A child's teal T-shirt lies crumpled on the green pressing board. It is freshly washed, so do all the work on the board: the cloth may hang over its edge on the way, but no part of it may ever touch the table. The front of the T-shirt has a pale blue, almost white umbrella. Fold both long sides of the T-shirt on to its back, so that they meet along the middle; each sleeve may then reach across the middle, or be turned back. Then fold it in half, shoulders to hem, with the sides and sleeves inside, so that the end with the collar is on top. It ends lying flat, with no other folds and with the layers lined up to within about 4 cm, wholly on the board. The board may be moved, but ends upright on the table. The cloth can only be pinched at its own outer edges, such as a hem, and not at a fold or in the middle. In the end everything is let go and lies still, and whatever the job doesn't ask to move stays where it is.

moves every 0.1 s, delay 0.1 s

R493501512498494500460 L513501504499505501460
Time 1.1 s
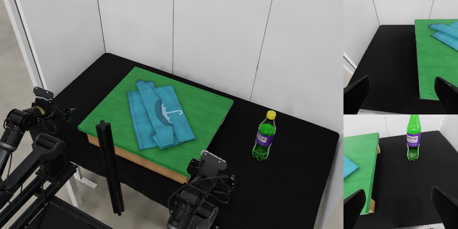C546 R539744427542551575584509447101 L401746499534552578591502459101

R485502523497489499460 L526502508498509502460
R475503540493479501460 L550503517497518502460
R470504551490472502460 L556509516494521502460
R479501539493478502460 L550503516498519500460
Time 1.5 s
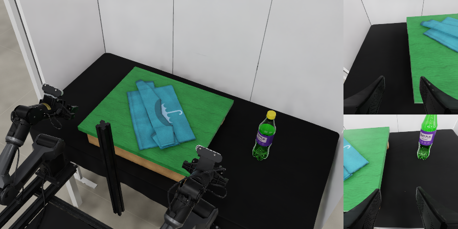C546 R533746434530556577591507459046 L410747502540556572586504449046

R488499521498487500464 L533497512501514498463
R484501523497482503479 L527496510501517496479
R488502517497486503500 L518498505499513496500
R491500512498489502500 L510501503498507497500
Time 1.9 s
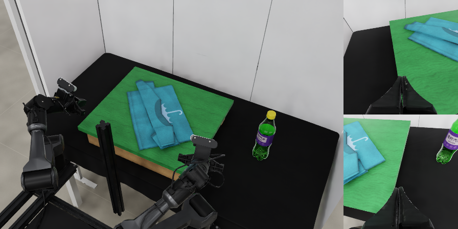C546 R528746443515561578597506477000 L420747506551556565576505436000

R495498505500495501500 L505502501498503498500
R498500502 L504502500498502498500
L503502500498501498500
L503502500498501498500
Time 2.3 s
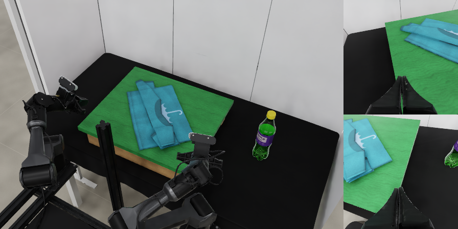C546 R526746445510561578598506483000 L422747507554556563574505433000

L502502500
L502502499
hold
hold
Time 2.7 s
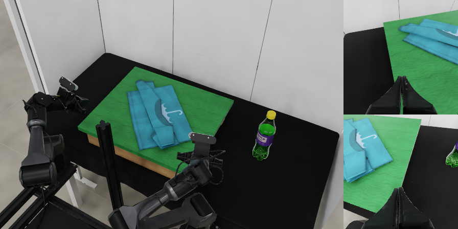C546 R526747445508562578598507484000 L422747507555556562573502432000

hold
hold
R504493507498494501500 L505494510497505501500
R507487514496489503500 L510488519494510502500
R508489521494486503500 L528485535493515505500
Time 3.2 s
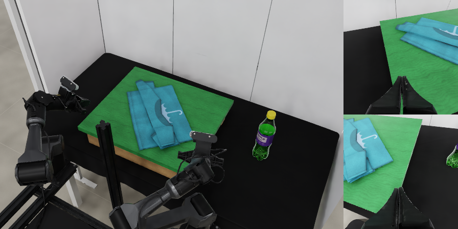C546 R526745446505563577599509487000 L424747507559558556570499428000

R502490532495485500500 L522487530497510504500
R503489550494481498500 L534489535498512505500
R493493565495479496500 L548495532500515506500
R482499571496477494500 L564499531501519507500
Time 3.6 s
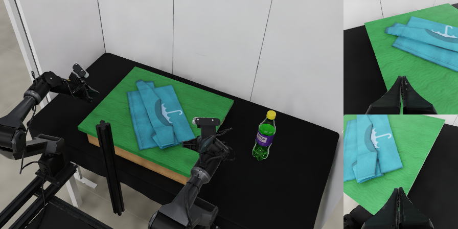C546 R526742457485570570599512509000 L434745516564566540556495418000

R466506566498478493500 L571505521503517506500
R457510560499480493500 L574507513504516505500
R449513552501481493500 L576509508504516504500
R442515547502482493500 L577507506504517503500
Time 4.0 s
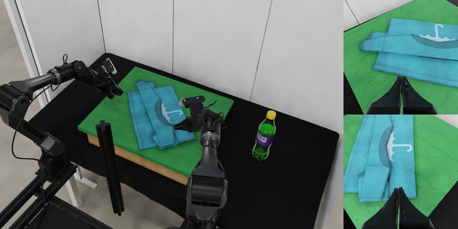C546 R514745477471575559593508535000 L457750522565572522537496407000

R448520537503485494500 L568510510503516502500
R456524529504488496500 L559513514502515502500
R474528518504493498500 L537519512503510501500
R488530510504497498500 L520523505503506499500
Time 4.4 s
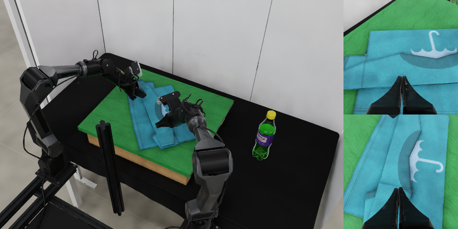C546 R497754488465578553586503552000 L477758526564576510521496402000

R496520504503499499500 L509514501503503498500
R498509502 L505504501503501498500
R498501501 L504497501503500499500
L503495501
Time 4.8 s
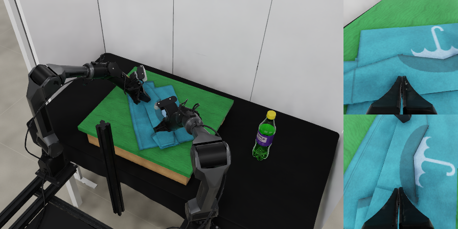C546 R495761490465577553585502553000 L480763526564576508516496401000

L503495501
L502496502
L502496502
L501496502
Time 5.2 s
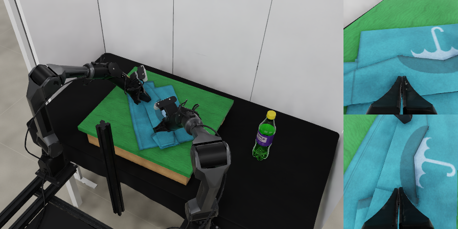C546 R495761490465577554585502553000 L480763526565576509517497401000

L501497501
L501497501
R500498500 L501497501
L501497501
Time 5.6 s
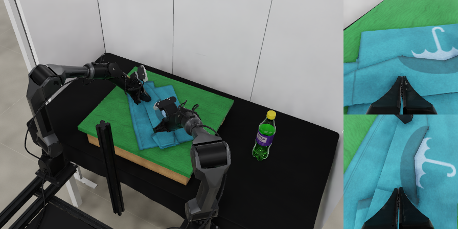C546 R495761490465576554585501553000 L480763526565576510517498401000

L501497500
L500497500
L500498500
L500498500
hold
R501500500
R501502500 L501500499500501499500
R501503500 L501502499
R501505500 L501504500
R501506500 L500506500
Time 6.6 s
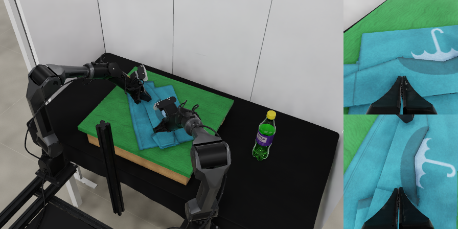C546 R495761490465576554585501553000 L481762526565575510516499401000

R500506500 L499508500
R500507500 L498510499
R500508501 L498512498
R501509501 L497513498
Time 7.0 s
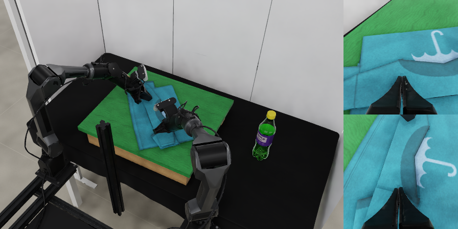C546 R495762490465576555584501554000 L481762527566574510516500401000

R501509501 L497514499
R500510500 L498515498
R500510500 L498515499
R506511503 L493516497497499502500
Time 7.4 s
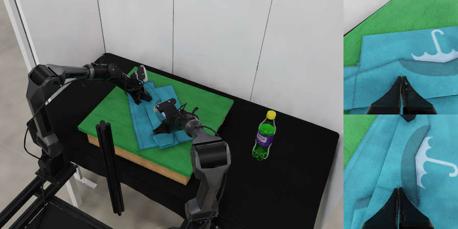C546 R495763490465575555584500554000 L482763527567574511516500401000

R512511506 L488517494497499502500
R518511510 L483517491498499502500
R523512514 L481514488
R523512517497501500500 L479515484
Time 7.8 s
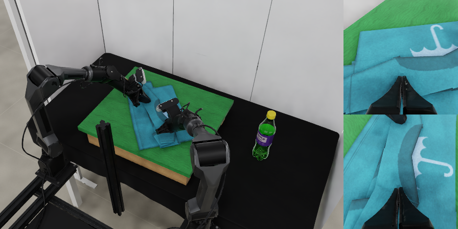C546 R498764492465574557585499553000 L479765525567573512517500401000

R521513517496500500500 L480516481497501502500
R515514512495499501500 L484517483496501502500
R511515510495499501500 L487518482496501503500
R509515509495499501500 L489518482496501503500
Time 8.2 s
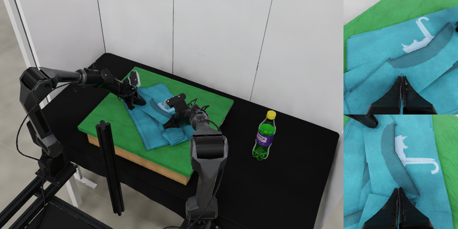C546 R504764499465574558585499553000 L475765522568572513517502402000

R508515509495499501500 L490519481496501504500
R508516507495500501500 L491519481495502504500
R506517504495500500500 L492520483495502504500
R505518503495500500500 L493520483495502504500
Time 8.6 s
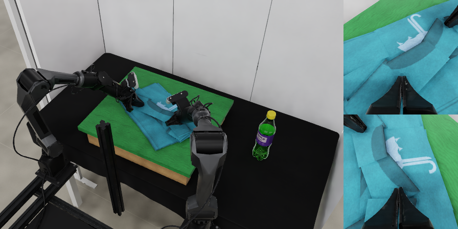C546 R506764502464573558585499553000 L474765520568571515519503402000

R506518504495500500500 L493521483495502504500
R507518505495500500500 L492521482495502505500
R509519506495500500500 L492522482495502505500
R509519504495501500500 L492522483495502505500
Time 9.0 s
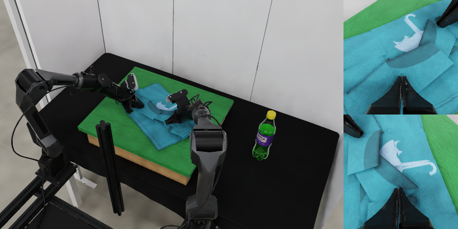C546 R505764504463573557584499554000 L474765518569571515519503402000

R509519502495501500500 L492522485495503505500
R509519501495502500500 L492523486495503505500
R509520500495502500500 L492523486494503505500
R509520500495502499500 L492523486494502506500
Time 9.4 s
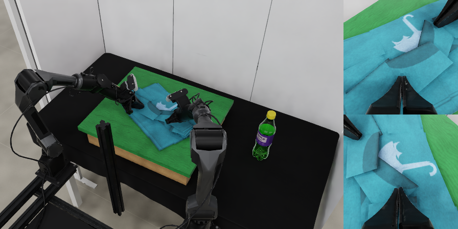C546 R505764505463573557584500555000 L474765518569570516519503402000

R500500500500500500500 L500500500500500500500
hold
R501503500
R501504500 L500502498
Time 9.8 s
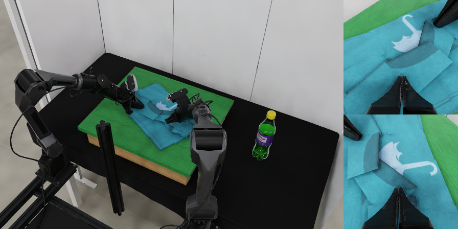C546 R505764505463573557584500555000 L474765518570570516519503402000

R501504500 L500502498
R501504500 L500502498
R501504500 L499502498
R501503500 L500502499
R501503500
R501503500
R501503500
R501503500
R501502500
R501502500
R501502500
hold
R500492500 L500491500
R500483500 L500481500
R508465492500504500540 L499468506504508504530
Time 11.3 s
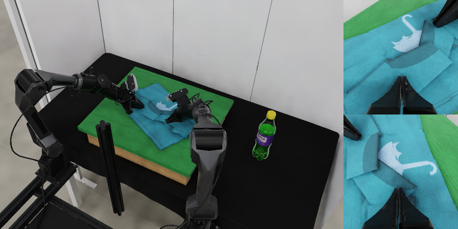C546 R505763505463573557584500554000 L474765518569571515519503402000

R515449484500508501540 L498456513508515506530
R529439470501516501540 L497457522514523509520
R539438460502522501539 L494466529517526511500
R544441454502525501525 L493476531519530514500
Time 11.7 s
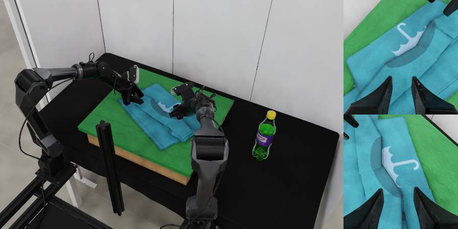C546 R512751500471574560590499544053 L473755521564576508498512401030

R546444451501526501510 L493479531519532515500
R546447449500527501500 L494486531517532515500
R546446449501527501500 L494492531515531515500
R550456445501529500500 L497509524506522512500
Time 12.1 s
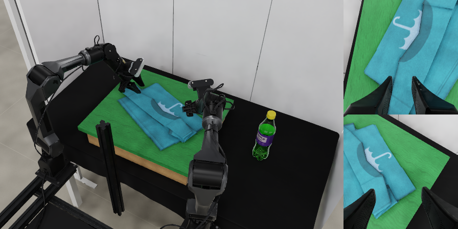C546 R528733487490574567599500516071 L472751530551586501459525412030

R553468442501530500500 L500522518499513509500
R555482439501532500500 L500517511498505504500
R555489437501532500500 L500505507
R554494437501532500500 L500494506
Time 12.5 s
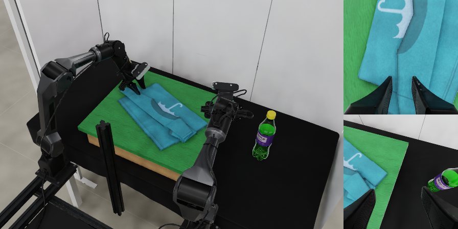C546 R548724470515573567598499479071 L471759534540591493442519421030

R553496437501532501500 L500491506502498498500
R550496439501530500500 L500491506502498498500
R549496440501529500500 L500491506502498498500
R548496442501529499500 L501492505
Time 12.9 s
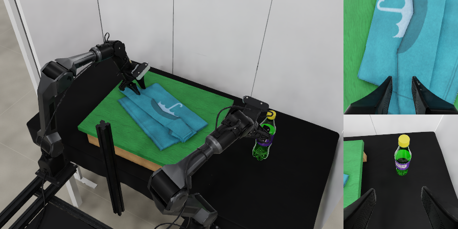C546 R570724449540574555581500442071 L471759535540591493442520421030

R548496443502529499500 L501493504
R549494444502529499500 L500495502
R553494444502530499500 L500496501
R536492464501520497500 L500498500
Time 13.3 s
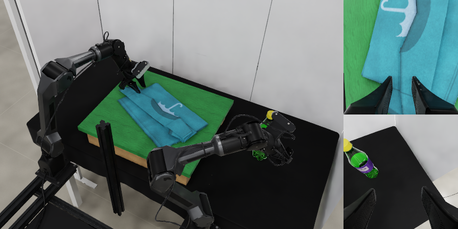C546 R588724430556574538556501417071 L471758536541591495443521421030

R518491483501510497500
R505492496501503497500
R501490499501501497500
R500491500501500497500
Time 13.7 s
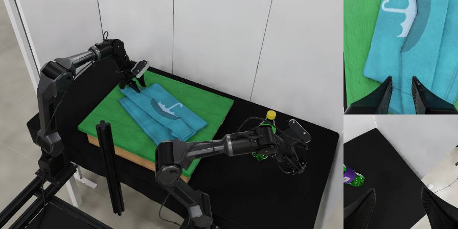C546 R595725423559575530545501411071 L471757536541591495443522421030

R500492501501500497500
R499493501
R499494502
R499496501
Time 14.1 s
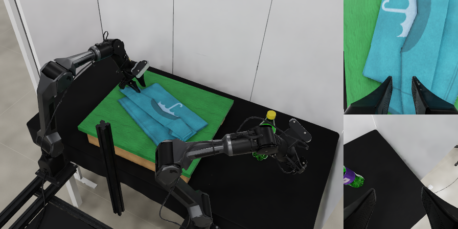C546 R595724423560574530544501410071 L471757536541591495443522421030

R499497501
R499498501
hold
hold
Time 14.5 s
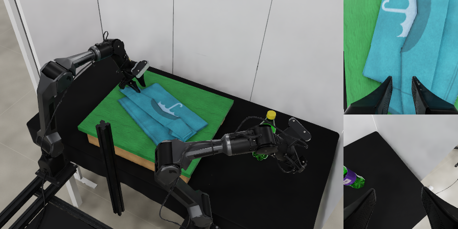C546 R595723423561573531544501410071 L471757536541591495443522421030

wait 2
L501505502
L502509504
L503513504499501500500
L503517505
L504521505
L504521504
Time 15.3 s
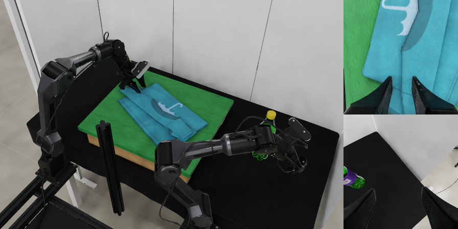C546 R595723423561573531544501410071 L471758537541591495443521421030

L505520504
L504518503
L504515503
L503513502
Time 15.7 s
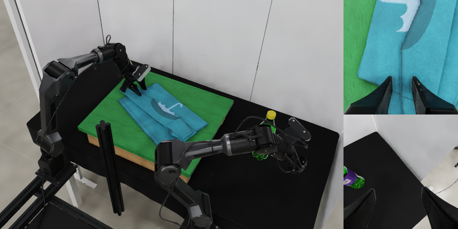C546 R595723423561573531544501410071 L472763538541591495443521421030

L503511502
L503512502
L503513502
L503513502
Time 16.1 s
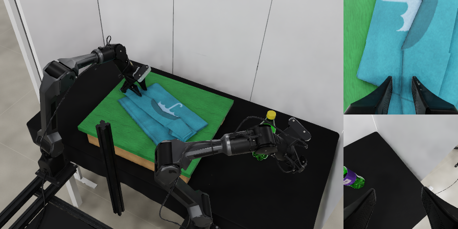C546 R595723423561573531544501410071 L472764538542591495443522421030

L502514502
L502515502
L502515502499500501470
L502516502499500501470
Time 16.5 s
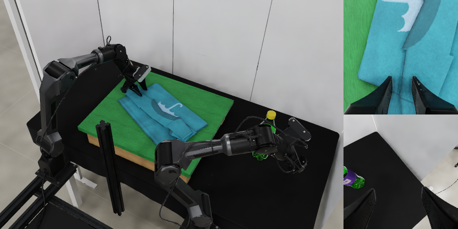C546 R595723423561573531544501410071 L473764538542591495443522421023

L502515502499500501485
L500515500498501501489
L500515499498501501489
L500516498497501502489
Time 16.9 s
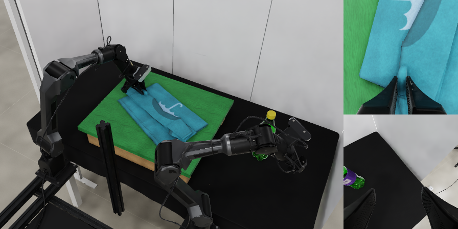C546 R595723423561573531544501410071 L473765539543590497444524421012

L500500500500500500490
L500500500
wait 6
L500491498502500499490
L500481496505501497490
L500461491509502494490
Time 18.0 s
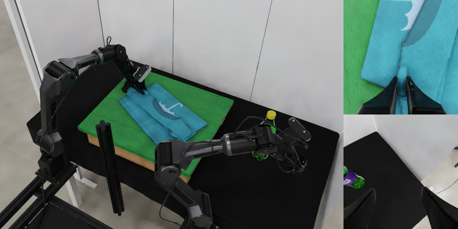C546 R595723423561573531544501410071 L473764539544590497444525421012

L502442487513502490490
L504427485516503487490
L504422484517503486490
L504420483518503485490
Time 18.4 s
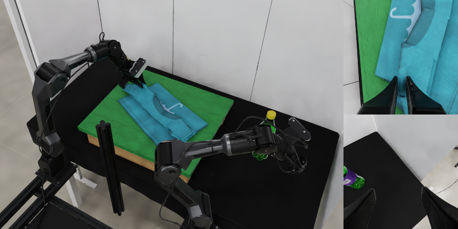C546 R595723423561573531544501410071 L473750536550586506444537426012

L505417483518503485490
L506415481518502484490
L506415479518502483490
L505416476518502483490
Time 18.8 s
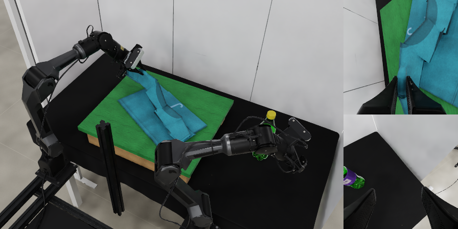C546 R595723423561573531544501410071 L475728531561577518447556436012

L506416475518502483490
L506415475519502482490
L505414474520502480490
L504414474521502478490
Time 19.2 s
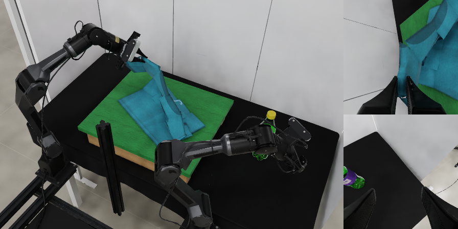C546 R595723423561573531544501410071 L479707524571565528454573450012

L503414475522502476490
L503414475523502475490
L501413475523502474490
L500412474522502474490
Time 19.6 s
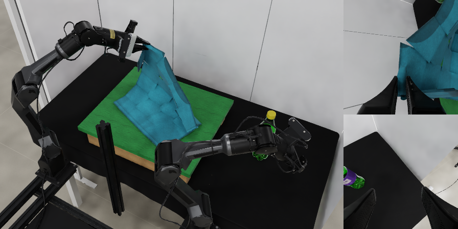C546 R595723423561573531544501410071 L483686516582543538467589470012

L498412474522502473490
L497412472522502472490
L496413472521503472490
L496414471521503473490
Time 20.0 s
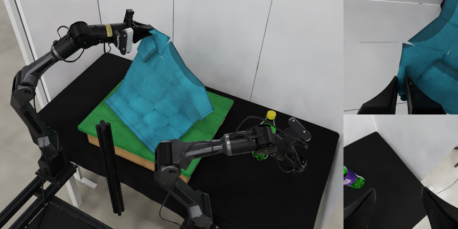C546 R595723423561573531544501410071 L487664508589515542486599493012

L497417470520504474490
L498423470519504475490
L497427470518504476490
L495434466516503478490
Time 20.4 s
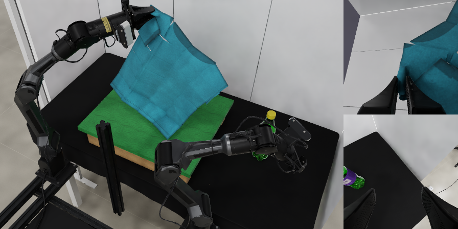C546 R595723423561573531544501410071 L490643500591486539508599515012

L493441461514503480490
L491455456510503484490
L490466453507503487490
L489479452504502490490
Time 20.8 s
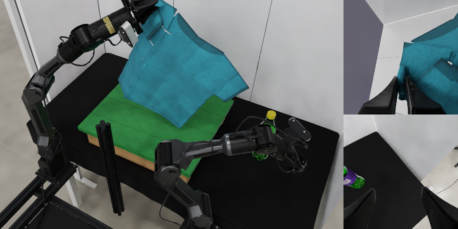C546 R595723423561573531544501410071 L493630487589468533523593529012

L488488454501500493490
L488495457500500495490
L490500458500499496490
L494509476498496499490
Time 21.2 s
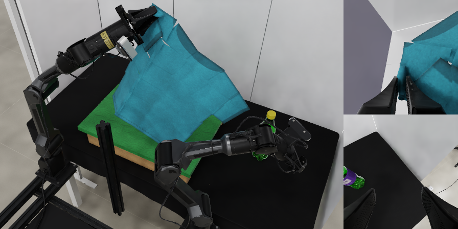C546 R595723423561573531544501410071 L493628470588462530528591532012

L498516493495493501490
L500522520492489503490
L500524537491487504490
L495529547490486505490
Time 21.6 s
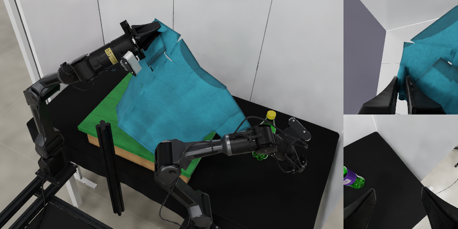C546 R595723423561573531544501410071 L496637467587468538521593530012

L487532553489485505490
R494501504500496500500 L472535551487486503490
R487501509500492499500 L462536547486487502490
R475503518500483499500 L461538547485488502490
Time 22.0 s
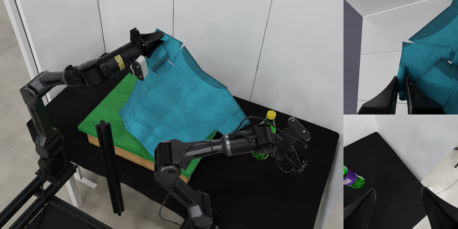C546 R595723424561572532546500411071 L495654481582483554506597522012

R465506525500477500500 L465539547486489502490
R459507529499474500500 L471541549486490502490
R457507531499473500500 L476543549485490502490
R456507532498473499500 L481543549484491502490
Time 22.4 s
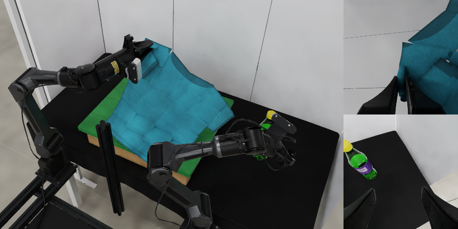C546 R585723430555570545564498424071 L486671495575497566497600509012

R454506533498472499500 L485543547484492501490
R454506533498472499500 L490543545485495500490
R454506532498472499500 L493542543485496500490
R454506532498472499500 L496542542485497500490
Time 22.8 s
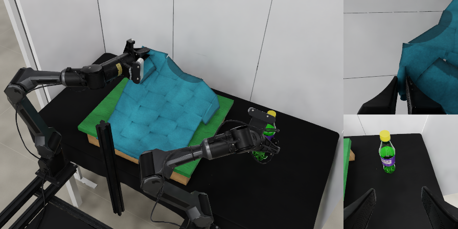C546 R571723440543570557584493446071 L482691512566513574490599491012

R455506531498472500500 L497541541485497500490
R457506529499472501500 L500542540486497500490
R459507526498473501500 L503543539486497500490
R459507525498473501500 L506543538486498500490
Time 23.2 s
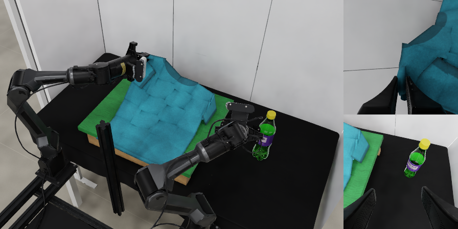C546 R557723450526569568596489474071 L480708527560528575487596475012

R459507525498473502500 L508541537486498500490
R462507524498473502500 L509538536488498500490
R465507524498473503500 L509535535489498500490
R466506525498473503500 L510531533490498499490
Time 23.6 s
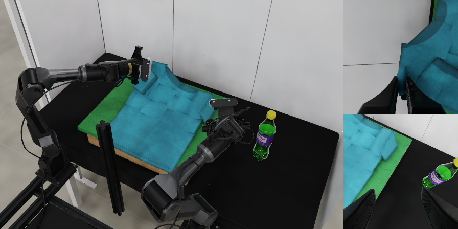C546 R543724457505570572599489504071 L482726541555542572485590459012

R465504525498473503500 L510527533490498499490
R476502517499482502500 L509510521494500497490
R487501509499490502500 L506496509498501496490
R496501504499496502500 L505485501501502495490
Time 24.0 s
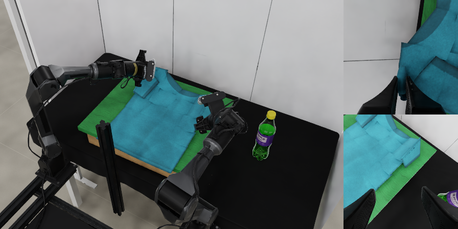C546 R534725463486571569595491529071 L482739551550553569484584448012

R498501503 L505482500502502495490
R497502502 L505482500502502495490
R497502502 L505482500502502495490
R498501501 L504485499502501496490
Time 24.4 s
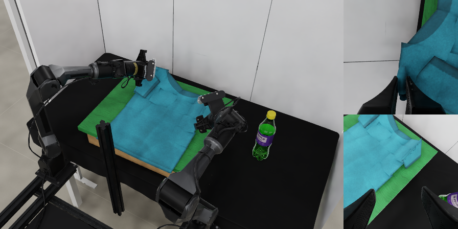C546 R534725464485571569595491530071 L483739551552552568484584448012

R498501500 L501489500
L500492500
L499495500
L499497499
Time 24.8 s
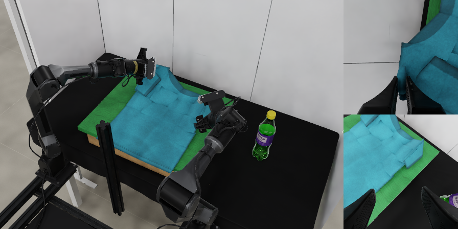C546 R534726464483571569595492531071 L484736551553550568486585449012

hold
hold
hold
hold
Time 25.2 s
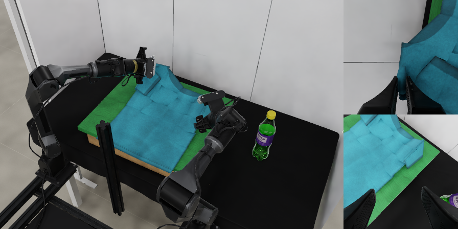C546 R533726464483571568595493531071 L484735551553549569487585449012

hold
R505500495501503497500 L505506495496501502490
R509500489501506495500 L510510491493501503490
R517501480501510490500 L509523494486502505490
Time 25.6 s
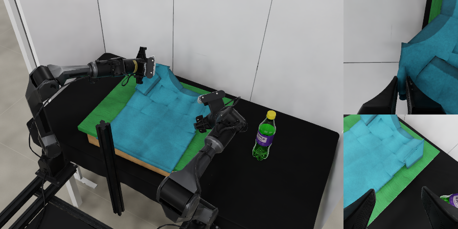C546 R534726464483571568595492531071 L484735551554550568487585449012

R525502472501514486500 L507537498481503507490
R520501478501511489500 L499544508481503508490
R512501488500506493500 L492544516483502507490
R505501495500503497500 L488540520486502506490
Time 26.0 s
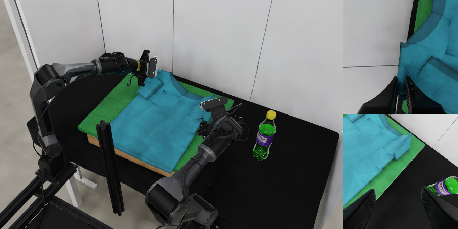C546 R539725457499571571596482520071 L486744551553563557482574435012

R503502497 L487537521488502505490
R503502497 L488535520489502504490
R503502497 L489535519489502504490
R503501498 L490534518490503504523
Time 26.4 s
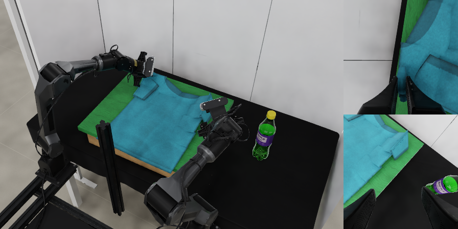C546 R540725457500571571596481520071 L481753557551570549479566428012

R502500499 L490533517490503504523
L493524510493502503517
L497516503495502502500
L500510499496502502500
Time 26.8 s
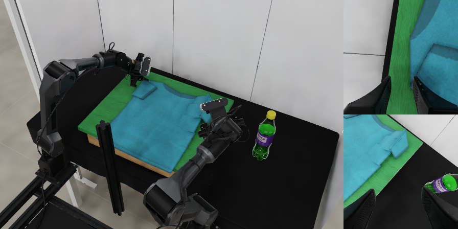C546 R540726456501571570596480519071 L477762564550576543477559423034

L502508497497502501500
L499499495497501501500
L495490492497501501500
L489472489
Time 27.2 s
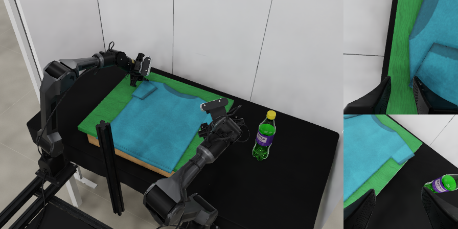C546 R540726456501571571596480519071 L477762563550577541475558422034

L485455486
L483444485
L481443484
L498458469492490496494
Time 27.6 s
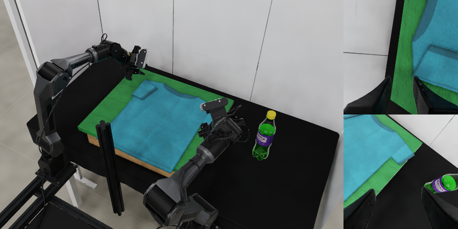C546 R540726456501571571596480519071 L473747559550577540475557422034

L515472455486481492494
L534490445480474488500
L543500441478470486500
L546505441477468485500
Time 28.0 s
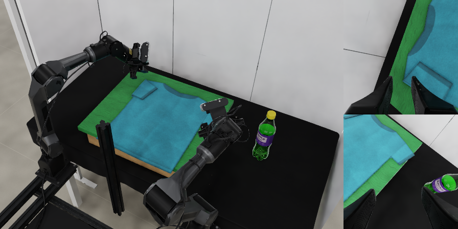C546 R540726456501571571596480519071 L479738545550577539498547412028

L547507442477468485500
L548511444477468486500
L548512444477467486500
L548512443477467486500
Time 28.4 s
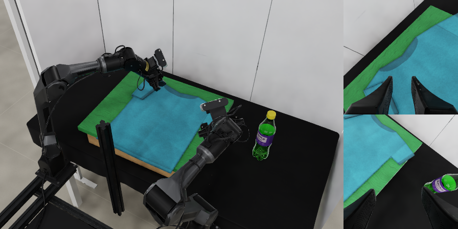C546 R540726456501571571596480519071 L494739528551577538532524408028

L548511443477467486500
L548511443477468486500
L547511443477468486500
L543518447480470489500
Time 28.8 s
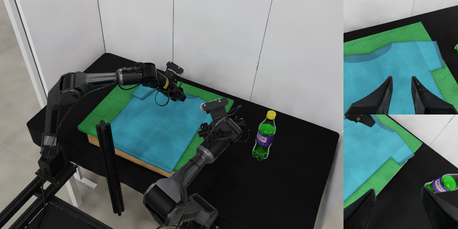C546 R540726456501571571596480519071 L514742507551578536568489428028

L540524451482472492500
L528533468489481498500
L516540482495488504500
L506529494499495505500
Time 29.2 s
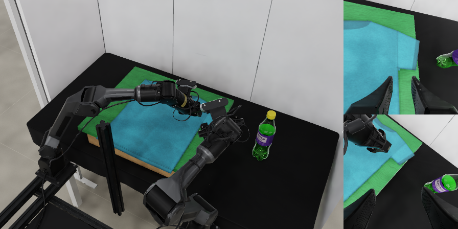C546 R540726456501571571596480519071 L527748493550579536582470452028

L501515498501498504500
L500505498
hold
L499502498
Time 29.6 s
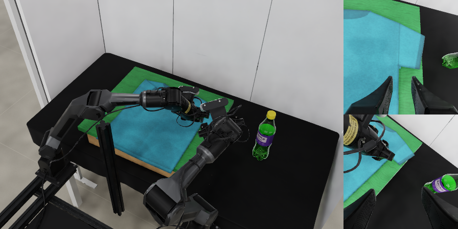C546 R540726456501571571596480519071 L529755492545581537585472456028

L499503498
L499503498
L499502499
hold
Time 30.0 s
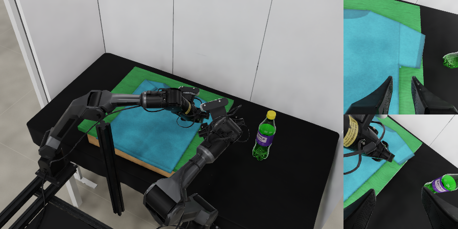C546 R540726456501571571596480519071 L529755491545581537586474455028

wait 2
L500508499
L500516497500500499500
L500519497
L503516496
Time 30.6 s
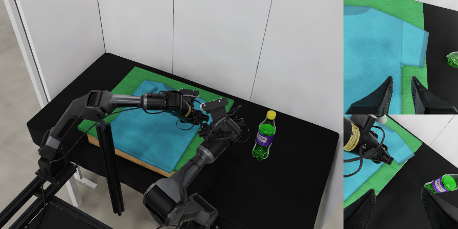C546 R540726456501571571596480519071 L528759491543582538586476456028

L505509497500500496500
L505507497500500496500
L505508497
L505510497
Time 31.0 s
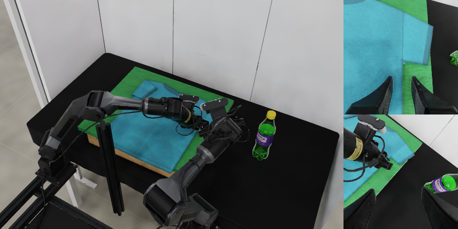C546 R540726456501571571596480519071 L529764490544581539586475456028

L505511497
L505513497
L504512497
L503511497
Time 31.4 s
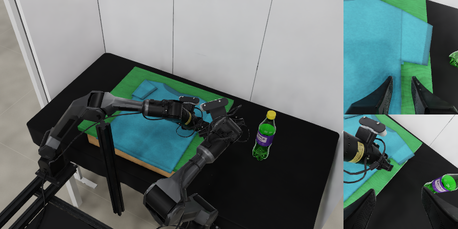C546 R540726456501571571596480519071 L530765490545580539586473456028

L502512497
L501513496
L501514496
L501515496
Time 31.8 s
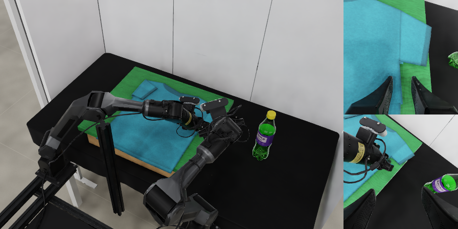C546 R540726456501571571596480519071 L530765490546580539585472456028

L501515496
L501515496
L501516495498501502472
L501517495498501502472
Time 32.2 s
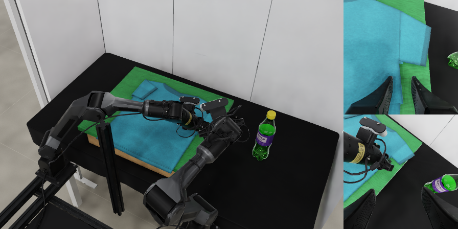C546 R540726456501571571596480519071 L531766490546579540585472456021

L501516495498501502487
L499515497499500502488
L499515497499500502488
L500516497498500502488
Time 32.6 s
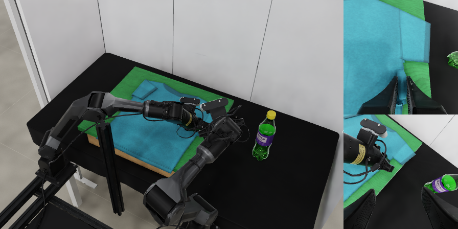C546 R540726456501571571596480519071 L531766490547579539585472456012

L500500500500500500490
L500500500
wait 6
L499498500498500498490
L499494501497500496490
L497482502492500487490
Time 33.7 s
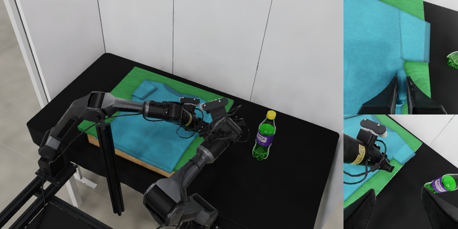C546 R540726456501571571596480519071 L531766490548579539585471455012

L495470504488499480490
L492458506483498472490
L492446508481498466490
L489440512480499463490
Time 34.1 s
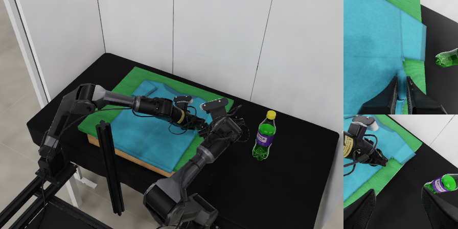C546 R540726456501571571596480519071 L529762489561573530577451460012

L486440513480500462490
L478444517480500463490
L472447519481500463490
L465455523485499468490
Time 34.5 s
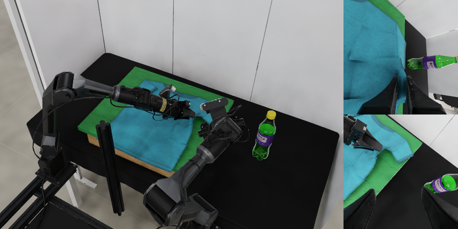C546 R540726456501571571596480519071 L523749493585551517553419474012

L459461526489498473490
L457474527495496483490
L456485527501495491490
L459497525508495501490
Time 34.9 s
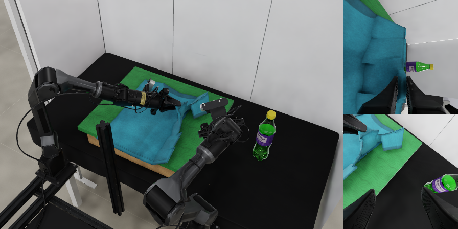C546 R540726456501571571596480519071 L509744501593533515534407488012

L462506523512495508490
L467512521517496515523
L469517521519497521523
L479509516514498515516
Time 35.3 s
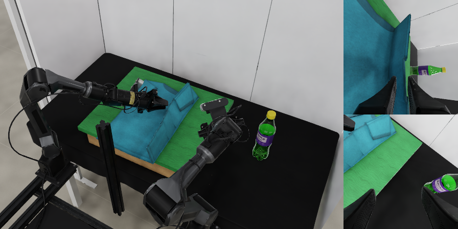C546 R540726456501571571596480519071 L498750506588542522546414480025

L488498511508498507500
L495490507505499501500
L497487506504499499500
L495484507505499499500
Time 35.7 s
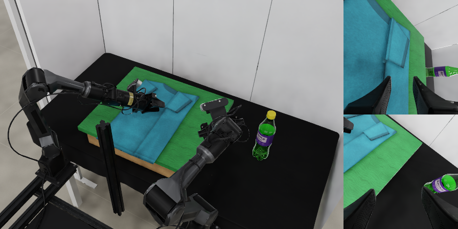C546 R540726456501571571596480519071 L494755508582550526556421475033

L492481508506498500500
L482471513511496507500
L473461519516494513500
L473456526519499520495
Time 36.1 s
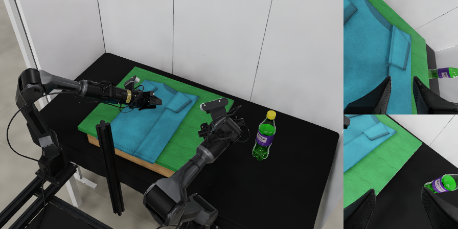C546 R540726456501571571596480519071 L490751511578553532562427470033

L478457529518504525495
L486483539515512525500
L491498534509512517500
L496519545507517516500
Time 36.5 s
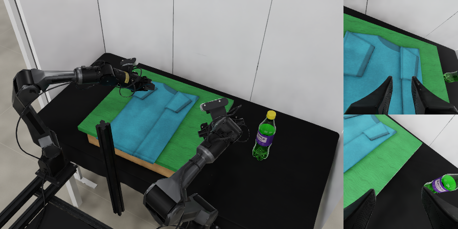C546 R540726456501571571596480519071 L483741522565565540575452454029

L500515532504513510500
L503521535506515510500
L505528537506515510500
L507534526505511507500
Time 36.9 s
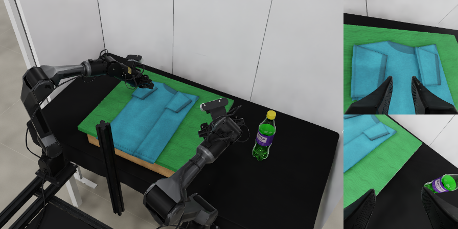C546 R540726456501571571596480519071 L481750533560573533573467441029

L508534510503506503500
L508518502
L506505501
L505497501501500497500
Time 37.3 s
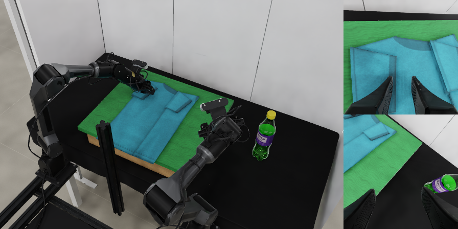C546 R540726456501571571596480519071 L482762538557576530571473435029

L504495500501500497500
L504495500
L503496500
L503496500
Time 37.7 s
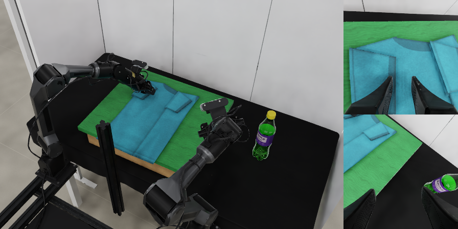C546 R540726456501571571596480519071 L482762538558576531571473435029

L502496500
L501497500
L501498500
L500498500
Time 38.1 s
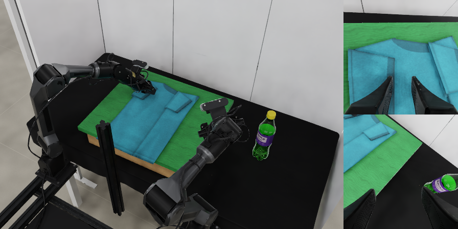C546 R540726456501571571596480519071 L483762538559575531570472435029

L500498500
hold
hold
L497499503
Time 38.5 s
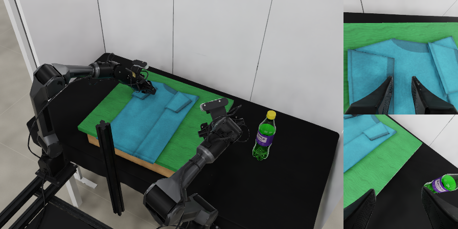C546 R540726456501571571596480519071 L483761538559575531570472435029

L496501505500498500500
L494503507
L494504507500497499500
L495509505
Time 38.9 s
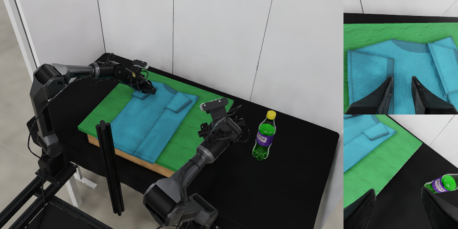C546 R540726456501571571596480519071 L483762538559574531570472434029

L497512502
L498512501
L499511501
L499510501
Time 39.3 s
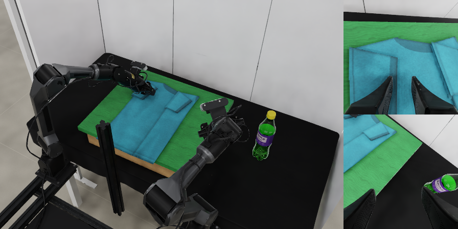C546 R540726456501571571596480519071 L482763539560573533571471435029

L499510501
L499512500
L500512499
L500512499
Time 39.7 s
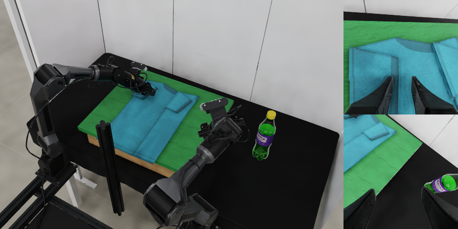C546 R540726456501571571596480519071 L482764539560573533571471436029

L500513498
L500515498498500502500
L500515498498500503471
L499516497497500503471
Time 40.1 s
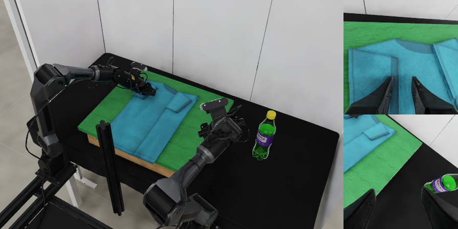C546 R540726456501571571596480519071 L483765539560572534571471436022

L499515496497500503486
L498514497498500503489
L498514497498500503489
L498515497498500503489
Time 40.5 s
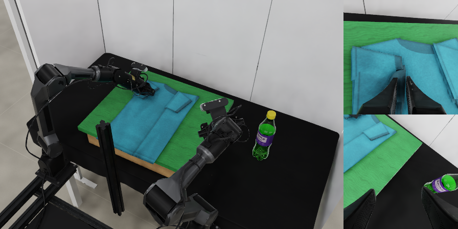C546 R540726456501571571596480519071 L483765539561572534571471436012

L500500500500500500490
L500500500
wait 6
L499497500495501501490
L499494500491502501490
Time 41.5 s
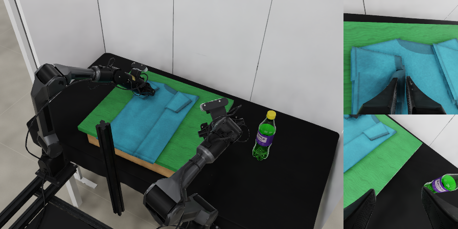C546 R540726456501571571596480519071 L483765539561572534571471436012

L498483501482503497490
L496473504476504493490
L494461507473504484490
L493454508474504477490
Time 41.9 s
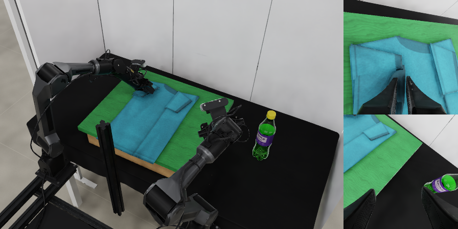C546 R540726456501571571596480519071 L482761539564575517568455442012

L488452513477501472490
L484451518479499469490
L476459526485496472490
L470467531490495476490
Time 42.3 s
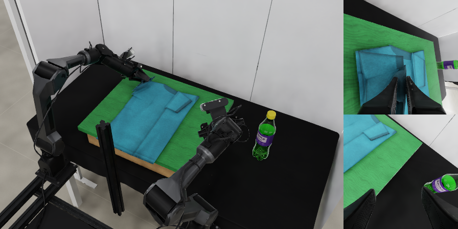C546 R540726456501571571596480519071 L478749544583556501552424461012

L467484532499495486490
L466499531505495494490
R490503509500502502460 L469513527512496504523
R480506518499504504460 L471520525516497509523
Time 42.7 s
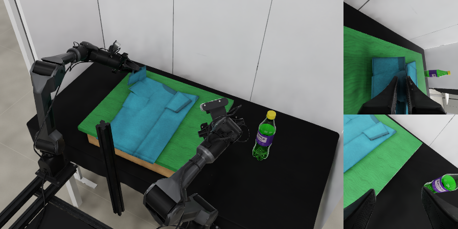C546 R540726457501571571596480519063 L467746554590544506543416466015

R471510527498508506473 L481514517514498508516
R476508525499509505492 L488507510509499505500
R469511534499512507500 L494501505504500502500
R477509527499509505500 L496498503
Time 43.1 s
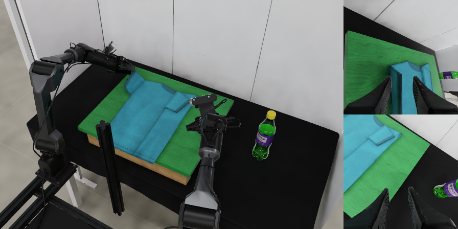C546 R530728463501572569598486514029 L462751559586549512549424458033

R467511535499511507500 L496497503
R458512543498512508500 L496497503
R447514552498514510500 L496494504503499501500
R444514555499514511500 L496490504504499502500
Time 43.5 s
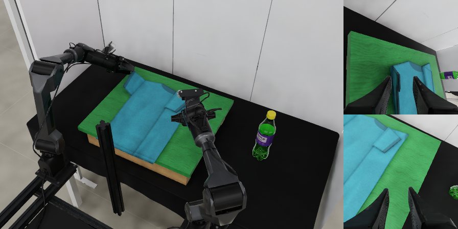C546 R517733475502575566600495503029 L461751559586550513550424458033

R442514555499514511500 L493475507510498506500
R441514555499514511500 L490459511516497509500
R441514554499514511500 L485450504522498514537
R441515553498514511500 L482450495526501518537
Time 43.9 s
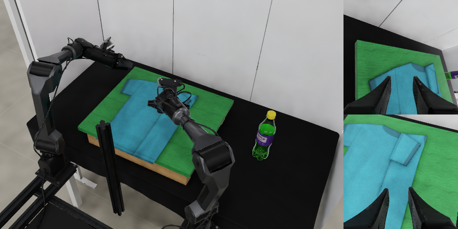C546 R497739493503578562599507486029 L458745561581555518556434451040

R442516552498514511500 L474462476528507519522
R443517550497514510500 L466473463528512518505
R444518549496514510500 L461481455528515518500
R444519548495514510500 L459487452527516519500
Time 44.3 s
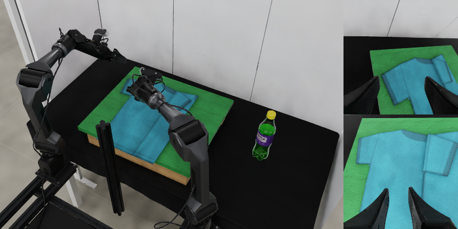C546 R477745512502580560594519471029 L449734554571564530562465430070

R451525540495512509500 L458488451527516519500
R458531531495509507500 L457488450527516519500
R472536517496506503500 L458488450526517519500
R482537508496503500500 L458489450526517520500
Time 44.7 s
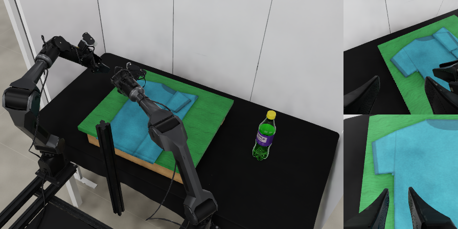C546 R460754526501582557587527459029 L435729538562568539552502414070

R491524501497502499500 L473493466517512513500
R495510500 L487497481508506507500
R497500500 L497500493502502502500
R497497500 L499501496
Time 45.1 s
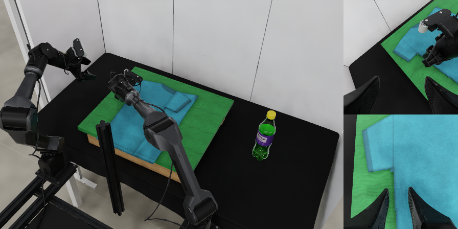C546 R457762527503584553586525455029 L426726528558569544538525411070

R497497500 L499501497
R497497500 L500500497
R498499499 L500499497
L500499498
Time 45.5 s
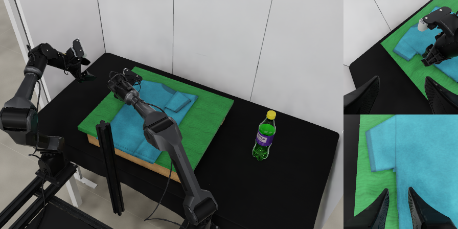C546 R457761527502584554586526456029 L426727528557569545538526411070

hold
R502501500
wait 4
R499502501500499500500
R497505503
R495507505
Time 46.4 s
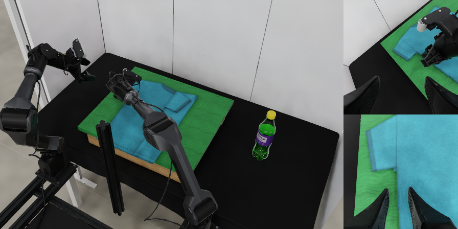C546 R456762527503584554586526456029 L426727528557569544538525411070

R494510505
R495511504
R495509503
R495507503
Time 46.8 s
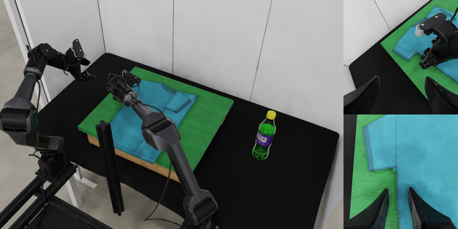C546 R456765528504584554586525456029 L426727528557569544538525411070

R495508502
R495509501
R494510501
R494511501
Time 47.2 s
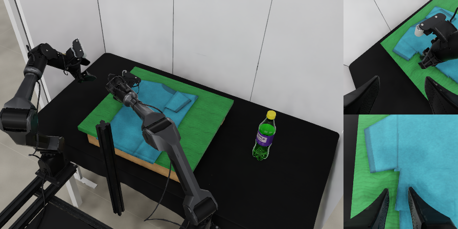C546 R456765529504583555586525456029 L426727528557569544538525411070

R494511500
R494512500
R494513500
R494513500499498500471
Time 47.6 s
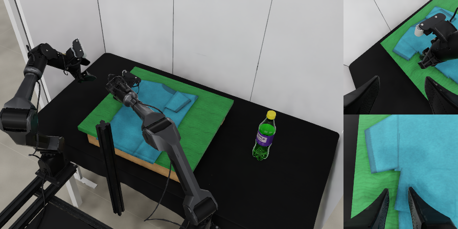C546 R456765529504583556586526456029 L426727528557569544538525411070

R493514500499498500471
R494514499498498500486
R495512499498499500488
R495512499498499500488
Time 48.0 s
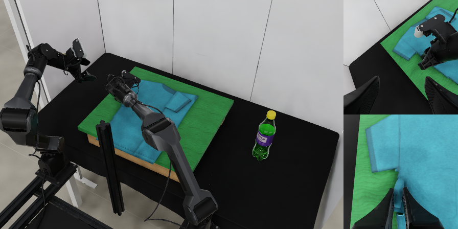C546 R455765529503583556586526457013 L426727528557569544538525411070

R495513499498499500488
R500500500500500500490
R500500500
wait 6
R500497500501500502490
R501494499503500505490
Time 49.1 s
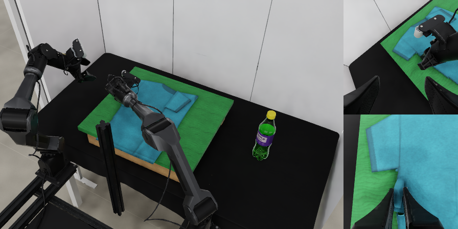C546 R455765529503583556586526457013 L426727528557569544538525411070

R503482498507500514490
R505470498511500522490
R507458497515501529490
R511447499519502534490
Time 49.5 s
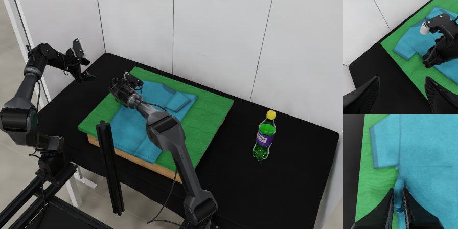C546 R455764527492579560583539460013 L426727528557569544538525411070

R515441498522502536490
R518440496523502537490
R525443491523503536490 L514504504501505501460
R532445488522503535490 L528508508502511501460
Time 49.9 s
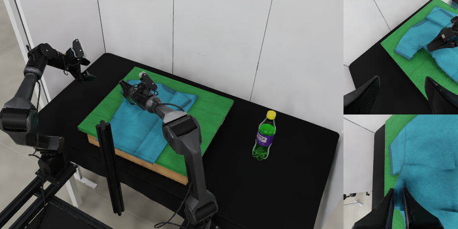C546 R460752525467559573561573468013 L426727527558569544538525411063

R539454484519504530490 L551515517505520503466
R544461481518503523490 L567522525507527505485
R547475480513504512490 L577523529510531505495
R548485479508505505490 L581522530511532505500
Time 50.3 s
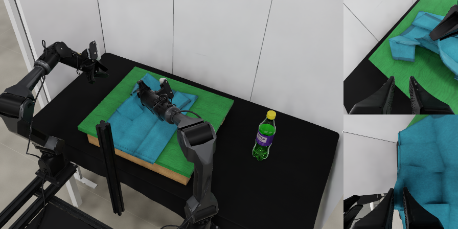C546 R473744519457536583534591478013 L443732531565570530514528405022

R544497481503505494490 L583520529511532503500
R540505482499504486490 L584520528511533503500
R535512485496503479523 L584521527511533503500
R534518486492502473523 L584522525510534503500
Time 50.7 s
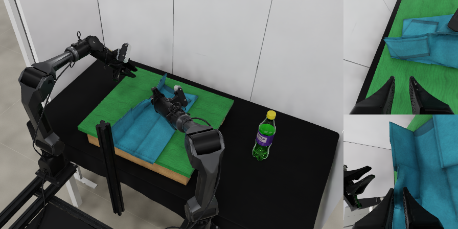C546 R486747513462539584539589476015 L470741542569571512477537410022

R524510491495501480516 L573527520507530504500
R516500496498501489500 L561532517504526504500
R509491499502501495500 L540537514502517504500
R507488501503501498500 L524539512500510504500
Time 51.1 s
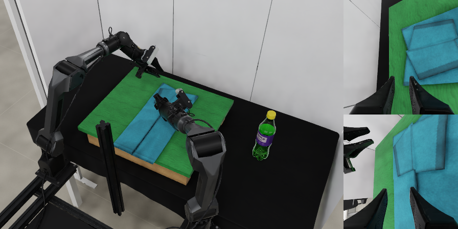C546 R492753510471551581555578470034 L493750551568573495449542424022

R509485500502501497500 L511526506500505504500
R512482498502502495500 L506512502501503502500
R522471492499503487500 L503503500
R531460488496504479500 L503500499
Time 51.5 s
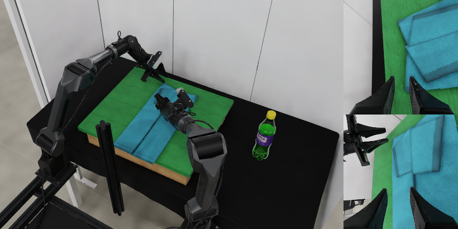C546 R494752509474553581558575469034 L497759553566575490444539427022

R531454490493498474488 L503500499
R527454493490492472488 L503500499
R521471503495480472494 L502501499
R518488510501473475500 L501503499
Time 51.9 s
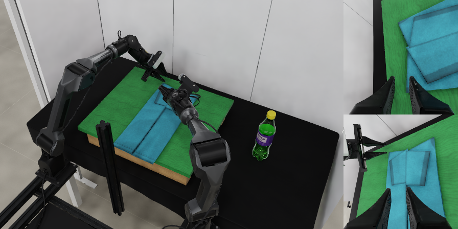C546 R503739507488563577578554468023 L497758553566575491444540427022

R516501517505467476500 L501503499
R514505521507466478500 L500501500
R513501524509465478500
R513498525510464479500
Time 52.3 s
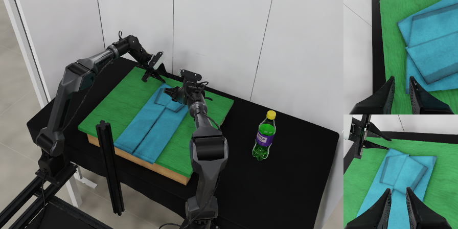C546 R509741511478566571595531500023 L497759553565575490443540428022

R513499523509464479500
R513500521509464479500
R513501520508464479500
R513501520508464479500
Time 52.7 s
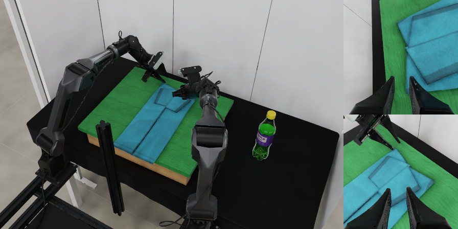C546 R514744519465567566591507541023 L497759553565575490443540428022

R513502520508464479500
R513503519508464479500
R513503518508465479500
R514503518507465479500
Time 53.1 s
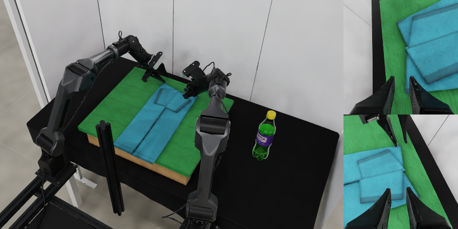C546 R519747527457571555566484573023 L497759553565575490443540428022

R515510519506467480500
R516517519505469482500
R512526516503480488500
R509531513501489494500
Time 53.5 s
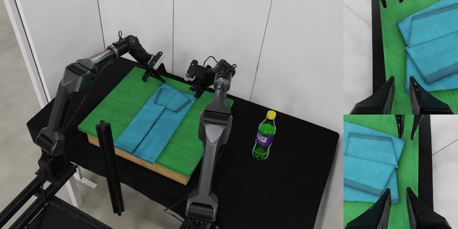C546 R524753534454577544532468589023 L497759553565575490443540428022

R505520508501496498500
R504505506
R503494505503500500500
R503492503503501500500
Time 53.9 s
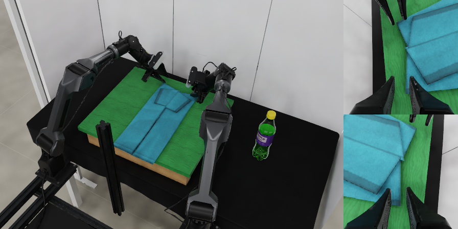C546 R525761536454580539524469592023 L497759553565575490443540428022

R503492503
R502493503
R502493502
R501494502
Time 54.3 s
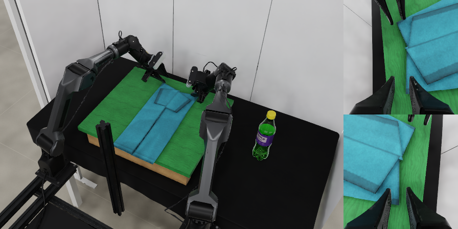C546 R526761536454579540524468591023 L497759553565575490443540428022

R500494501
R500495501
R500496501
R500497500
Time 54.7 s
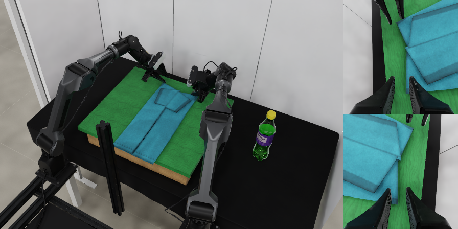C546 R526760537454579541525467591023 L497759553565575490443540428022

hold
hold
hold
hold
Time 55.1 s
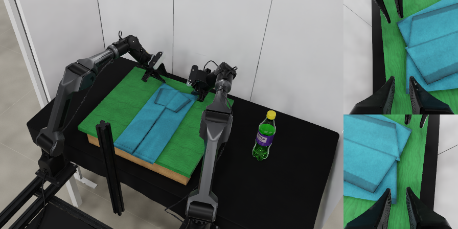C546 R526759537454578542525466591023 L497759553565575490443540428022

hold
R500504501 L501504498
R500509502499499501500 L502508497
R500512503 L503512497
R500516504 L504513499
R501518505 L506513501
R501519505 L507515502
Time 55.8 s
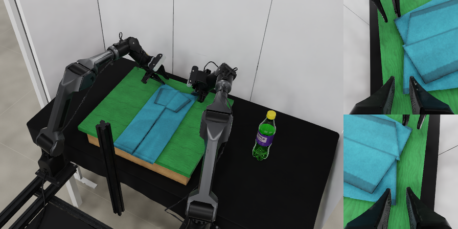C546 R526761537453578542524466591023 L497761553564576490442539428022

R501517504 L507514501
R501515503 L507512500
R501514502 L506508499
R501513502 L506508499
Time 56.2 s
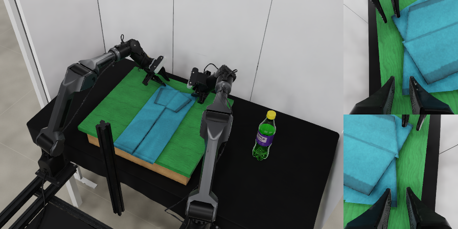C546 R526764539453578542524465591023 L498764554564576490442540429022

R500513502 L505509499
R501514501 L505509499
R501515501 L505510499
R500515501 L505511499
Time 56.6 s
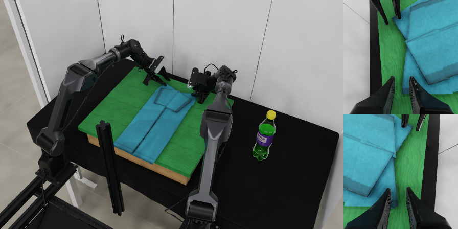C546 R526764539453577543525465590023 L498764554565575491443540429022

R500516501 L505511499
R500517500497500500478 L504512499499500501478
R500518500497500500478 L504513499499500501478
R500517500497499500489 L504511499499500501488
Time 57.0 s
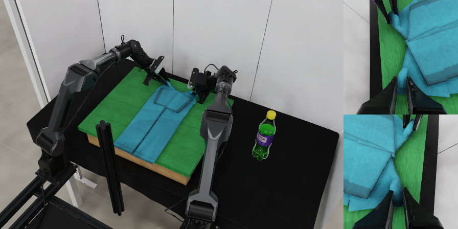C546 R527765540454577544525464590013 L499765555565575491443540428013

R499517499497499500489 L504511499499500501488
R499517499496499501489 L504512499499500501488
R499518499496500501490 L504512498
R500500500500500500490 L500500500500500500490
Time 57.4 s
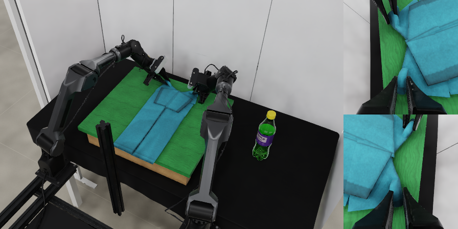C546 R527765540454577544525463590013 L499765555565575491443541429013

R500500500
R500503500
R500503500
R500503500
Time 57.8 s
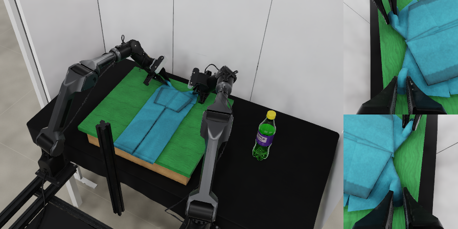C546 R527765541454577544525463590013 L499765555565575491443541429013

R500503500
R499503500
R499503500
R499503499
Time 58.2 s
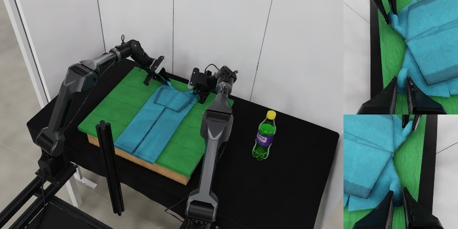C546 R527765541454577545525463590012 L499765555565575491443541429013

R499503499
R499503500
R499502500
R499502499
R499502499
R499502499
R500502499
R500502499
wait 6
R501491503503500498490 L502491503503500499490
R503481506506500495490 L503482505506500498490
R506461511514500491490 L506461511514500494490
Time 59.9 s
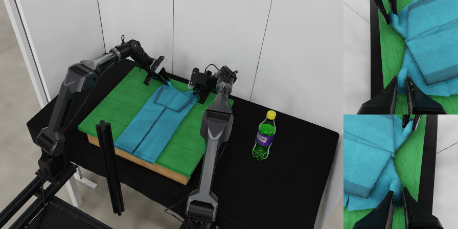C546 R527765541454577545525463589012 L499765555565575491443541429013

R510441517522501486490 L509442515520500491490
R510422519527501484490 L510422518525500488490
R509411519528502484490 L510409517528499486490
R507406515529502484490 L507403514529500485490
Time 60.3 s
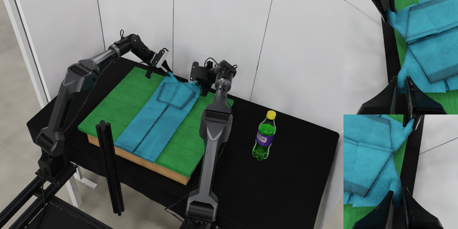C546 R530751545463573558519445581012 L502752560570572503445556438013

R506405511529502484490 L505402511529500484490
R499408497524504486490 L497406497525499487490
R492412484518505488490 L490410484520498491490
R479440461508507494490 L478437461510498497490
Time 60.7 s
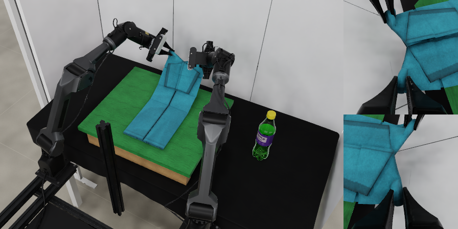C546 R531727548475561575509424564012 L504727563577560521453576456013

R470467443500509498490 L468465444501497502490
R465496435497509501490 L464496436496496505490
R466512436499508501490 L464513437496495505490
R469522440502507500490 L466523441498495502490
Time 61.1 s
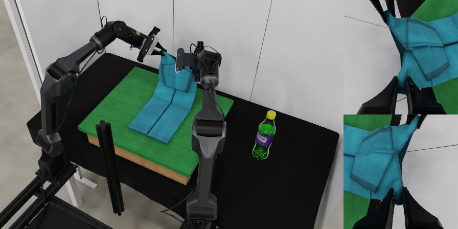C546 R521720529483564575510425566012 L495720545574564522449574456012

R470526443504506499490 L466527443501495499490
R471526447505506500490 L468528446503496497490
R473526450506505501490 L470528448503496496490
R474520454504505502490 L473523452503496496490
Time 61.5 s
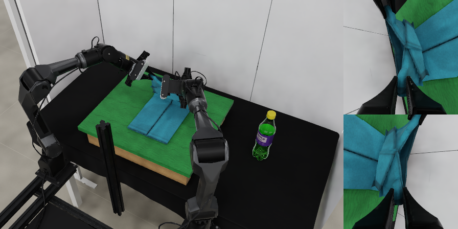C546 R511734508489566574512427567012 L484734524570568524447571453012

R475516456502504504490 L474518455502496496490
R476510460500504506490 L476513458499497497490
R478508462499503507490 L477510461497497498490
R486501476499502505490 L485502476498497497490
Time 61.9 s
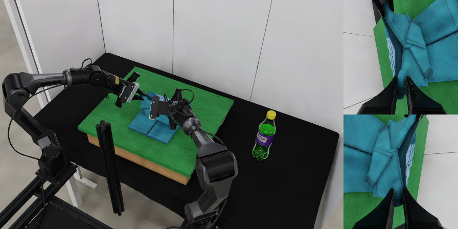C546 R503743492490568573515429568012 L475744508568569525447570452012

R495496488500502503490 L493495490500498497490
R499492497502502502490 L498490498501499496490
R500492499503501502490 L500489499501499496490
R501492500503501501490 L500489499501499496490
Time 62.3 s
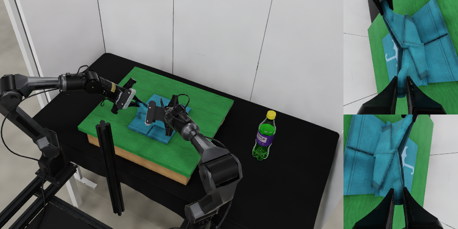C546 R501744487490569571518431570012 L473746504567570525447568450012

R500491500 L500489500501499496490
R500492501 L500491501501500496490
R499494501 L500494500
R499496501 L500497500
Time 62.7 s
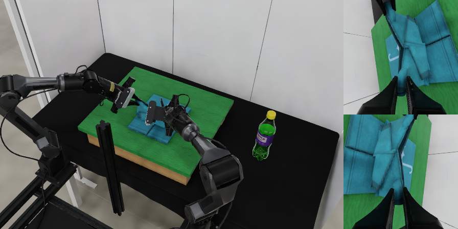C546 R501743487490568572519430569012 L473743504569568526450571450012

R499497501
R500497501
R500498501
hold
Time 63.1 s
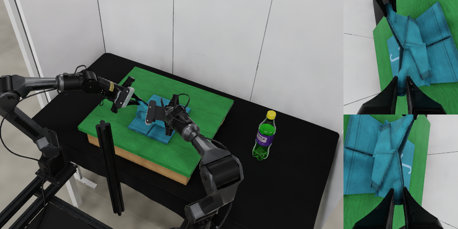C546 R501743487490568573519429568012 L473743503570567526450571451012

hold
hold
hold
R497503496502500500490 L498502497502500499490
R494505492504499499490 L495505493503500498490
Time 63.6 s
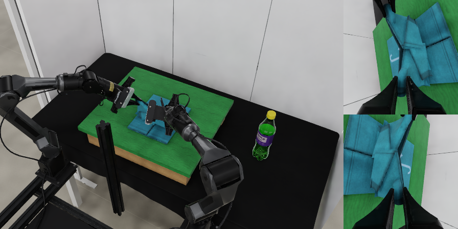C546 R501742487490567573519429568012 L473743503570567525450571450012

R490510485507500498490 L491509486506499495490
R487514481509500497490 L488512480508499493490
R488517482509500497490 L489514481508500493490
R490519484509500498490 L491515483507500493490
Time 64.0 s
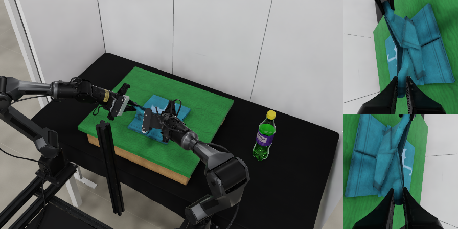C546 R498745483491563577516424563012 L470746499572563529453575453012

R494521488507501498523 L495516487505500494523
R498522490505502498523 L497518489504500495523
R501515495503503498517 L499511493503501497516
R504511498501503498500 L501504496
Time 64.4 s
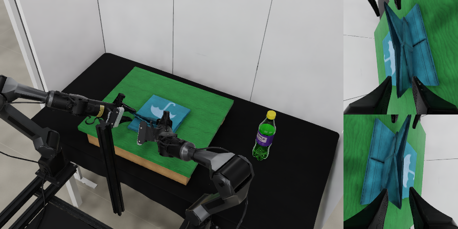C546 R493750478489555583514418556033 L467753495576556534459581459032

R505508500500502498500 L502500498
R505508500499502498500
R512504494498502497500 L493496503
R518500488498502498500 L486493507
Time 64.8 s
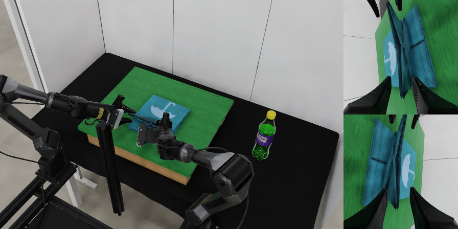C546 R493751478490553584515417554034 L467753494577554534460582460033

R532490479497504501500 L474487513499498500500
R527491484497504502500 L477489511497498500500
R533487480496506504500 L473489513496497501500
R524493486496504503500 L479490510496497500500
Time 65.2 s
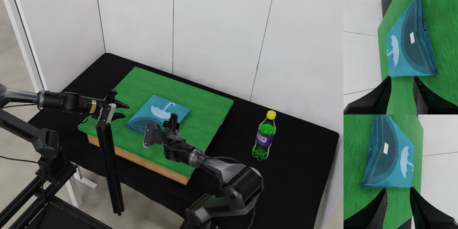C546 R500747473490554583519419555034 L459749498577554535461582458033

R520489490492510511537 L482485508488491499537
R514484496488516520537 L486480507479484498537
R512479498486520527522 L488477507473479498523
R511478498484521530500 L489477506470477497505
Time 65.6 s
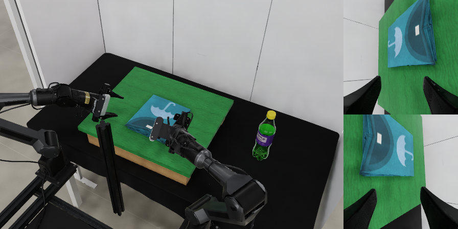C546 R506743470492560580532425558067 L454746500574557535466577447066

R510481497483521530500 L490479506469475497500
R509481497483520530500 L491480505469475497500
R508483498483520530500 L491480505469475497500
R507483498483520530500 L491482505468476498500
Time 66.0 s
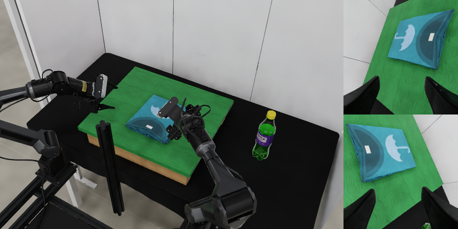C546 R510733470488570571572457554070 L450736502569564534491554416070

R506482499483520531500 L492483504468476499500
R505482499483520531500 L493483503468477499500
R502489499488513521500 L493483503468476498500
R499497499493506512500 L492483503468476498500
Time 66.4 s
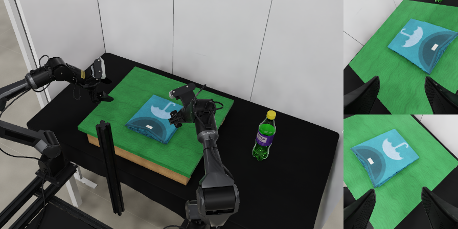C546 R513726470481576562591489541070 L447730503564571530515527405070

R499502500496501505500 L495489501477484499500
R500502501498501502500 L498496499487493500500
L500500499494498501500
L501501500497499501500
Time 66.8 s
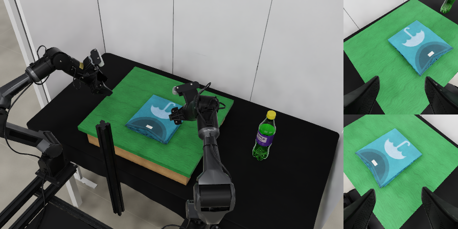C546 R513725469477577559593500536070 L445726503561576524534501406070

hold
hold
hold
hold
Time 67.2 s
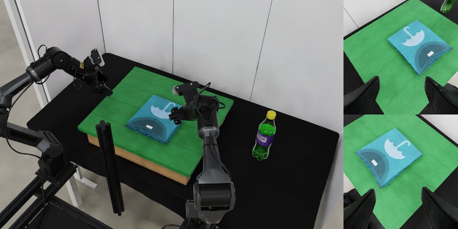C546 R513725469477578559593500536070 L445726503561576523535500406070

hold
hold
hold
hold
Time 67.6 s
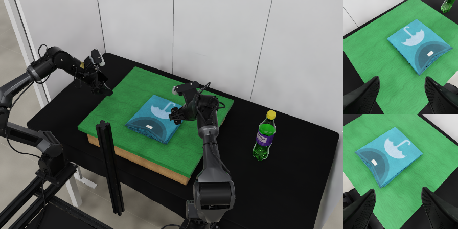C546 R513726470477578558593501536070 L445726503560577522535500406070

hold
hold
hold
hold
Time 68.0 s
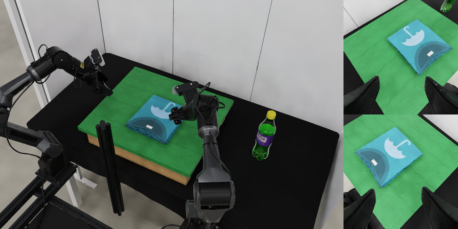C546 R513726470477578558593501536070 L445726503560577522535500406070

hold
hold
hold
hold
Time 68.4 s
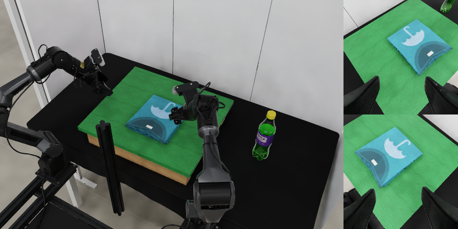C546 R513726470477578558593501536070 L445726503560577522535500406070

hold
hold
hold
hold
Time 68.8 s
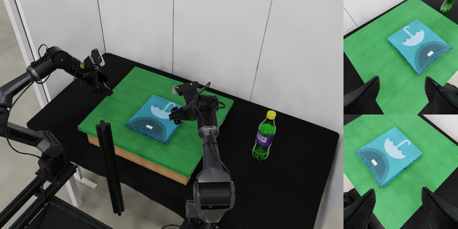C546 R513726470477578558593501536070 L445726503560577522535500406070

done
